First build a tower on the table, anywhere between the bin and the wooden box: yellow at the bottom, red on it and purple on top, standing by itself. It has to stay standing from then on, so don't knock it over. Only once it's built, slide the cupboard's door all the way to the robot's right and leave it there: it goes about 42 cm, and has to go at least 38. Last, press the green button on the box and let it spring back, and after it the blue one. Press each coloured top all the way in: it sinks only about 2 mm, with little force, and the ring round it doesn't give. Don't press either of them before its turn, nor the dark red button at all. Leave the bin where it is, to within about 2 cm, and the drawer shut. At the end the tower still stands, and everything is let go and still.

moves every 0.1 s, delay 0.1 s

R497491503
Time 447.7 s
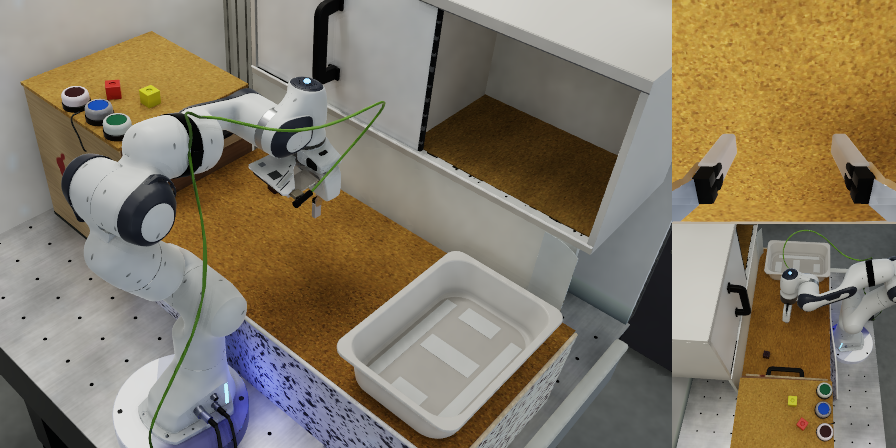C541 R495783592499600503568503427081e419707498

R493482506
R480472517
R469470525
R460473533499499500500
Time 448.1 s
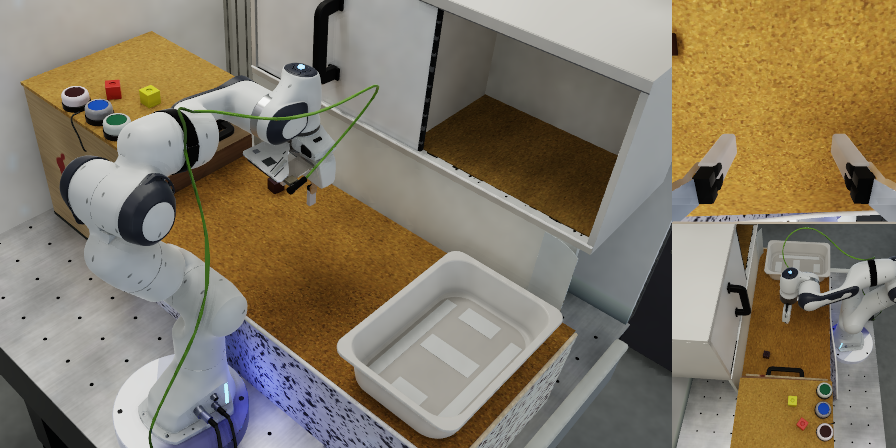C541 R490775597500600504568503427081e419707498

R458476535
R457480538
R457481539499500500500
R456482538
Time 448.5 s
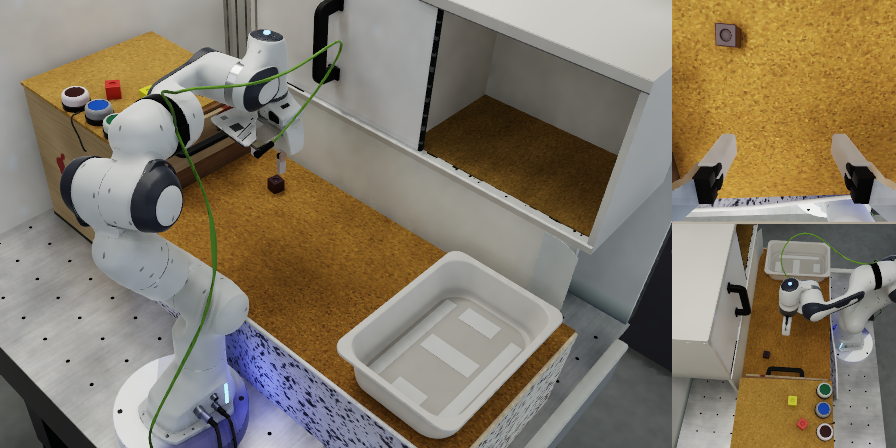C541 R472766612500600503569502428081e421705502

R456483539499499501500
R456484539
R456484539
R455484539499500500500
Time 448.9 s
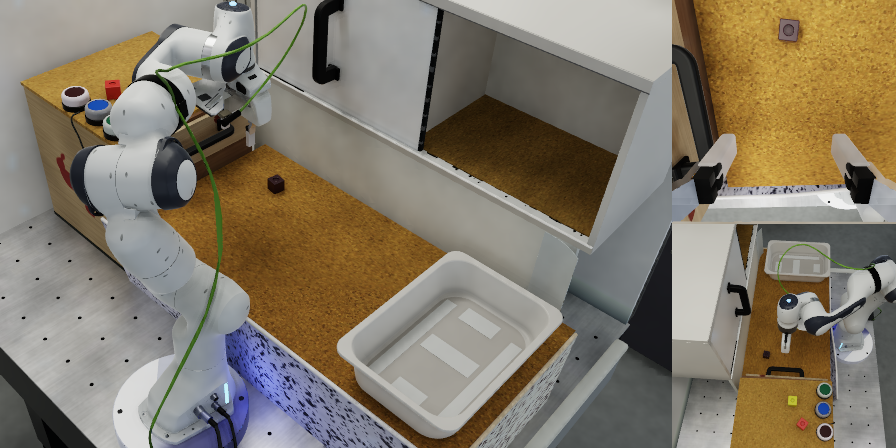C541 R451758630499600502570502429081e426703512

R455485539499499500500
R456486540
R456486540498500499500
R456486539
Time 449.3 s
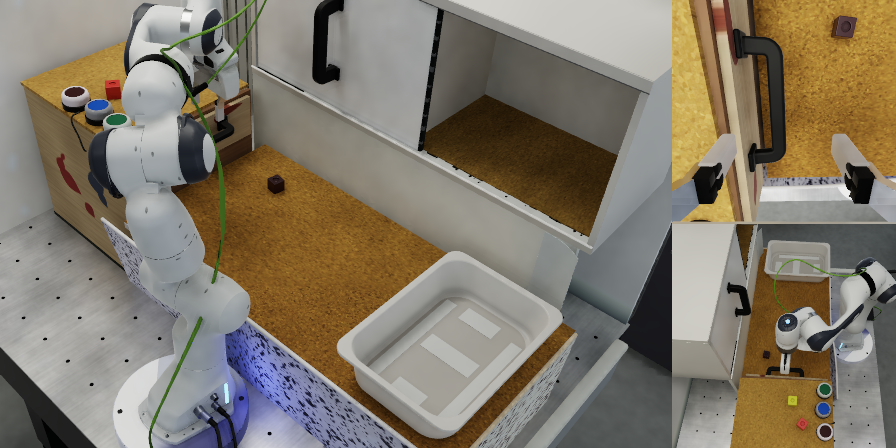C541 R434753644499600501571501430081e431701524

R455486540499499500500
R460491537
R463493534
R475499523
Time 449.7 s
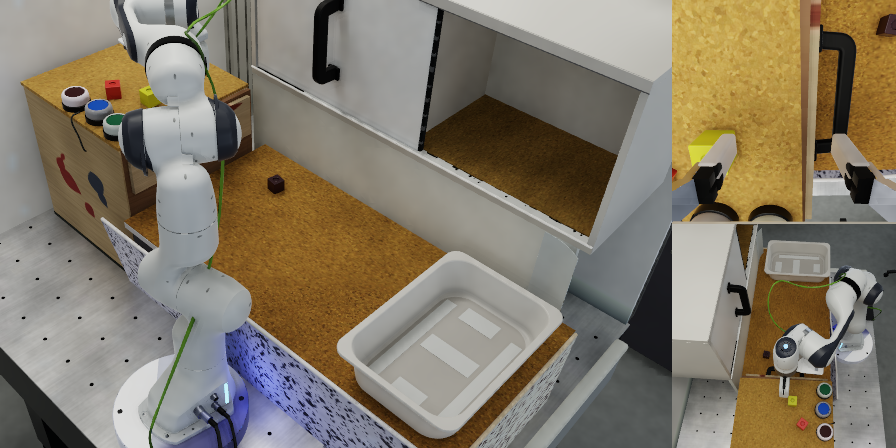C541 R415749660499600500572501431081e440703543

R484502515
R495502505
R497499502
hold
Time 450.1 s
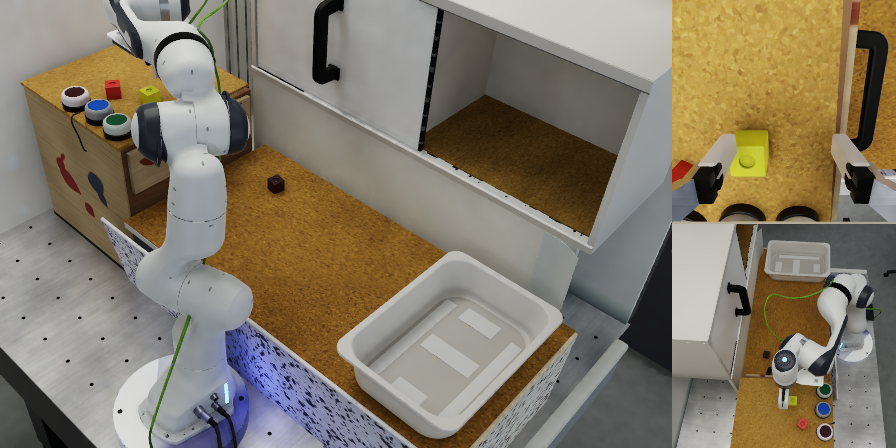C541 R409750666499600500572500431081e442706552

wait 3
R494503501
R487507501
R476515502
R472520502
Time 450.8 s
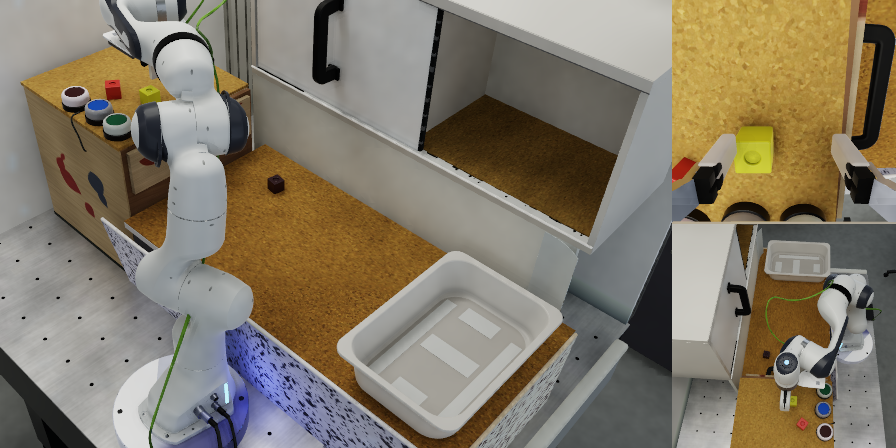C541 R406752666500600500572500431081e442707553

R476524502
R483525502
R493519502
R497512502
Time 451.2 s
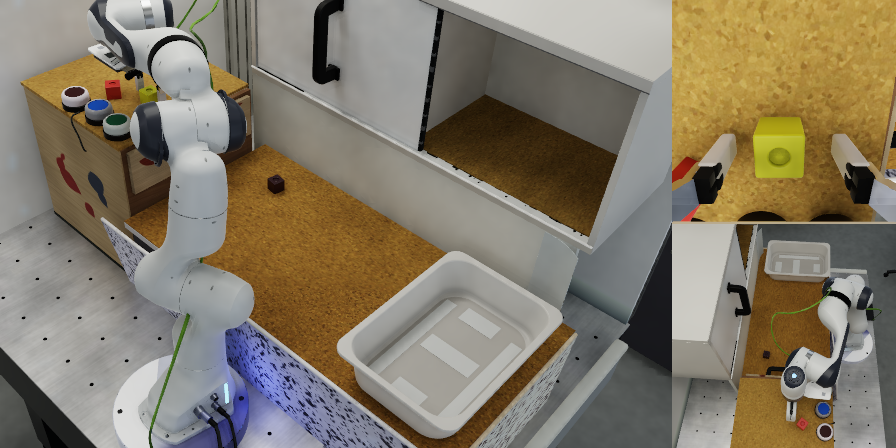C541 R397762666500600500572500431081e441708555

R499504501500500500460
R499501500500500500460
R499501500500500500460
R499501500500500500460
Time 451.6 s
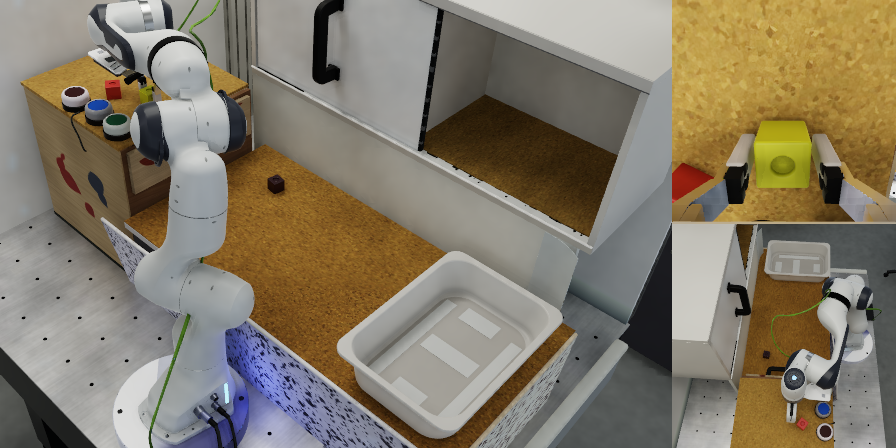C541 R397763666500600500572500431038e441708555

R500501500500500500462
R500501500500500500462
R500501500500500500462
R500501500
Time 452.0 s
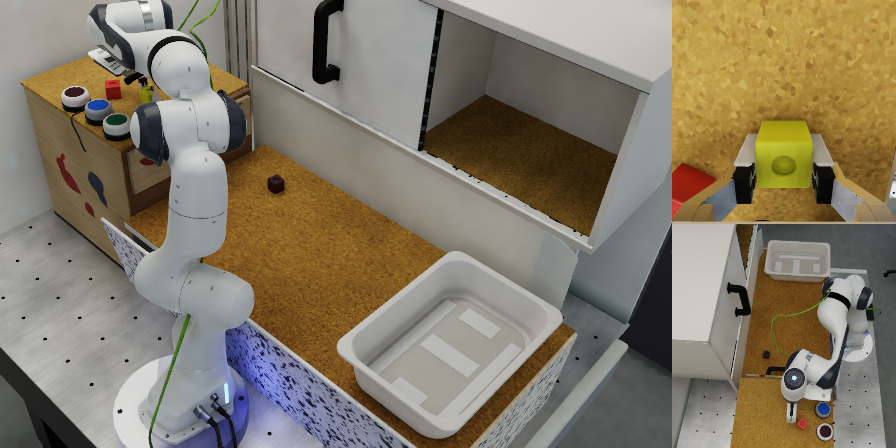C541 R397763666500600500572500431038e441708554

R500501500
R500501500
R500501500
R503490498
R505480496
R522473482500495500490
R537474470499490500490
R550486461500488500490
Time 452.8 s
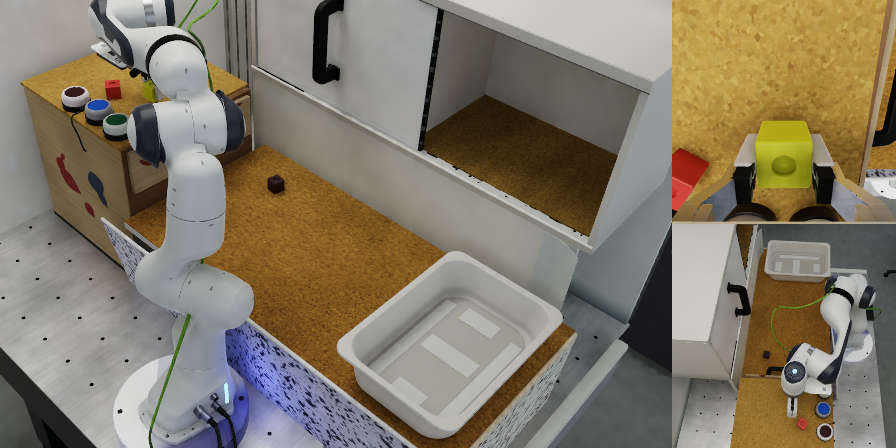C541 R403756662501600500575499434038e440706549

R549494460500487501490
R550503459500488501490
R550505460501488501490
R549508460501487501490
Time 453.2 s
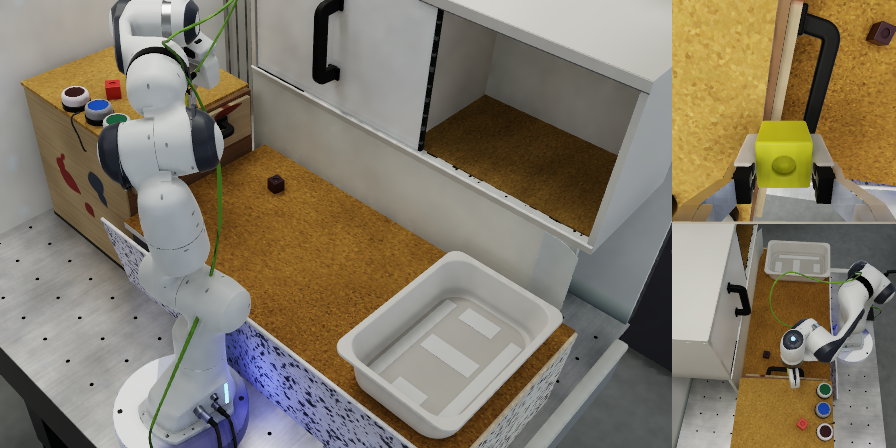C541 R425754645501600499586499449038e432701527

R549510460501487501490
R548514461500488501490
R547517463500487501490
R544524464501487500490
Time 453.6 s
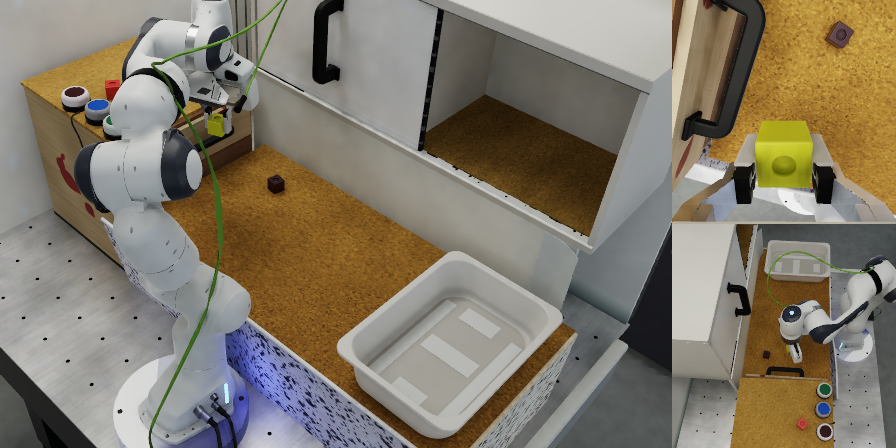C541 R446759628500600499594499466038e426703511

R543529465501487500490
R538539468501487500490
R535544473501488500490
R527552480501488500490
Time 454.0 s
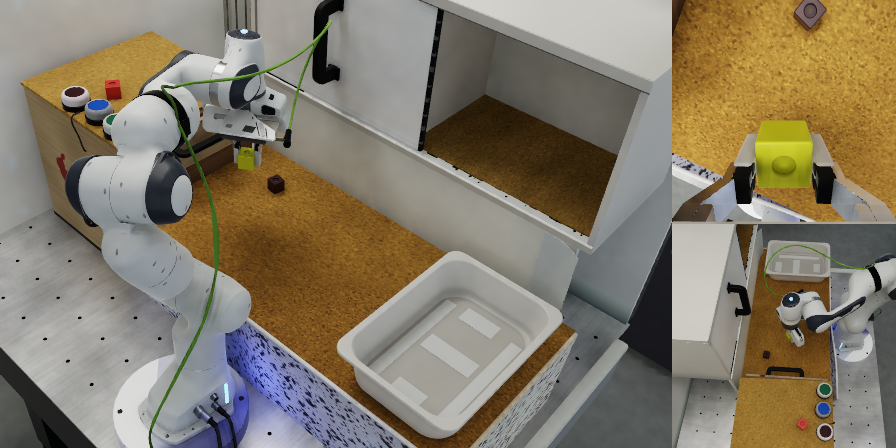C541 R466777612500600499599500486038e424705502

R521556484501487500490
R512553491501488500490
R508548496501490500490
R502531501500495500490
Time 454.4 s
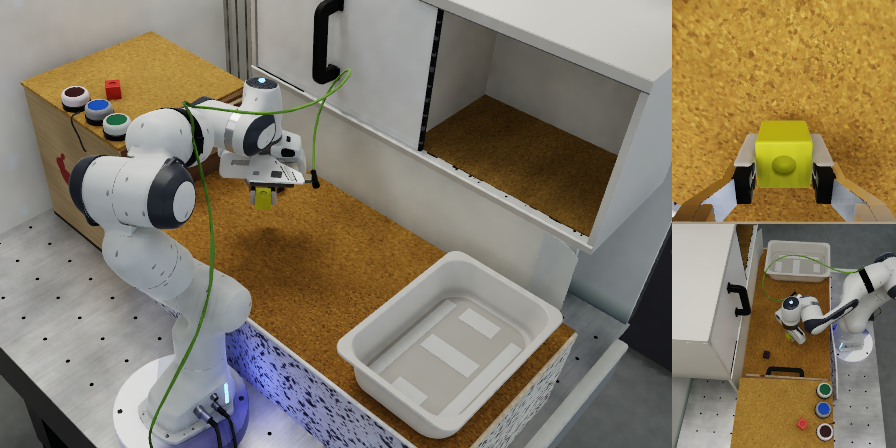C541 R472797607500600500600500502038e425704501

R501519502
R500505502
hold
R500498501
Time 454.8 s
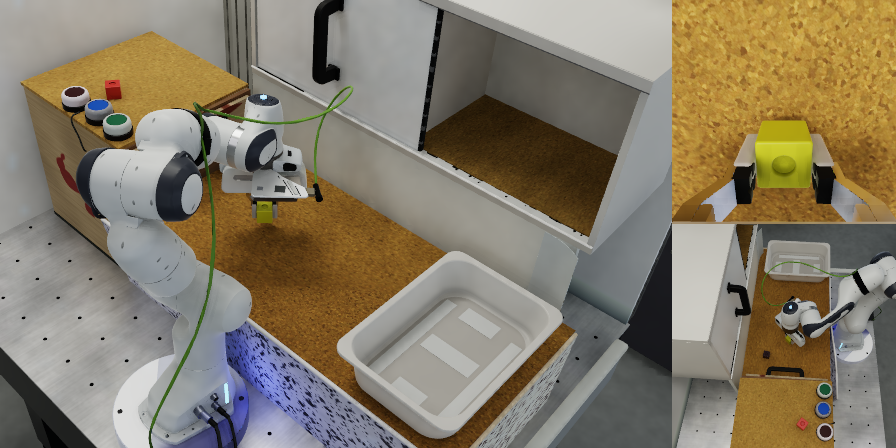C541 R472805607500600499600500504038e428703504

R500497502
R500497502
hold
hold
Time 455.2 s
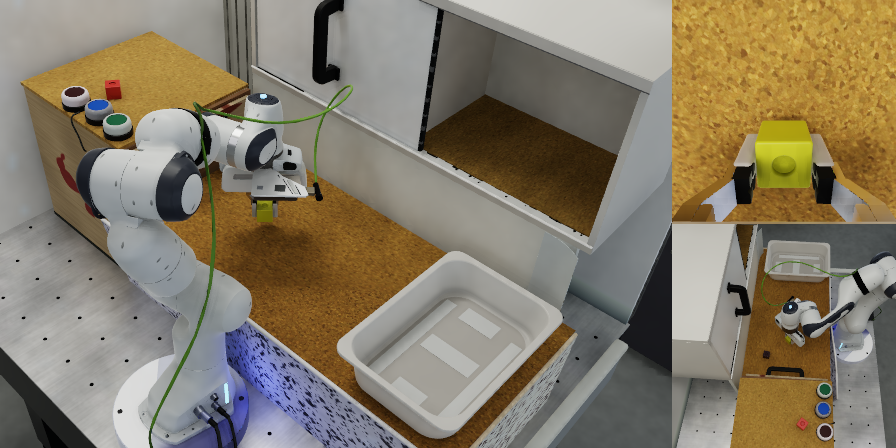C541 R472805607500600500600500504038e428703504

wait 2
R500507500
R500514500
R500518500
R500517501
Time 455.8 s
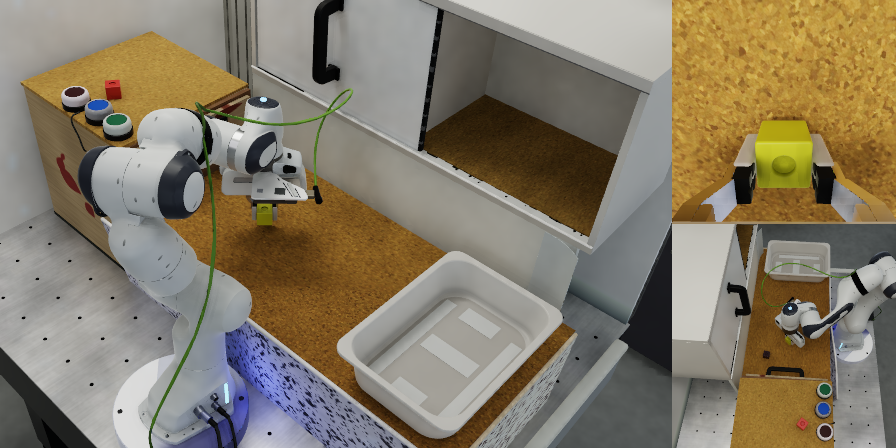C541 R472808607500600499600500505038e428703506

R500511501
R500508501
R500503500501500500526
R500501500501500500526
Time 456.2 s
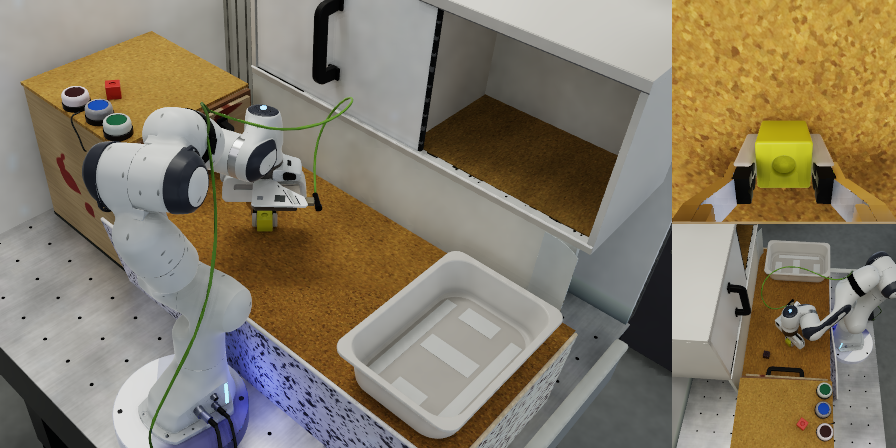C541 R472812607500600499600500505040e430702508

R500500500500500500522
hold
hold
hold
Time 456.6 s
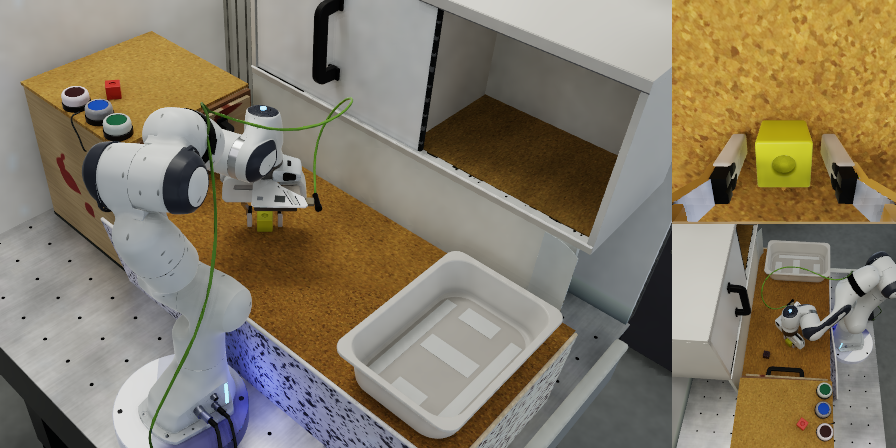C541 R472812607500600499600500505063e429702507

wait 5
R500490500
R500481500
R500461499501499500500
R500451499
R500441498502498501493
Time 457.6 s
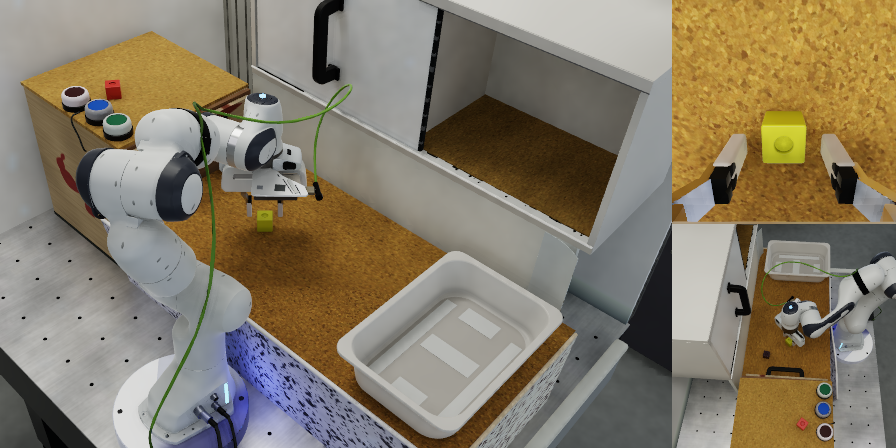C541 R472801608500600501600500505063e427704503

R499439499502497501493
R500438499502497501500
R499438499501498501500
R496440502501498500500
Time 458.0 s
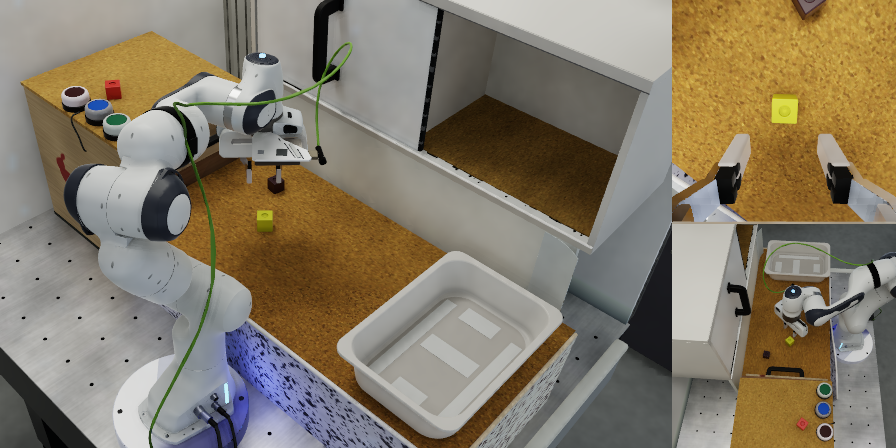C541 R472775608499600504600500508057e424706496

R492442505502497500500
R476458515502497500500
R463473523
R452492533501498501500
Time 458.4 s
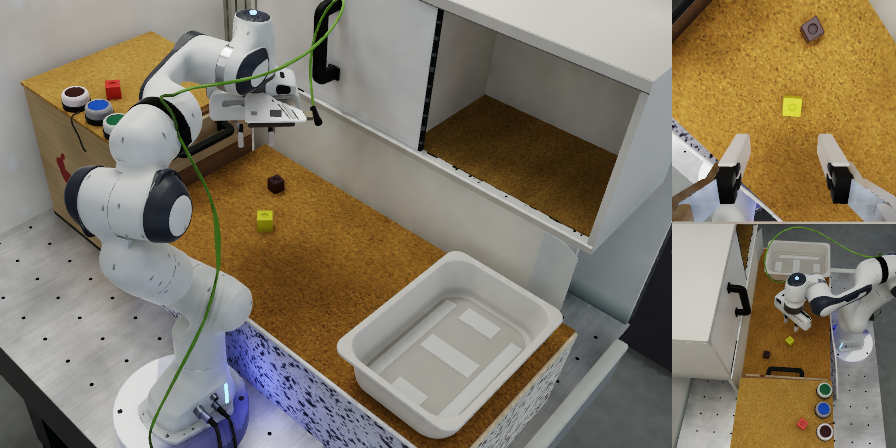C541 R465754612499600507599500512057e425706496

R450498535502498501500
R450500534503498501500
R448500534502498500500
R448499535502498500500
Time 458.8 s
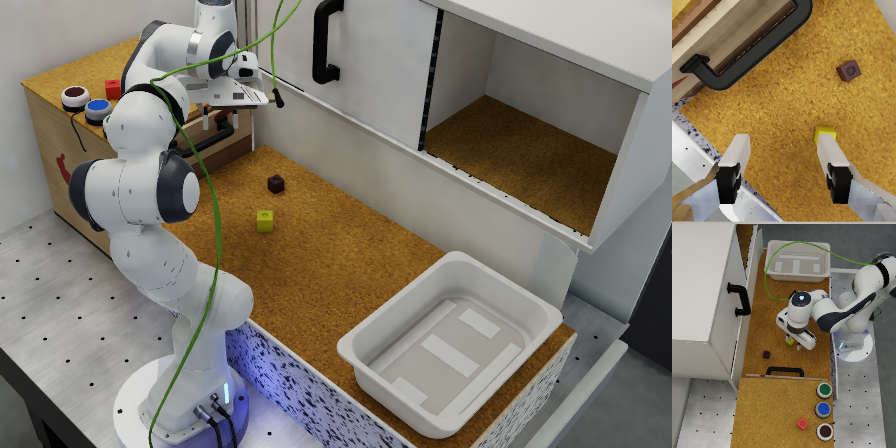C541 R443753626498599510599500516057e426704502

R449500536502498501500
R450500536502498501500
R450499535502498500500
R449499536502498500500
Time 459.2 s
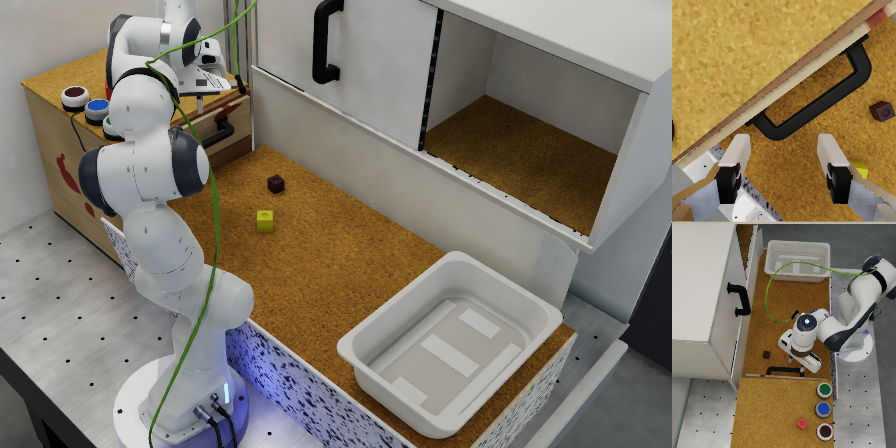C541 R421753641497599513598501519057e429702513

R449499536502498500500
R450500536502498500500
R450499536502498500500
R449499535502498500500
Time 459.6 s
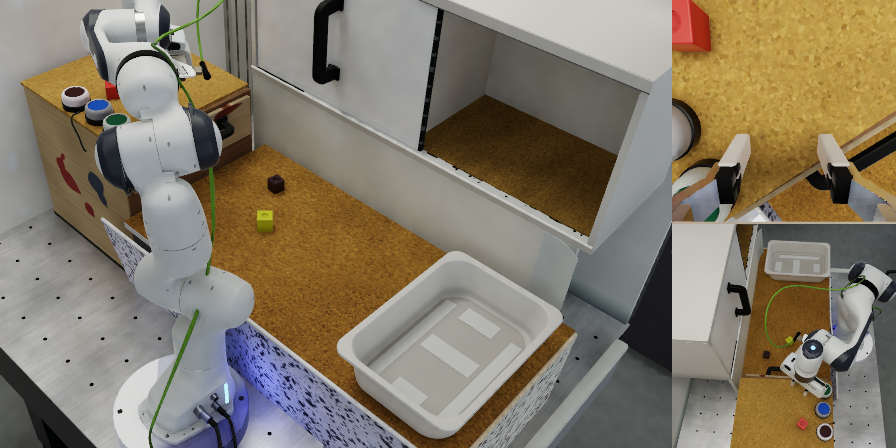C541 R398753655495599516597501523057e433702530

R449499536502499500500
R455499533502499500500
R461499528502499499500
R476498518
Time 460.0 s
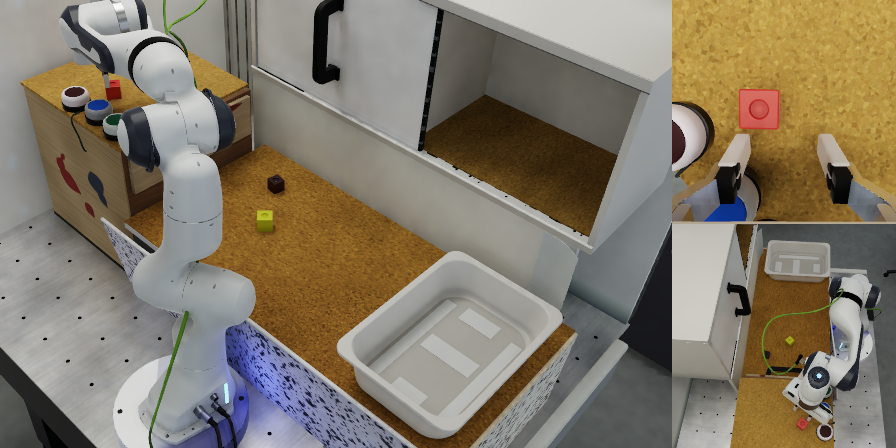C541 R378753669494598519597501526057e436706551

R484498511501499499500
R495498505
R499499502
hold
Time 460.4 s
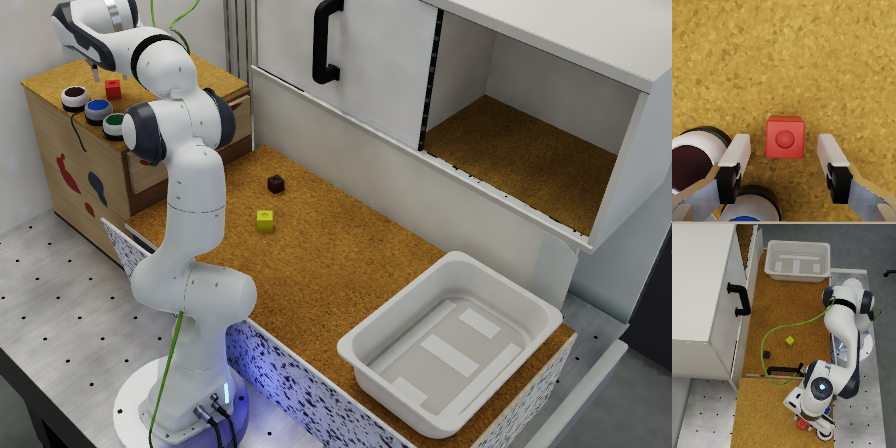C541 R372752673494598520596500527057e436710559

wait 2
R500508500
R500516500
R500524501
R501525501
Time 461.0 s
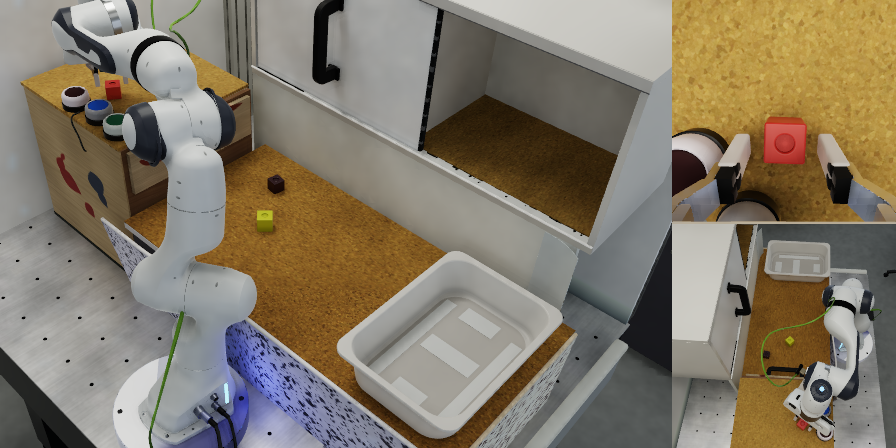C541 R372757673495598520596499527057e436710558

R501517500
R500510499
R500502499500501501460
R500501499500501501460
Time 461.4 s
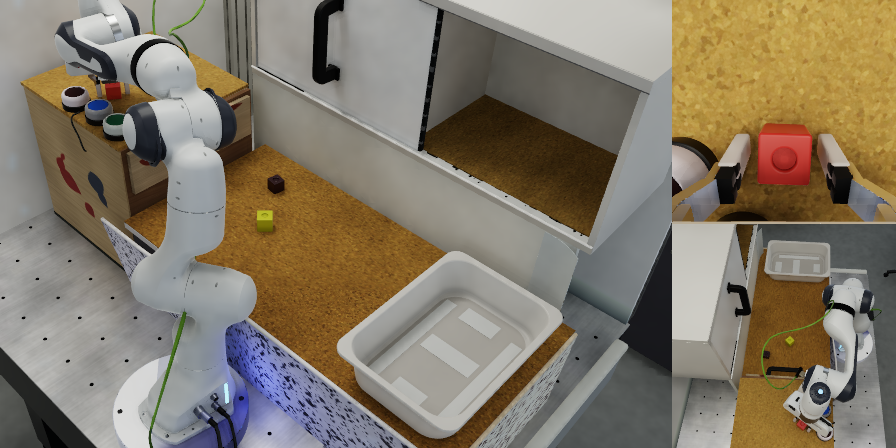C541 R372763674495598520596499527049e436710558

R501500500500500500460
R501500499500499500464
R501500499500500500464
R500500499500500500464
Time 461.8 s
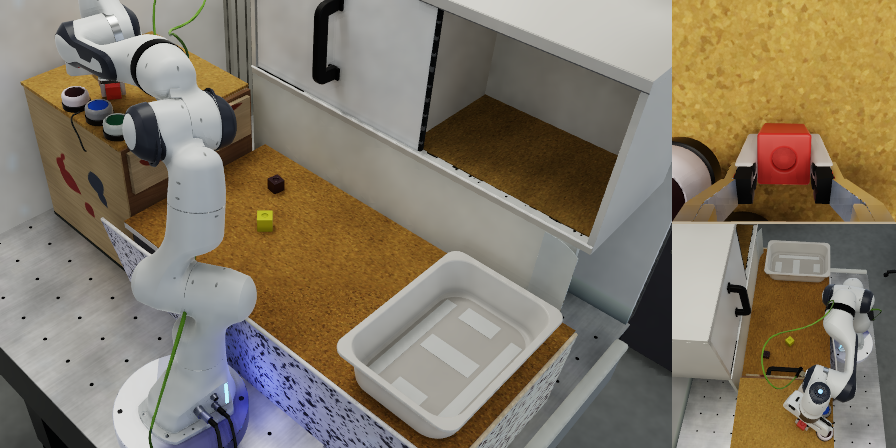C541 R372763673495598520596500527036e436709558

hold
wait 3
R504490498
R507480496
R524473484500501500490
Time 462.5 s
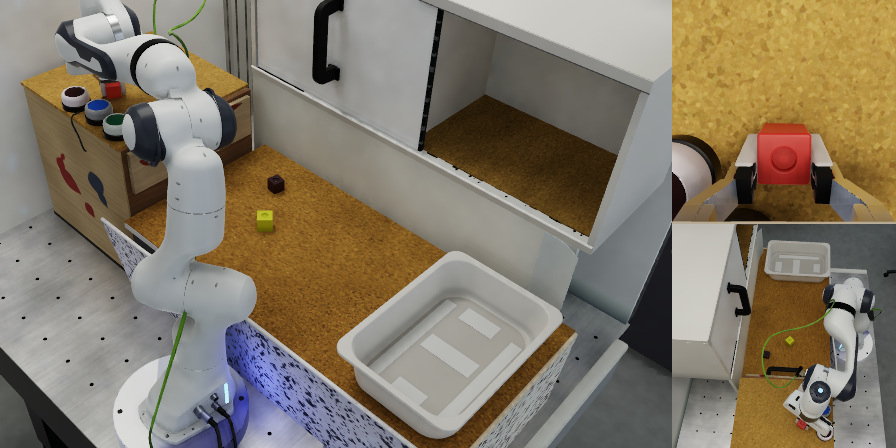C541 R373761673495598520596500527036e436708555

R538476474499502500490
R552487466500503500490
R553494464500503500490
R554502463500503500490
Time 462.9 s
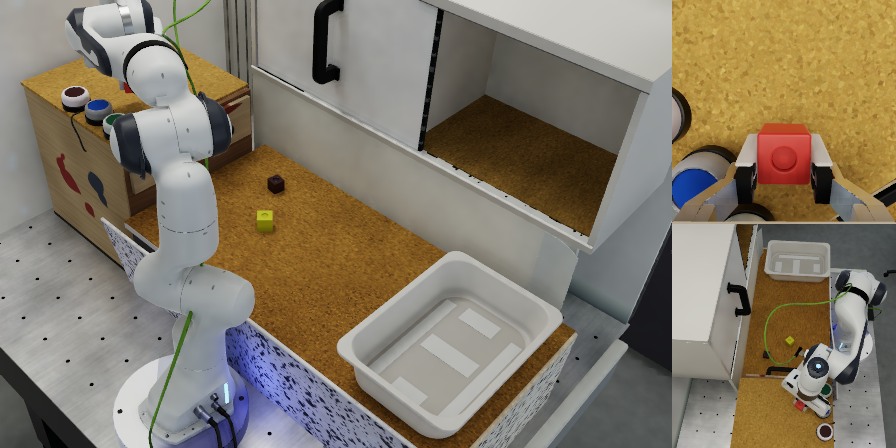C541 R390752662496598520597499523036e435703538

R553503464500503501490
R553506464500503501490
R553508464500502500490
R552509464500502500490
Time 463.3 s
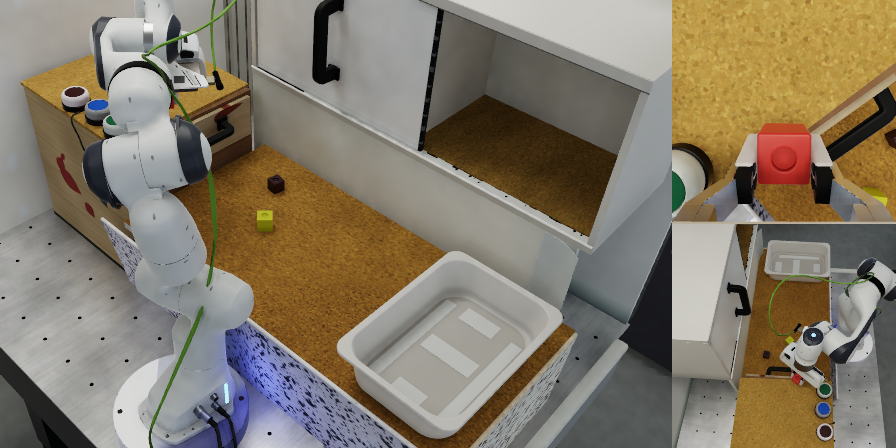C541 R413754647497598520598500518036e428702516

R552509465501503501490
R553512465501503501490
R552515465500502500490
R550518466500502500490
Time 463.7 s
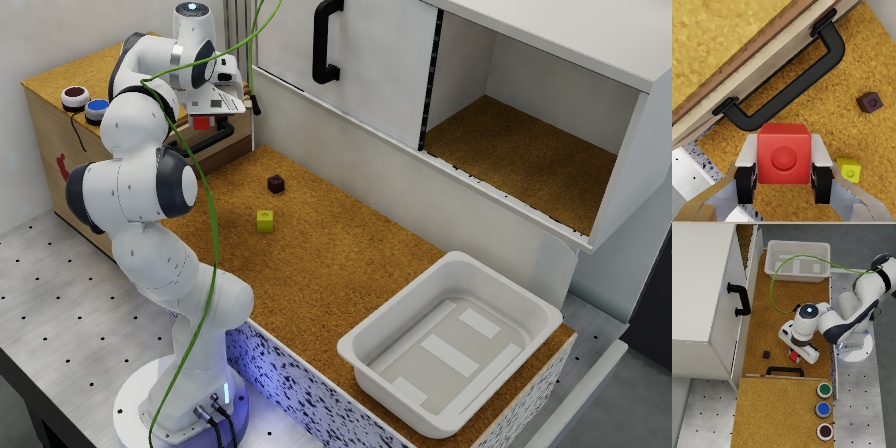C541 R436758632497598520599500514036e425705500

R550520467500503500490
R550527468500503499490
R548531469500502499490
R542539473501502499490
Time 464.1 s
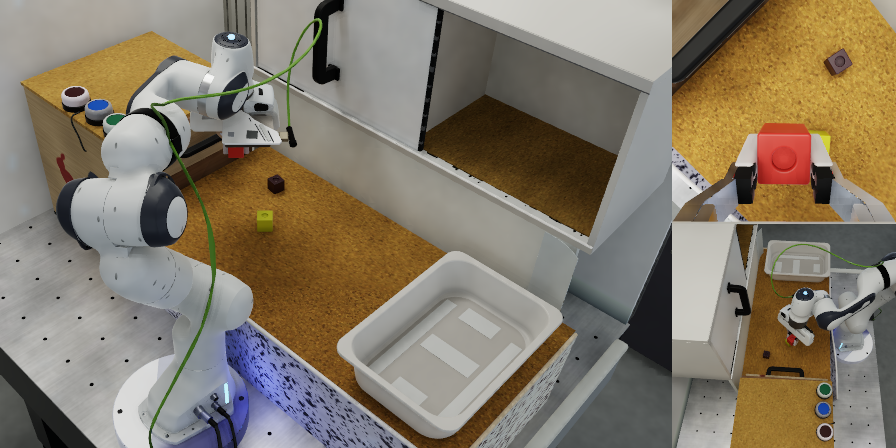C541 R460770616498598520600500509036e422709491

R538545475501503500490
R525550484
R517549490500502499490
R507534498
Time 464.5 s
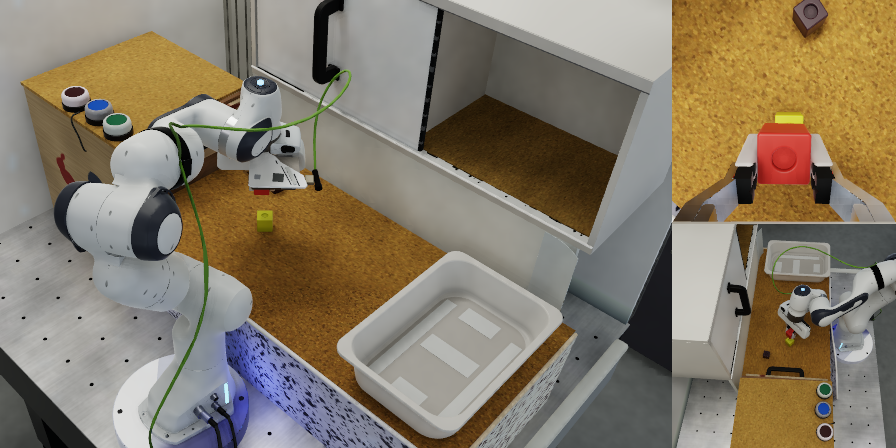C541 R471787608498598521600501505036e421710489

R503522500
R499507502
R499502501
hold
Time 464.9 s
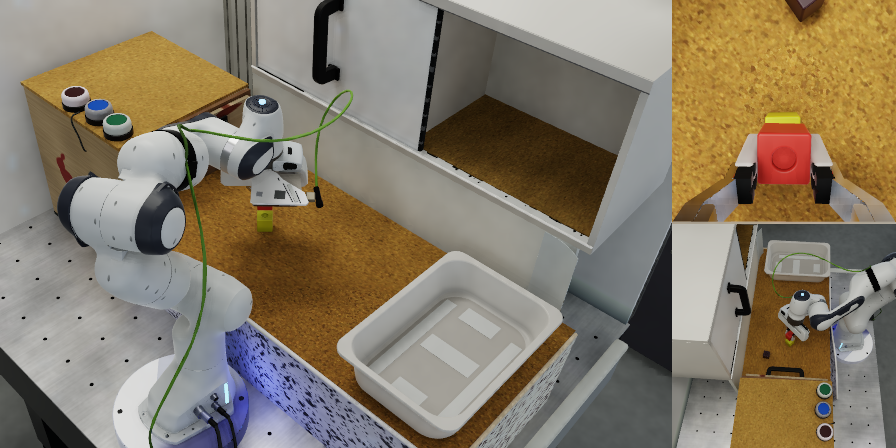C541 R472795608499598521600500504036e422709491

hold
R499506501
R499513501
R499518501
R500517502
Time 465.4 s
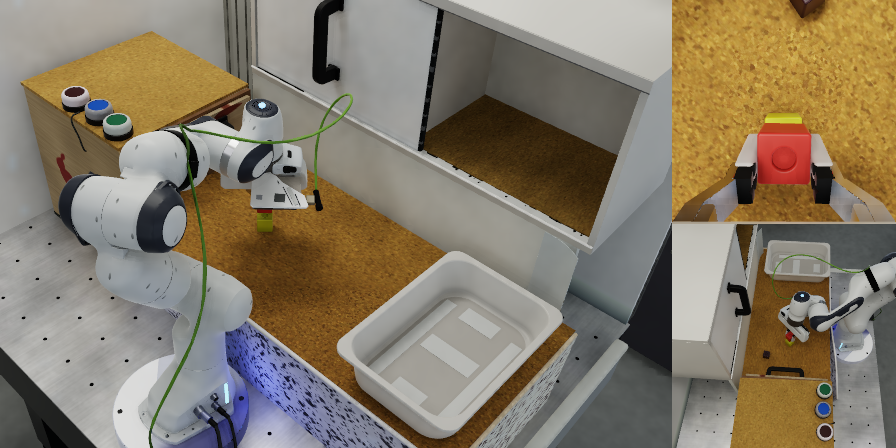C541 R472799607499598521600500504036e423708491

R500510502
R499506501
R499502501500500500527
R499501501500500500527
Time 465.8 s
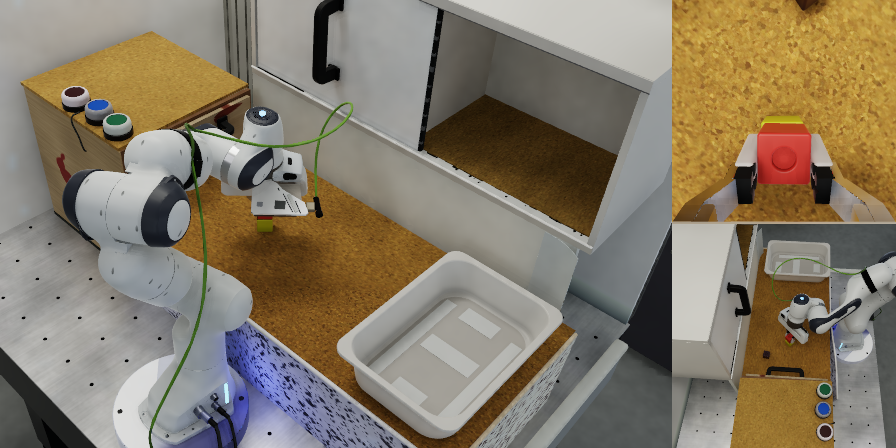C541 R472803608499598521600500504038e424707493

R499501501500500500522
hold
hold
hold
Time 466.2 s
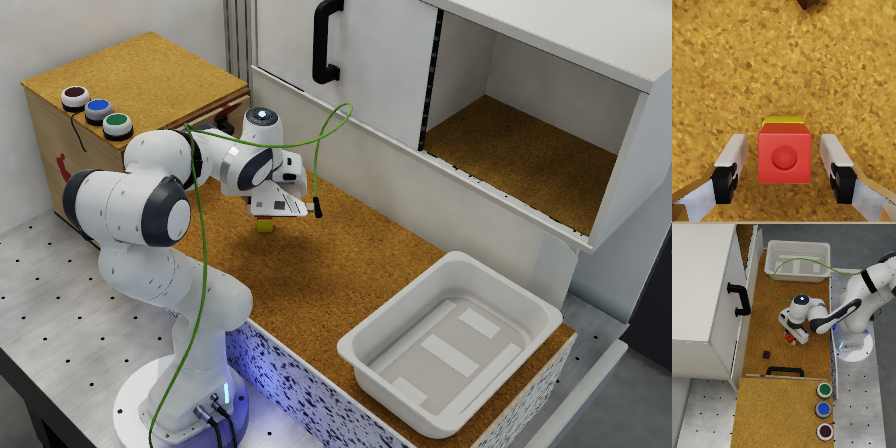C541 R472803608499598521600500504061e424707493

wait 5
R501490505500500500518
R502481511499501500518
R504482523496513502509
R507491531494525503500
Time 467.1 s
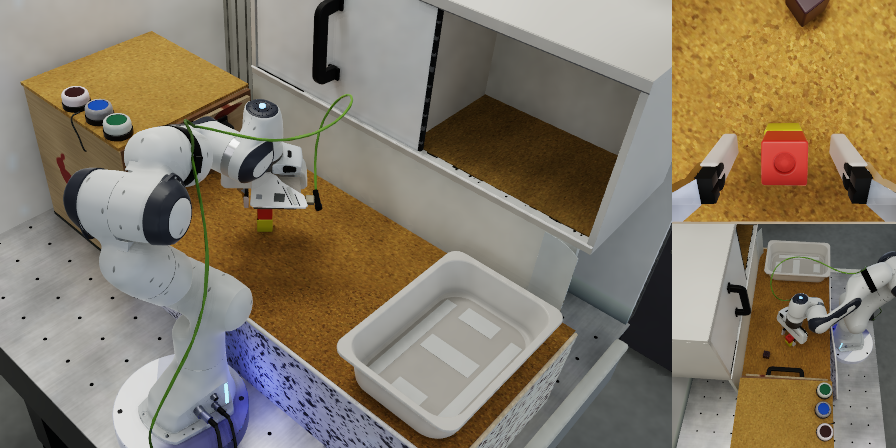C541 R472798611499598521600501499079e425706496

R508501537493528502500
R508502536493528502500
R507503534493528502500
R508504535493527502500
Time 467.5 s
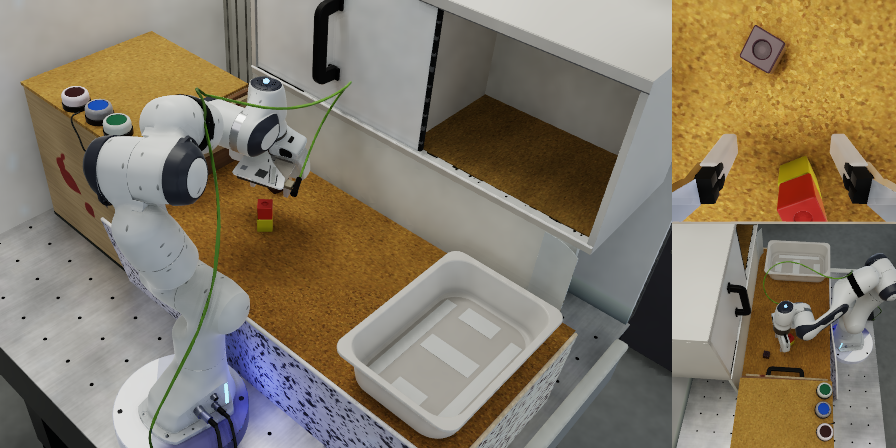C541 R475798626501599511591504458079e430702515

R508506535493527502500
R507507534493527502500
R506505524495520501500
R504503516496512500500
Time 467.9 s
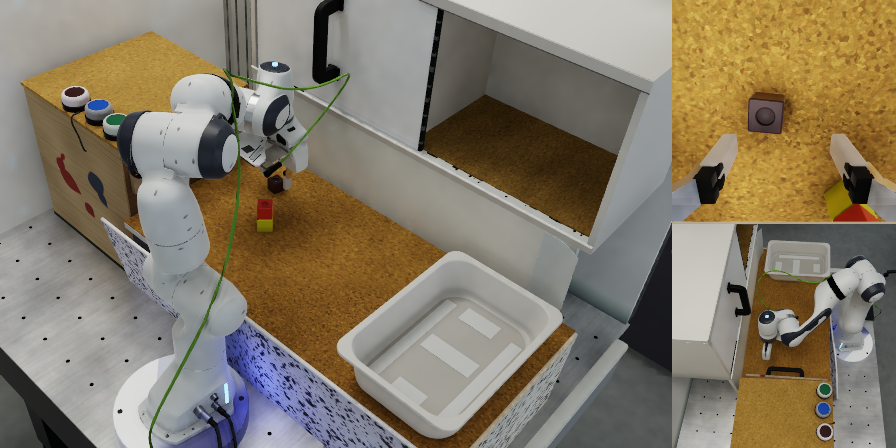C541 R477801641500600502567502426079e440701531

R503499504498505500500
R501498501
R502499498
R502500498
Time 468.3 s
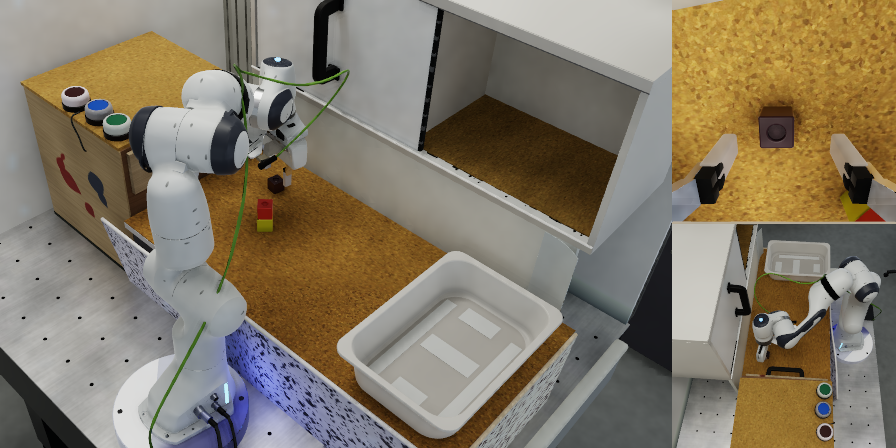C541 R478802644499600500562500421079e444702536

R502500498
R502499498
hold
hold
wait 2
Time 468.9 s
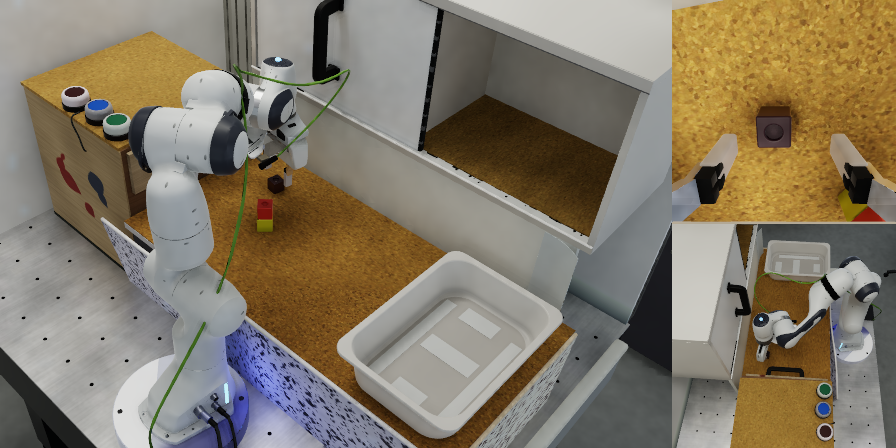C541 R478802643500600499562500421079e444702536

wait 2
R498508503
R497516506
R497526507
R498528506
R499519503
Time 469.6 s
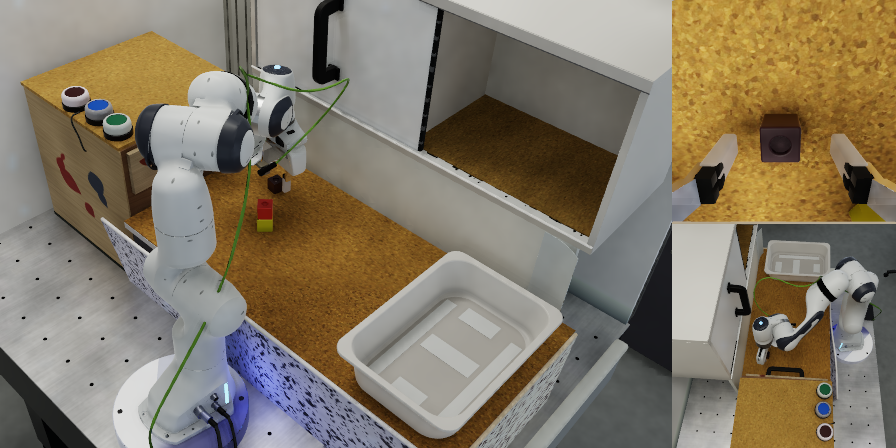C541 R477809645499600499562500421079e447702539

R499510502
R500502501500501499460
R500501501500501499460
R500501501500500500460
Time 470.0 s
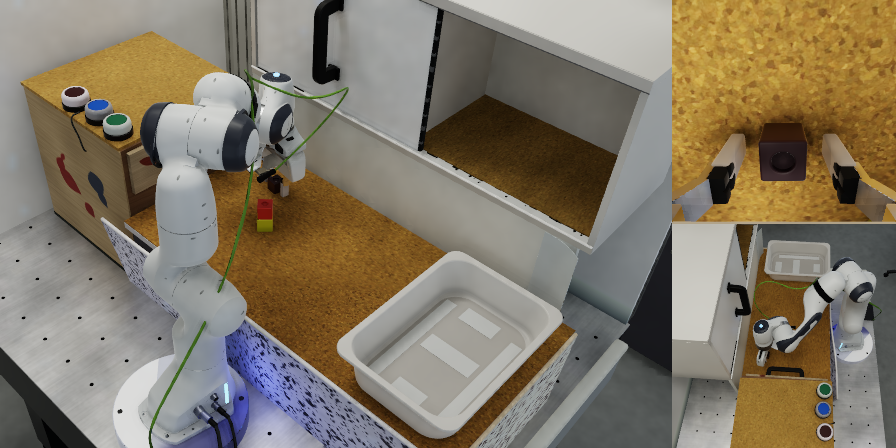C541 R477813645500600500561500421055e448703540

R500501500500500500460
R500501500500500500467
R500501500500500500467
R500501500500500500467
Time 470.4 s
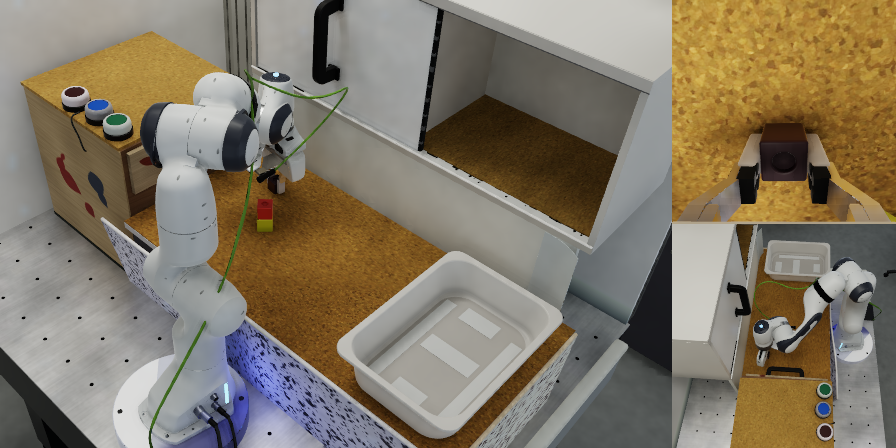C541 R477813645500600500561500421033e447703540

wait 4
R500492498
R499483496
R498470487500490500490
R496464478500479500490
R496467470500475501490
R495473467500475501490
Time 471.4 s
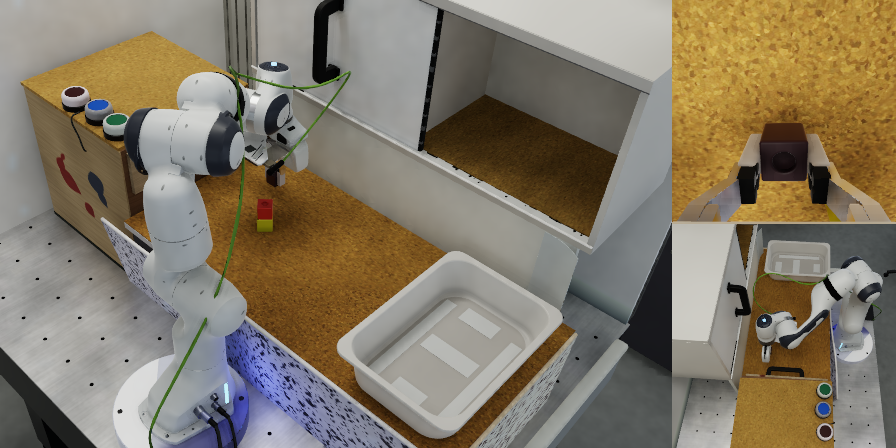C541 R476802639500600500576499435033e441701532

R495477466500474501490
R495478465500474500490
R494479464500474500490
R494480464500474501490
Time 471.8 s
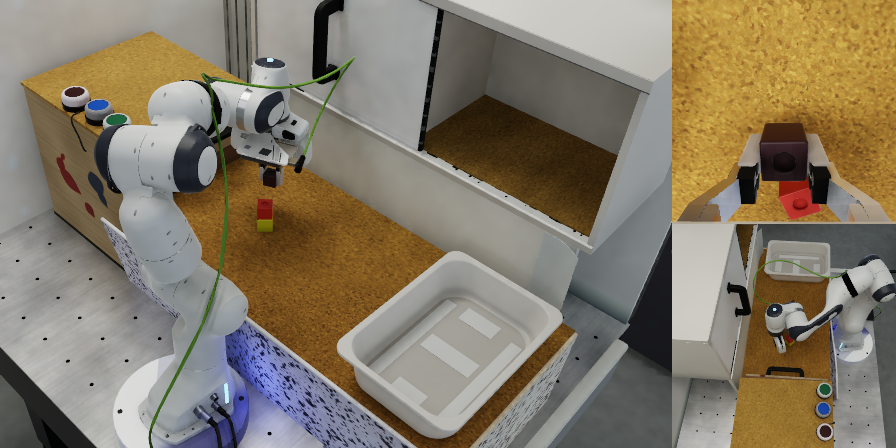C541 R475793625501600499595499470033e431701518

R494482463500476501490
R495484463501477501490
R495492472501487500490
R496499480
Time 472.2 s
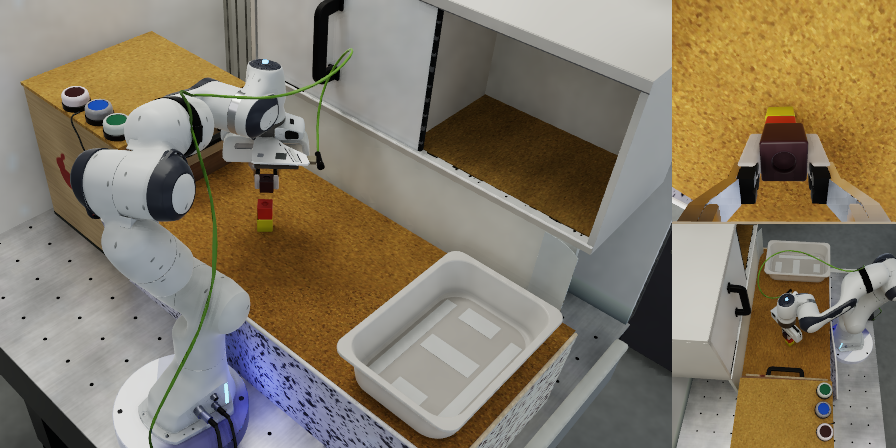C541 R473786611500600500600500503033e424704504

R498502492
R499500498
R499497501
R499498500
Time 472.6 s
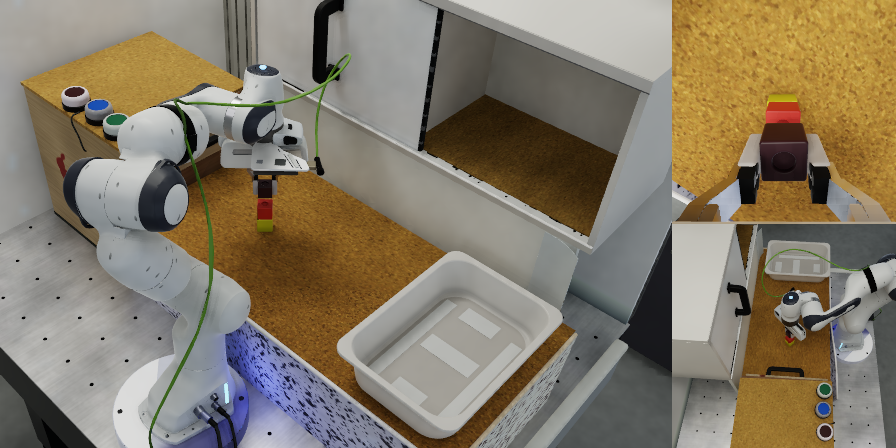C541 R473787607500600500600500504033e422705500

R499498500
R499498500
R499498500
R499498499
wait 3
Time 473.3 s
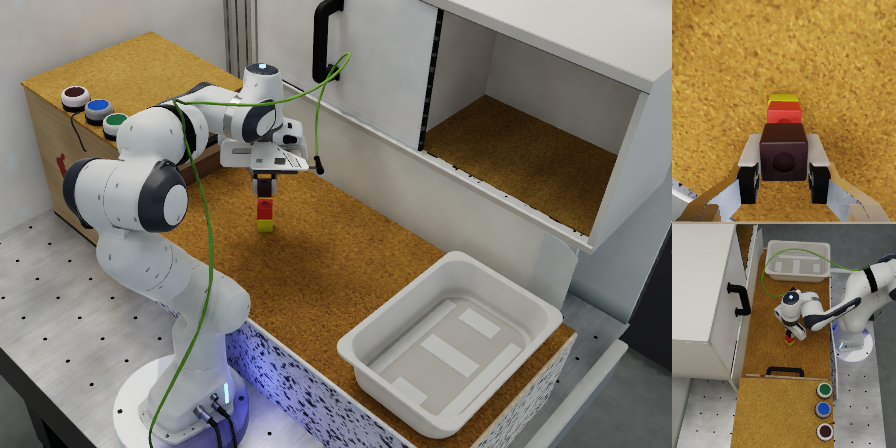C541 R472786607500600500600500504033e422705500

hold
R500507500
R500514500
R501518501
R501517501
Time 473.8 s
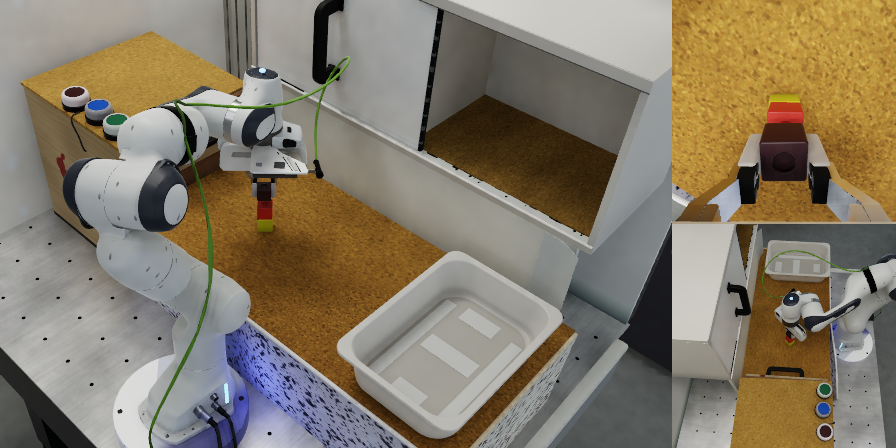C541 R472790607500600500600500504033e422705500

R500510501
R500507501
R500502501500500500527
R500501501500500500527
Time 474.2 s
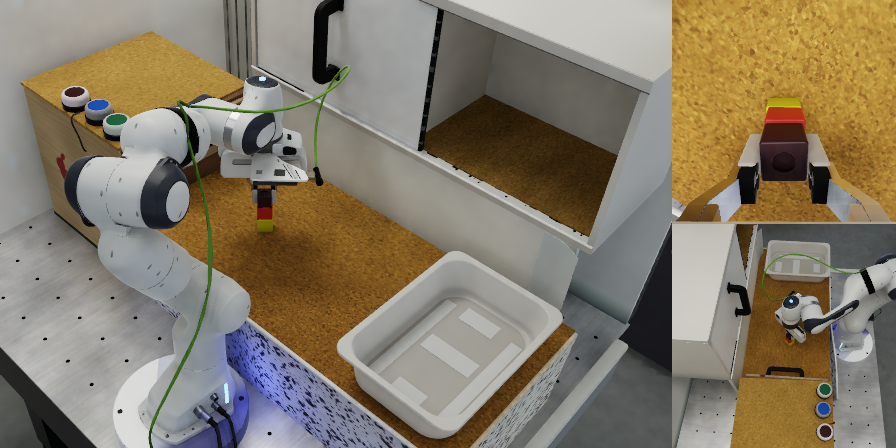C541 R472794607500600500600500504035e423705501

R500500501500500500522
hold
hold
hold
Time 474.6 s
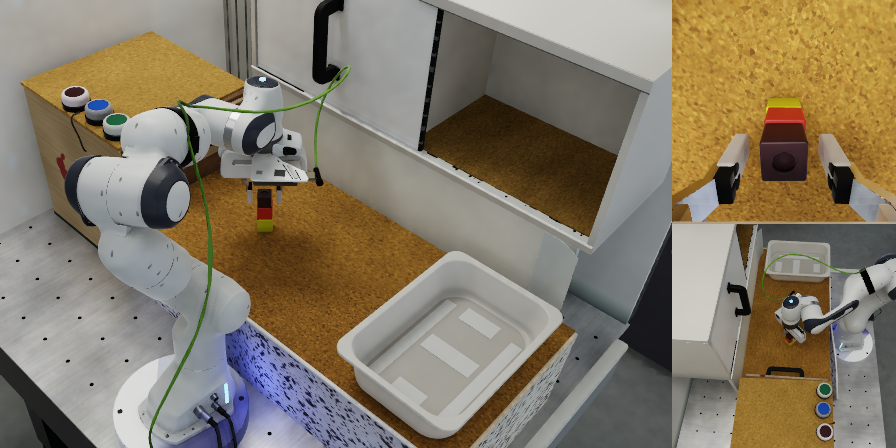C541 R472794607500600500600500504059e423705501

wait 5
R501489502500500500513
R503479504500500500513
R508460509507506498507
R512451513513513495500
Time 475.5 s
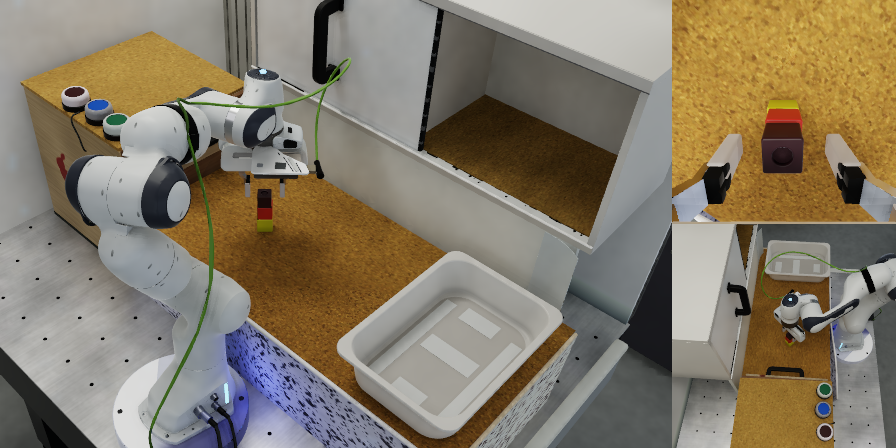C541 R474785610501600504600499501071e422706500

R513444516518515493500
R513445519519516493500
R517445523519517493500
R518446523519517493500
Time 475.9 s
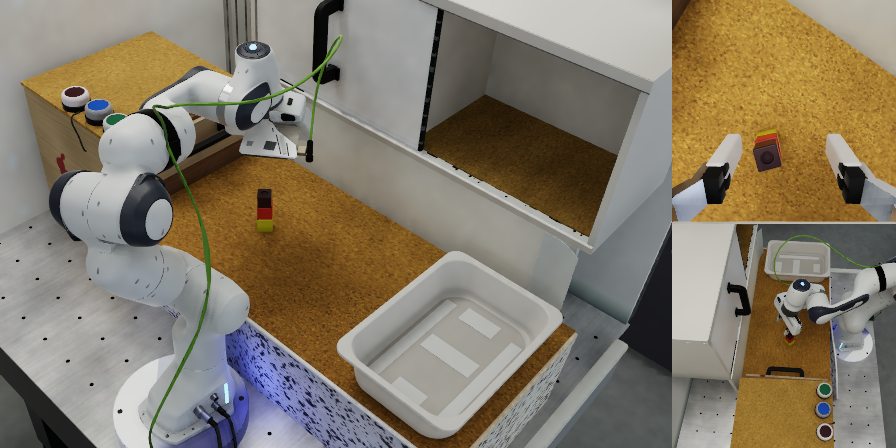C541 R479764618514595527597492478071e416709495

R518445524519517493500
R518446523519517493500
R518446523519517493500
R518446524519517492500
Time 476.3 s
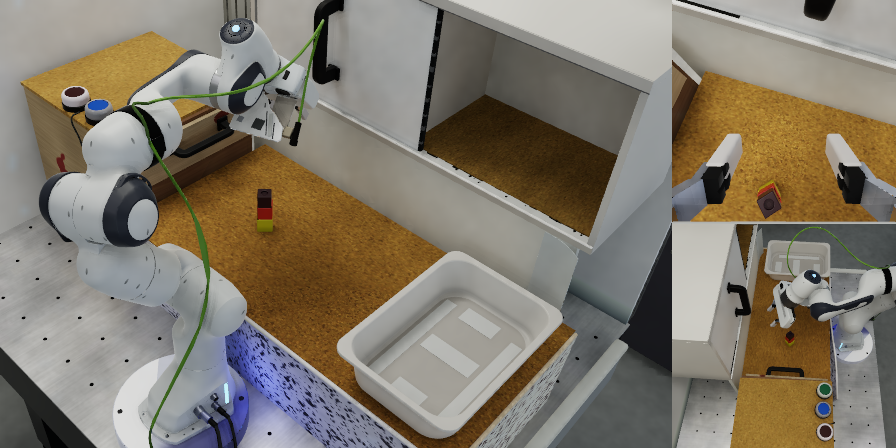C541 R487740628532582548587494452071e411711497

R516455519515515493500
R514463516512512494500
R510476511508508497500
R507486507505505498500
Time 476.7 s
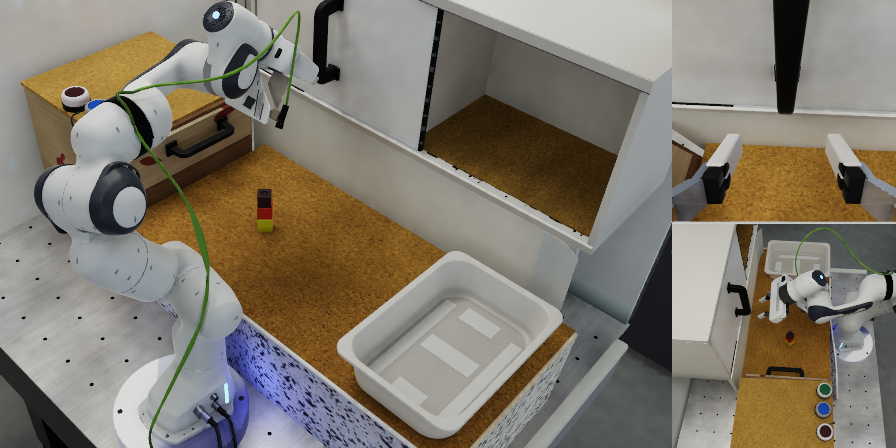C541 R493721636549566556576499435071e406711503

R503496502
R501498500
hold
hold
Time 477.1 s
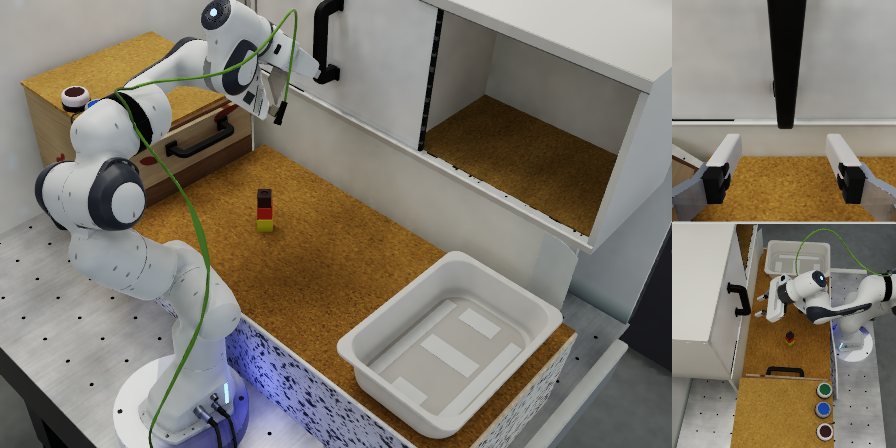C541 R494719638552564557574500432071e406711505

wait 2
R505500503499500500483
R509500508499500500483
R515500516500500500491
R518500521
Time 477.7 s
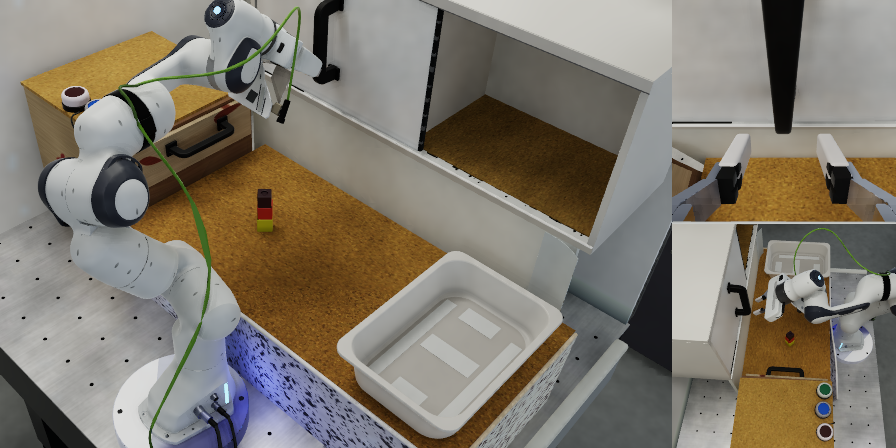C541 R497719641552565556574500432055e408709508

R516500520
R513499517
R508499510
R505499506
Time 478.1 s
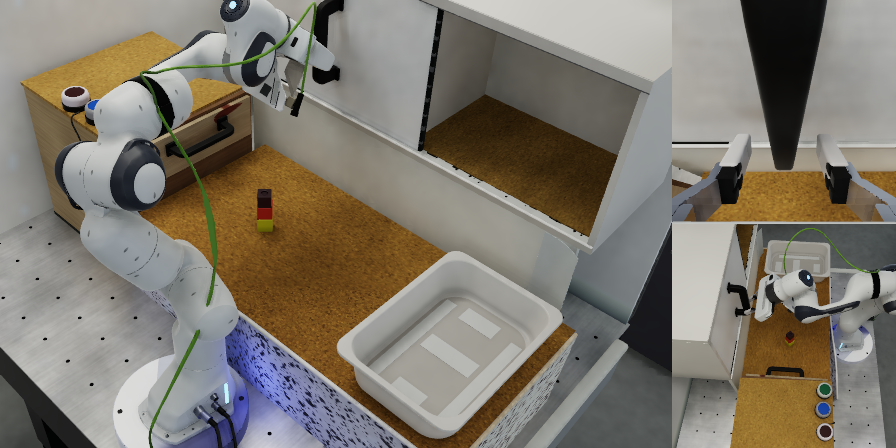C541 R503719647552565556573500432055e413706514

R502500503500500500460
R501500502500500500460
R501500501500500500460
R500500501500500499478
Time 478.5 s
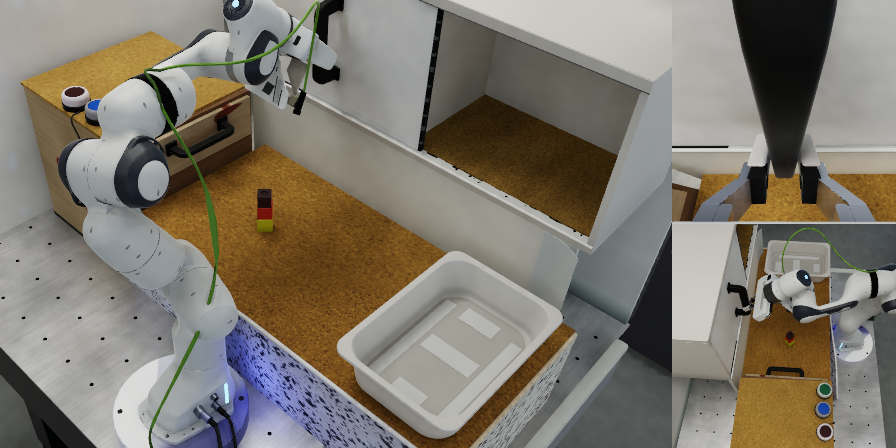C541 R504719648552565556573500432020e414705515

R500500501500500499481
R500500501500500499481
R500500501500500500481
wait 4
R506500495
R512500490
R524500479
R533500471
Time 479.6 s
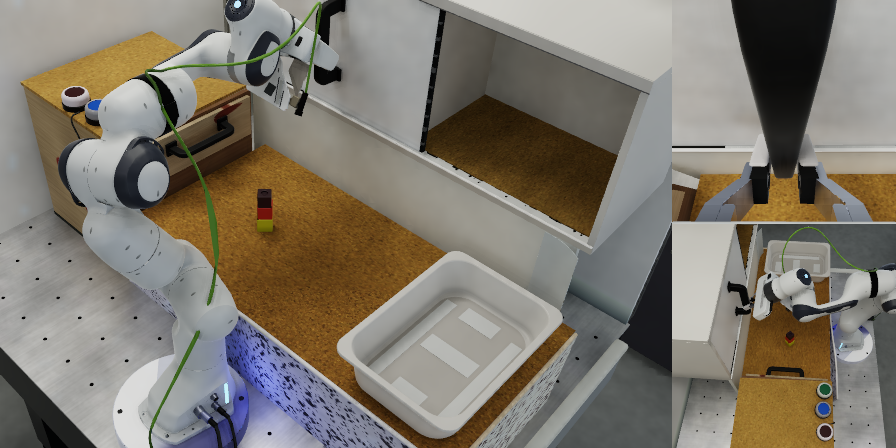C541 R507719645552565556574500432019e415705513

R540500464
R543500462
R545500460
R545500460
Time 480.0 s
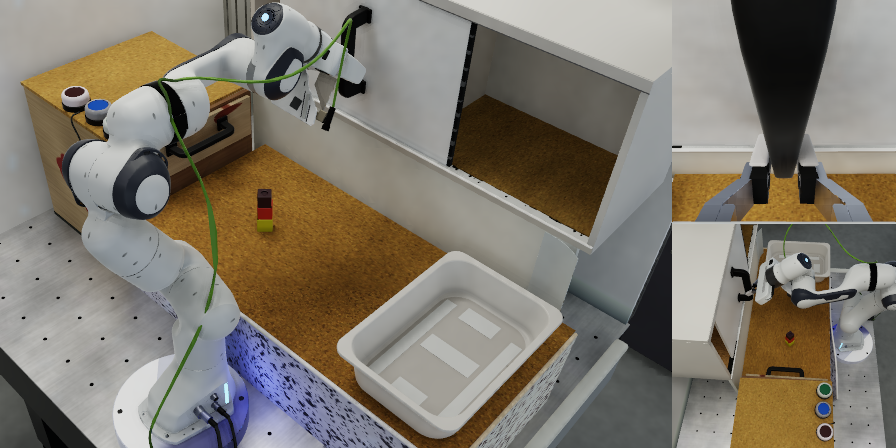C541 R521719632552565556573500432019e417705510

R544500461
R543499462
R543499462
R544499461
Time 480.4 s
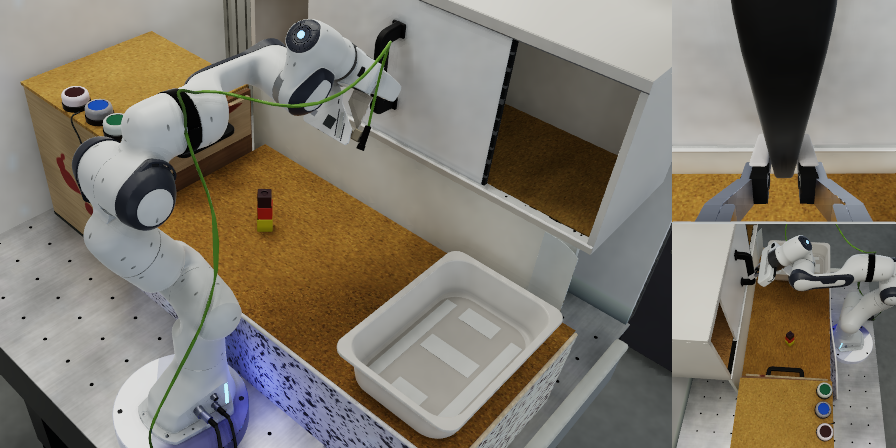C541 R540719614552565556573500432019e421704507

R544499461
R544499461
R543499462
R543499462
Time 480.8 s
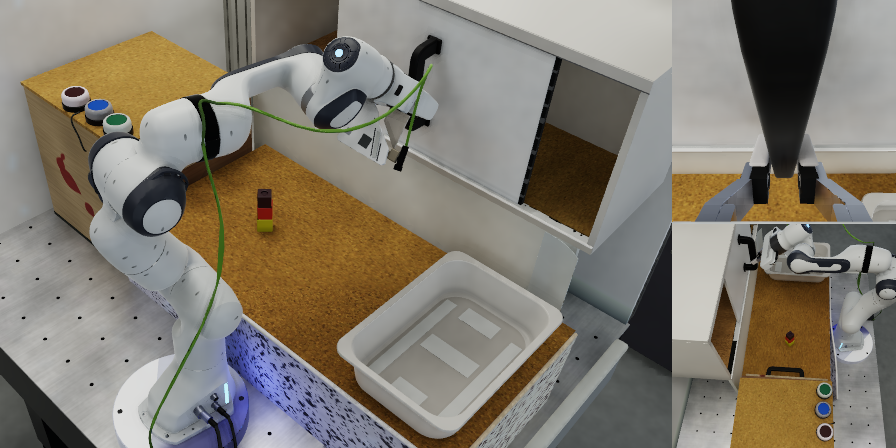C541 R556719600552565556573500432019e427703505

R543499463
R542499463
R536499469
R530499474
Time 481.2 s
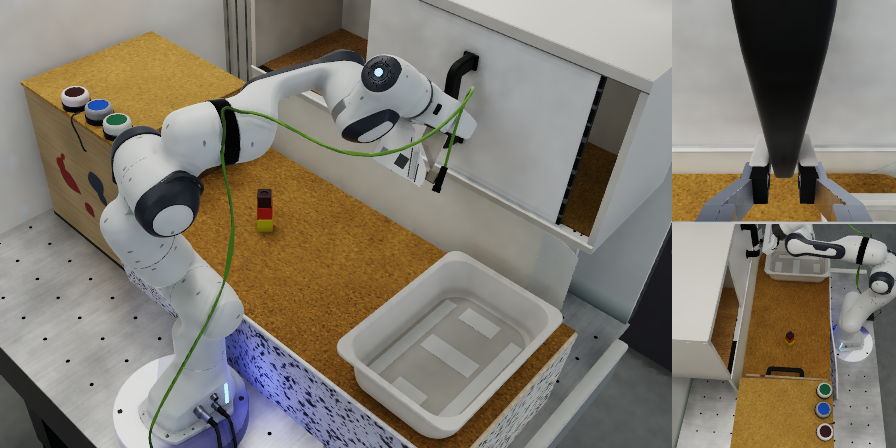C541 R574719583552565556573500432019e435702506

R521499483
R515499488
R510499493
R508499495
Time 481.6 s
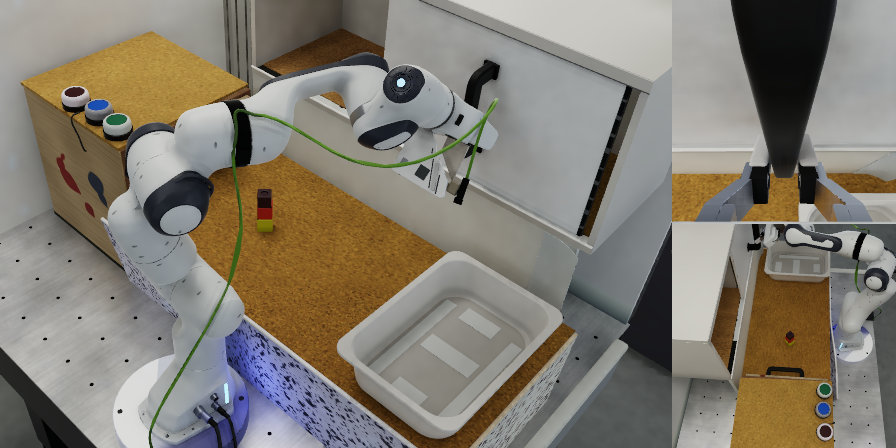C541 R580719578552565556573500432019e438701507

R505499497500500499540
R503499499500500499540
R501500500500499500533
R499502500501499501513
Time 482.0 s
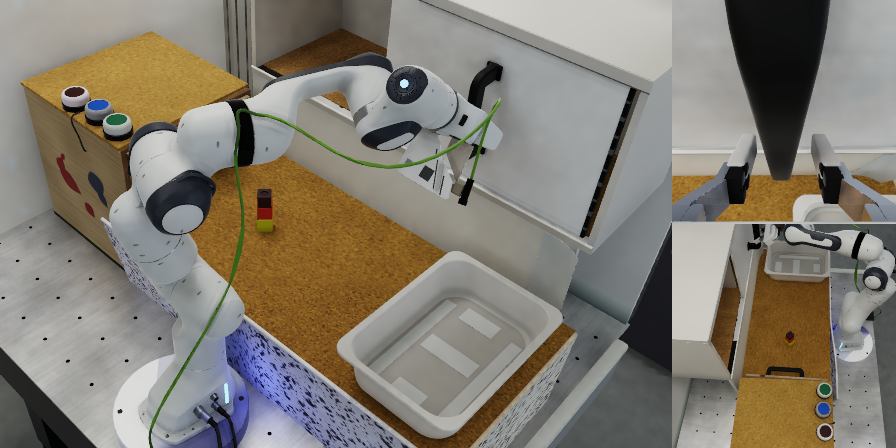C541 R581719577553564555573499432052e439701507

hold
hold
hold
hold
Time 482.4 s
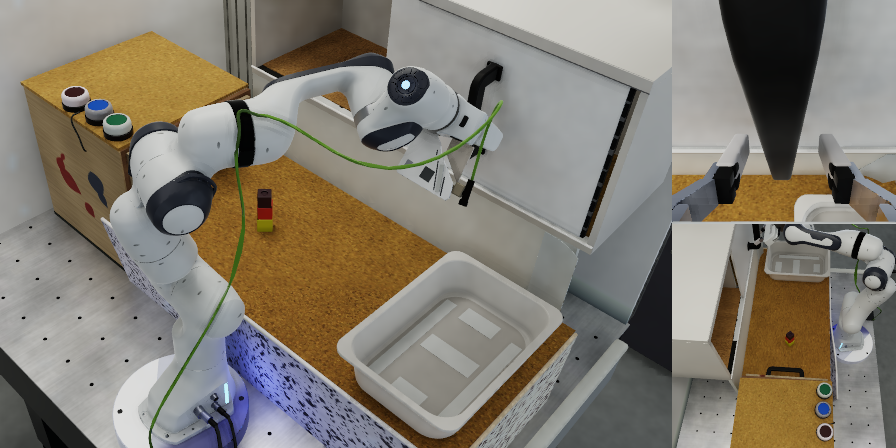C541 R581719577552564556574500432059e439701507

hold
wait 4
R492500493
R483500485
R463502479497499501500
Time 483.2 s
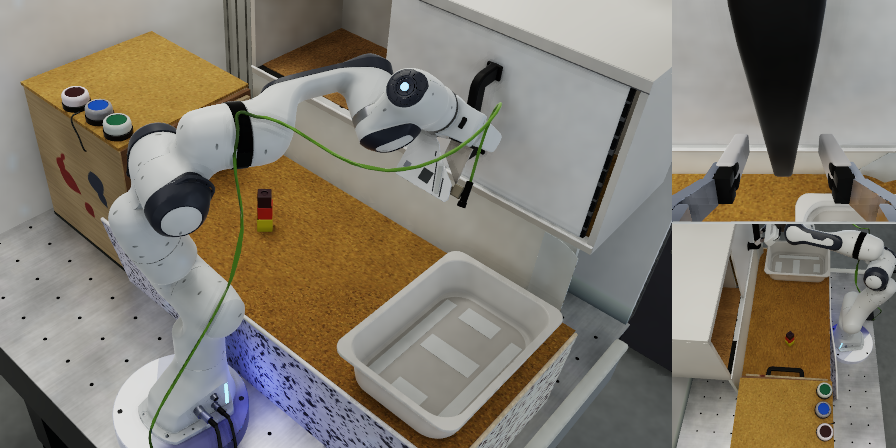C541 R580719575552564557574501433059e437702505

R449504479494498503500
R438506488493498504500
R436508493493498504500
R436510502492499504500
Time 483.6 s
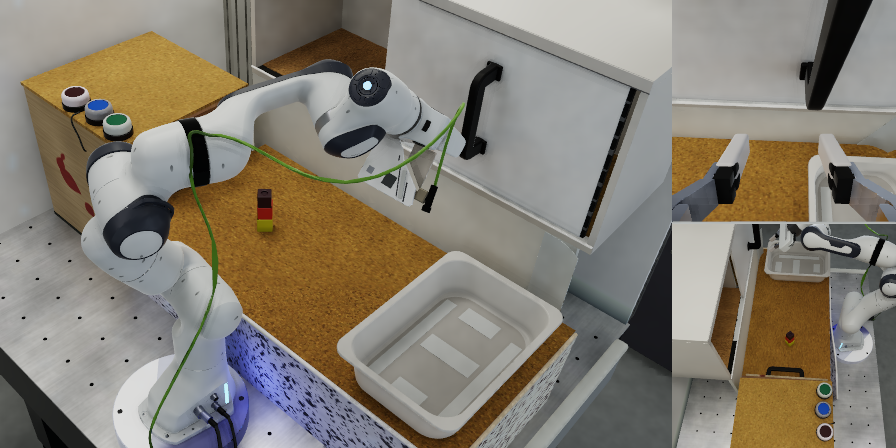C541 R554721569546571554577499436059e419708496

R436510506492499504500
R437509512492498505460
R438510513493498505460
R440509516493499504460
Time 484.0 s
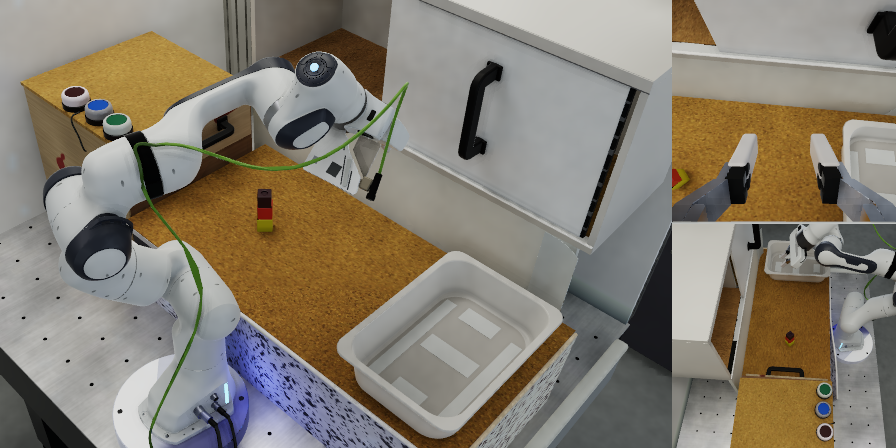C541 R527725574538579548580498440026e404716491

R439510518493499504474
R439510520493498504490
R440509521493498504500
R441509523493498504500
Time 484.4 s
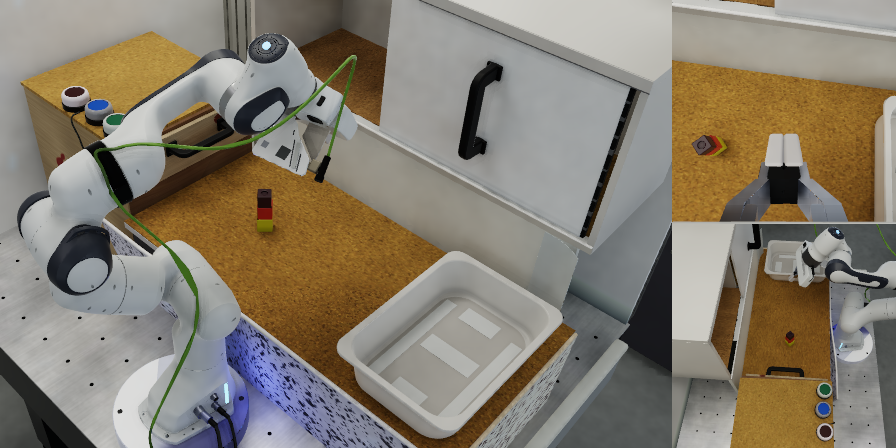C541 R501729582532586541582496443000e396723487

R441510525493498504500
R442509525493498505500
R441509524493498505500
R441508524493498504500
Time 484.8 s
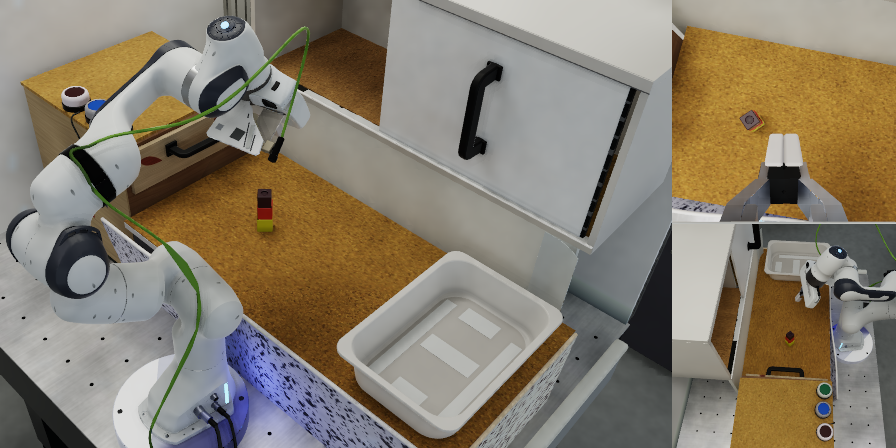C541 R478733592525591534585496447000e394726486

R441509525493498504500
R442509525493499504500
R442508526493498504500
R442508526493498504500
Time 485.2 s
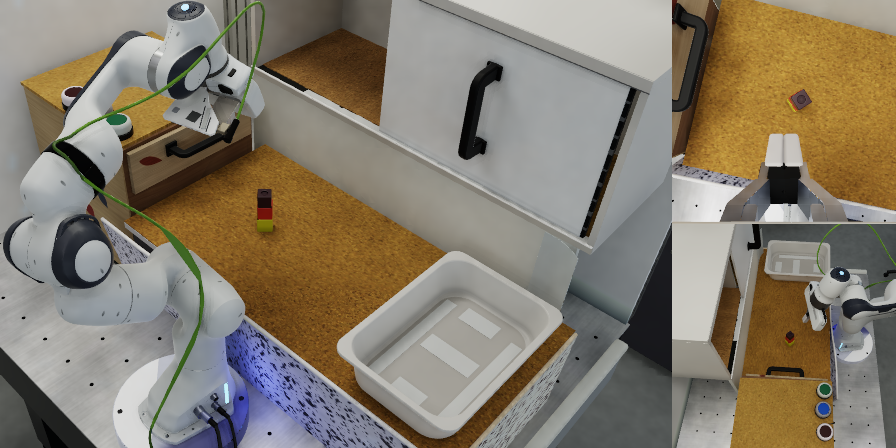C541 R453737602519595526587496451000e395725486

R441508526493498505500
R442509526492498505500
R442508526492498504500
R441508526493498504500
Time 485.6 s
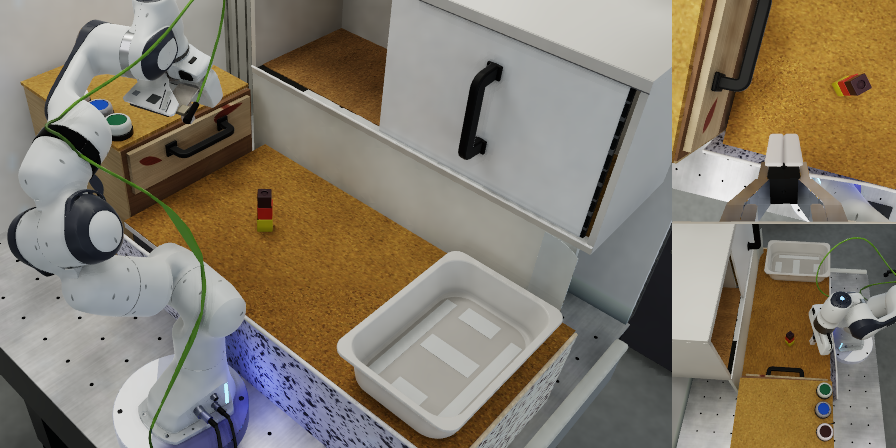C541 R427741612511598517590497456000e397720492

R441508526493499504500
R442509526492499504500
R443508528492498504500
R448506525494498504500
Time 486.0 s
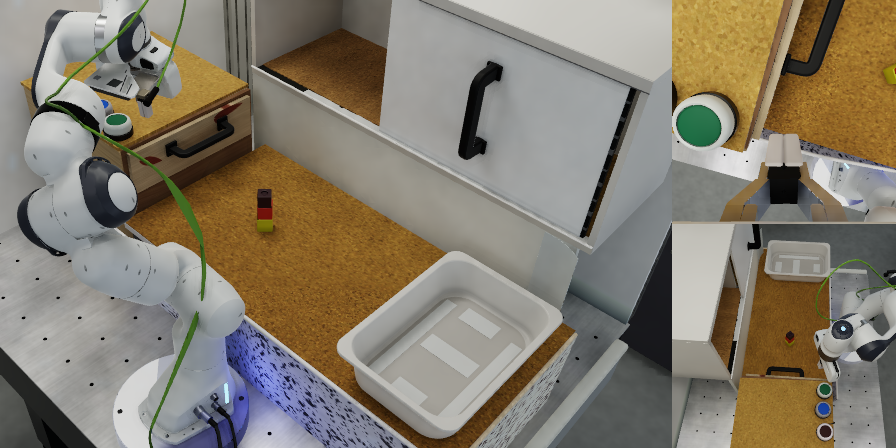C541 R398746624504600506592499460000e402713504

R454505522494499503500
R469504514496499502500
R481502511497500501500
R495500504
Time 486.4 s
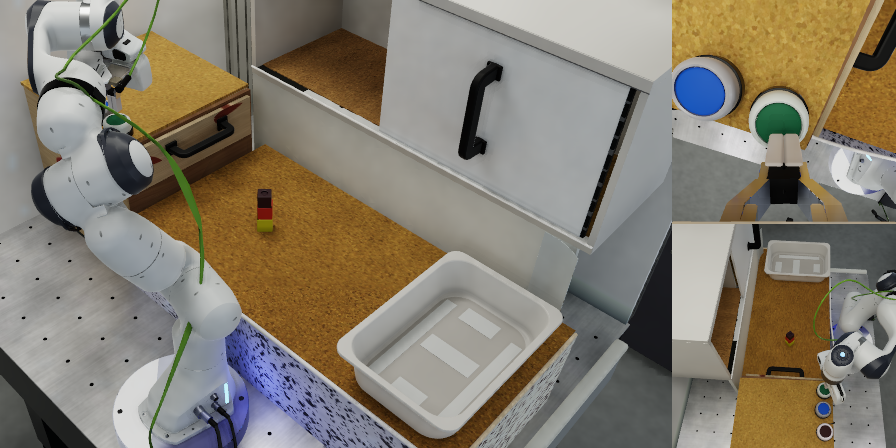C541 R384747630500600501593500462000e405710515

R498500502
R502499500
R502500500
hold
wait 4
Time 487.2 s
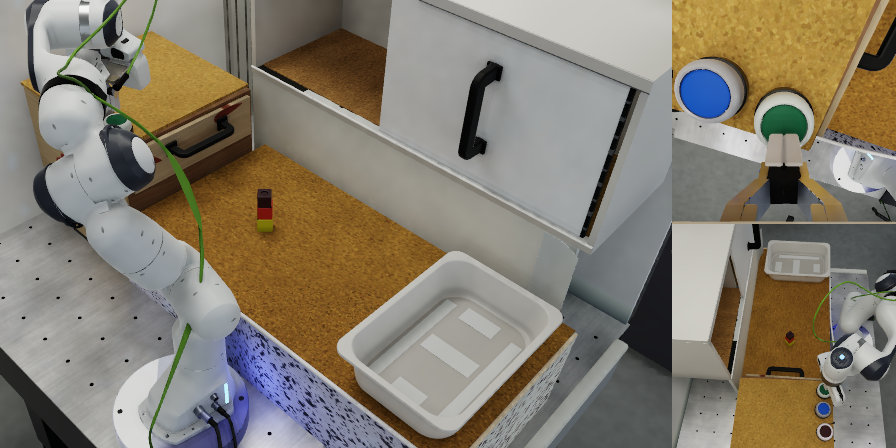C541 R384748631500600500592500462000e405709516

hold
R500509501
R500518501
R500522501
R500517500
R500510499
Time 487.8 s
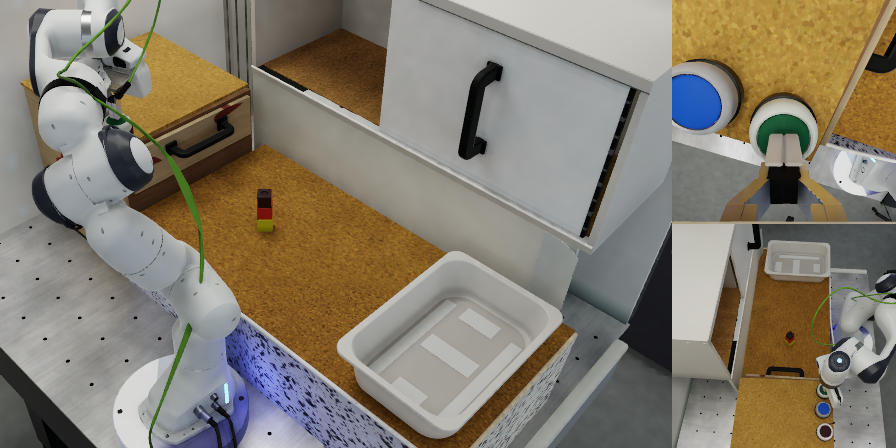C541 R384754631501600499592499461000e404710516

R500508500
R500505500
R500505500
R500505500
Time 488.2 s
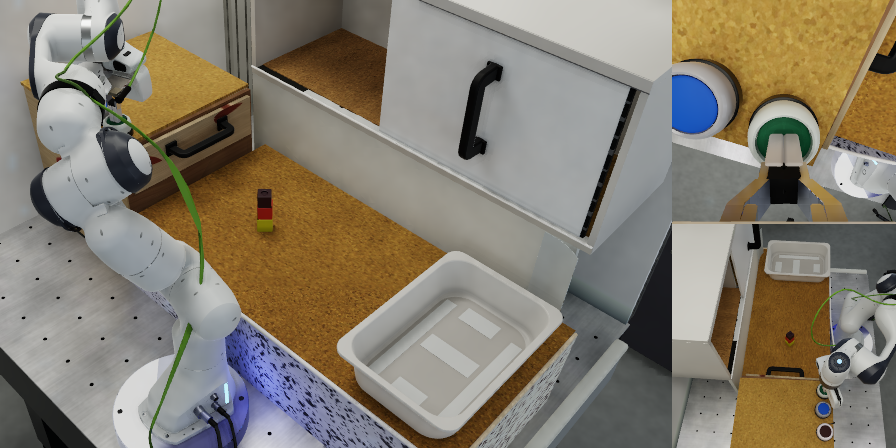C541 R384755631500600500592499461000e404710515

R500505500
R500505499
R500505499
R500505499
R500505499
R500505499
R500505499
R500505499
R500505499
R500505499
R500497499
R500489499
R496477504
R492471508
R483482519
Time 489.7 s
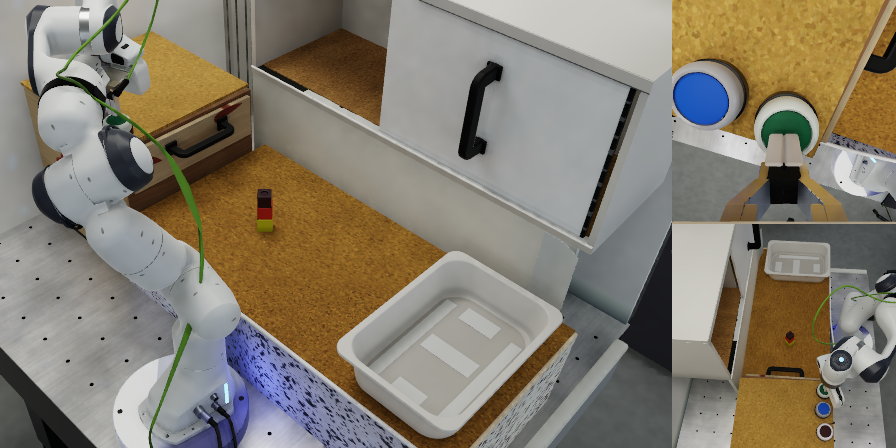C541 R383749632500600500592500462000e405709517

R476494526
R473504530
R475505528
R482514518
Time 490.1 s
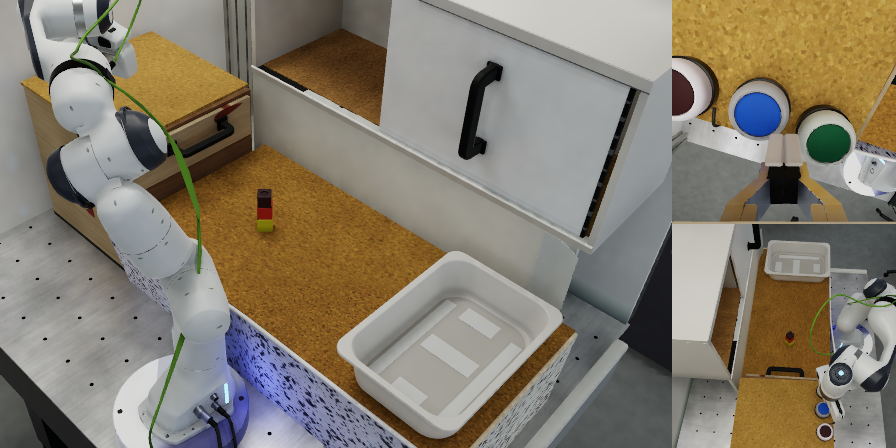C541 R373747642500600500592500462000e408709530

R489521510
R495521503
R498516502
R500510500
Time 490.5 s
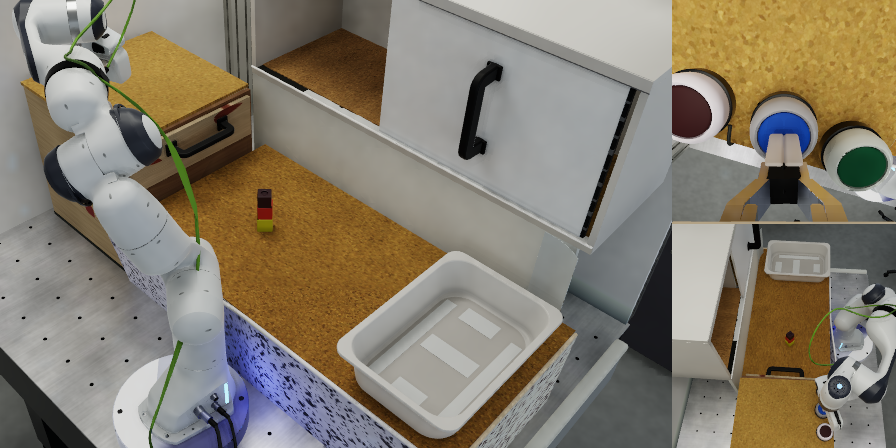C541 R369754646501600500592499461000e405711534

R500508500
R500505500
R500504500
R500504500
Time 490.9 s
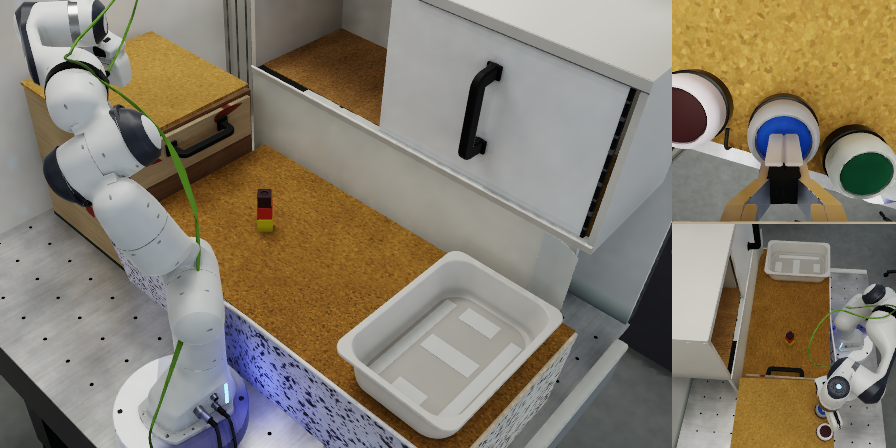C541 R369755646500600500592500461000e405711533

R500504500
R500504500
R500504500
R500504500
R500504500
R500504500
R500504500
R500504500
R500504500
R500504500
R500496500
R500488500
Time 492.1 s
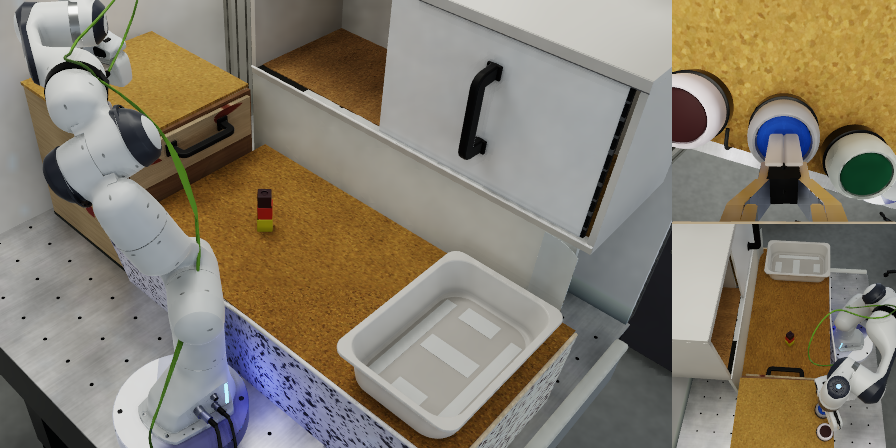C541 R369755646500600500592500461000e405711533

R503470499500500500540
R506457497500500500540
R519454489499500500540
R531458484499500500540
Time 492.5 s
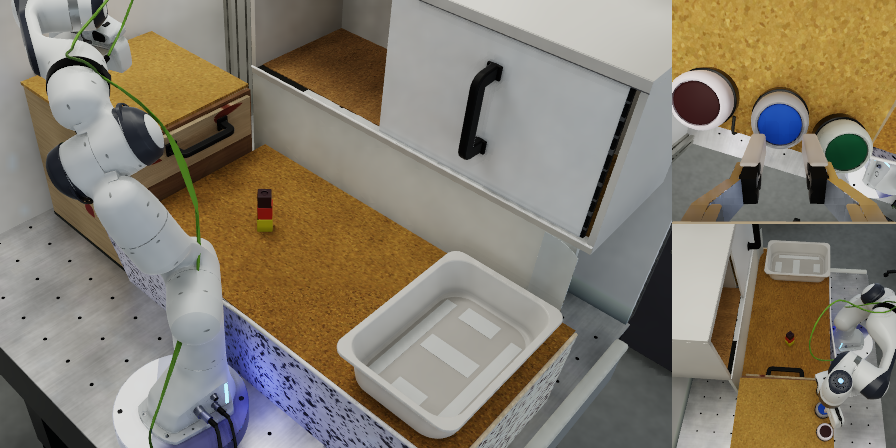C541 R372743645500600500592500462037e406710535

R533468483500500500536
R528474485500500500520
R517485489500499499506
R511490493
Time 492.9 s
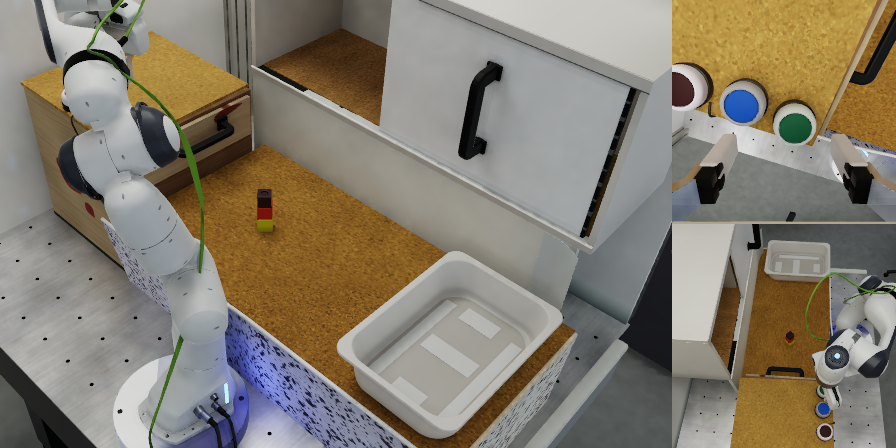C541 R384731639500600500592500462079e413706532

R505495497
R502498498
hold
hold
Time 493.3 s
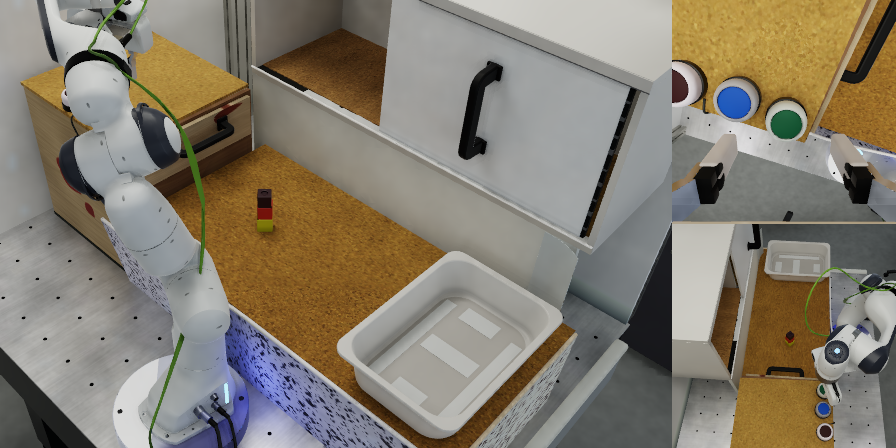C541 R385729638500600499593500462079e414706531

hold
hold
hold
hold
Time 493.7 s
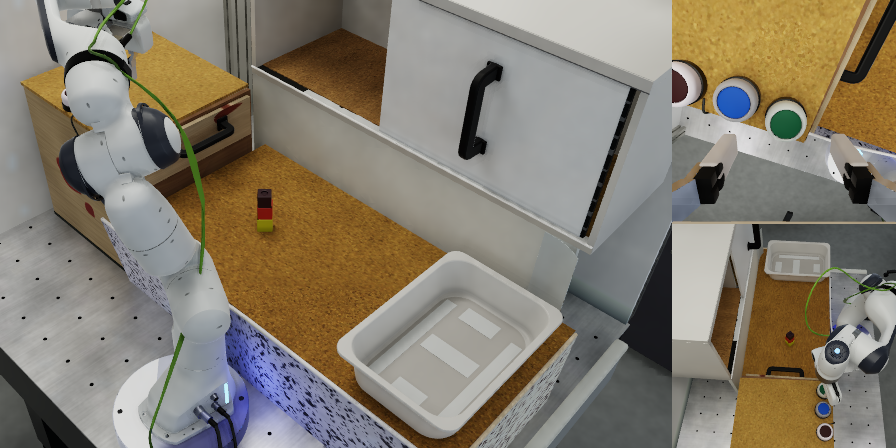C541 R386729638500600500593500462079e414706531

hold
hold
hold
hold
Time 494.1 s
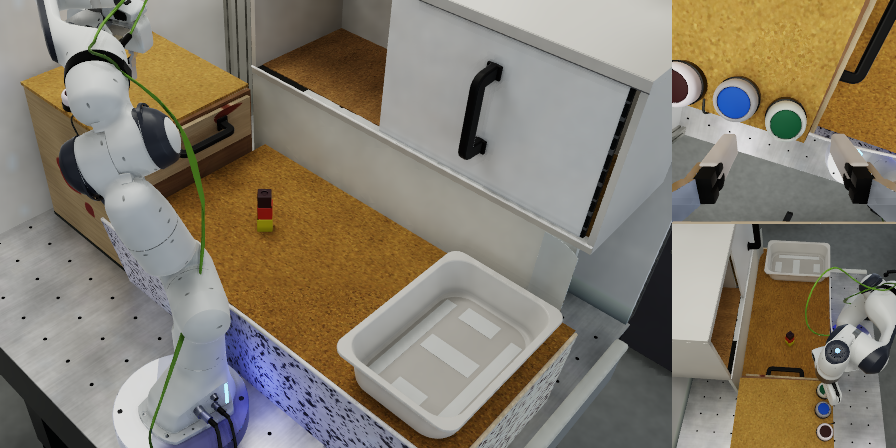C541 R386729638500600500593500462079e414706531

hold
hold
hold
hold
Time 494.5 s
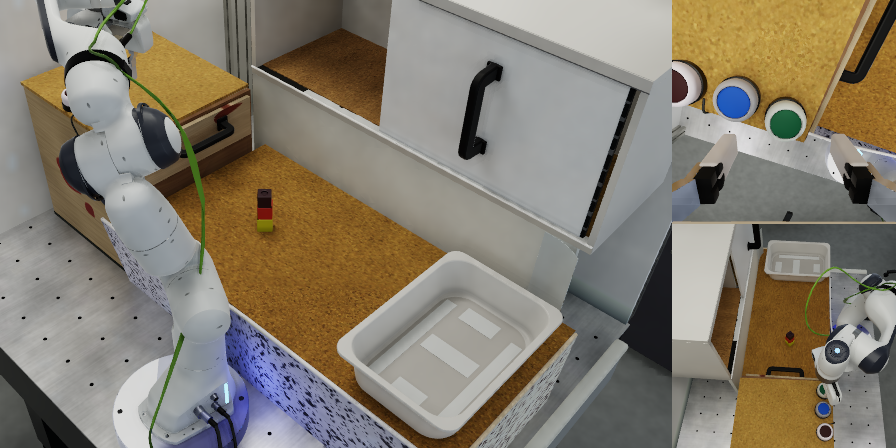C541 R386729638500600500593500462079e414706531

done
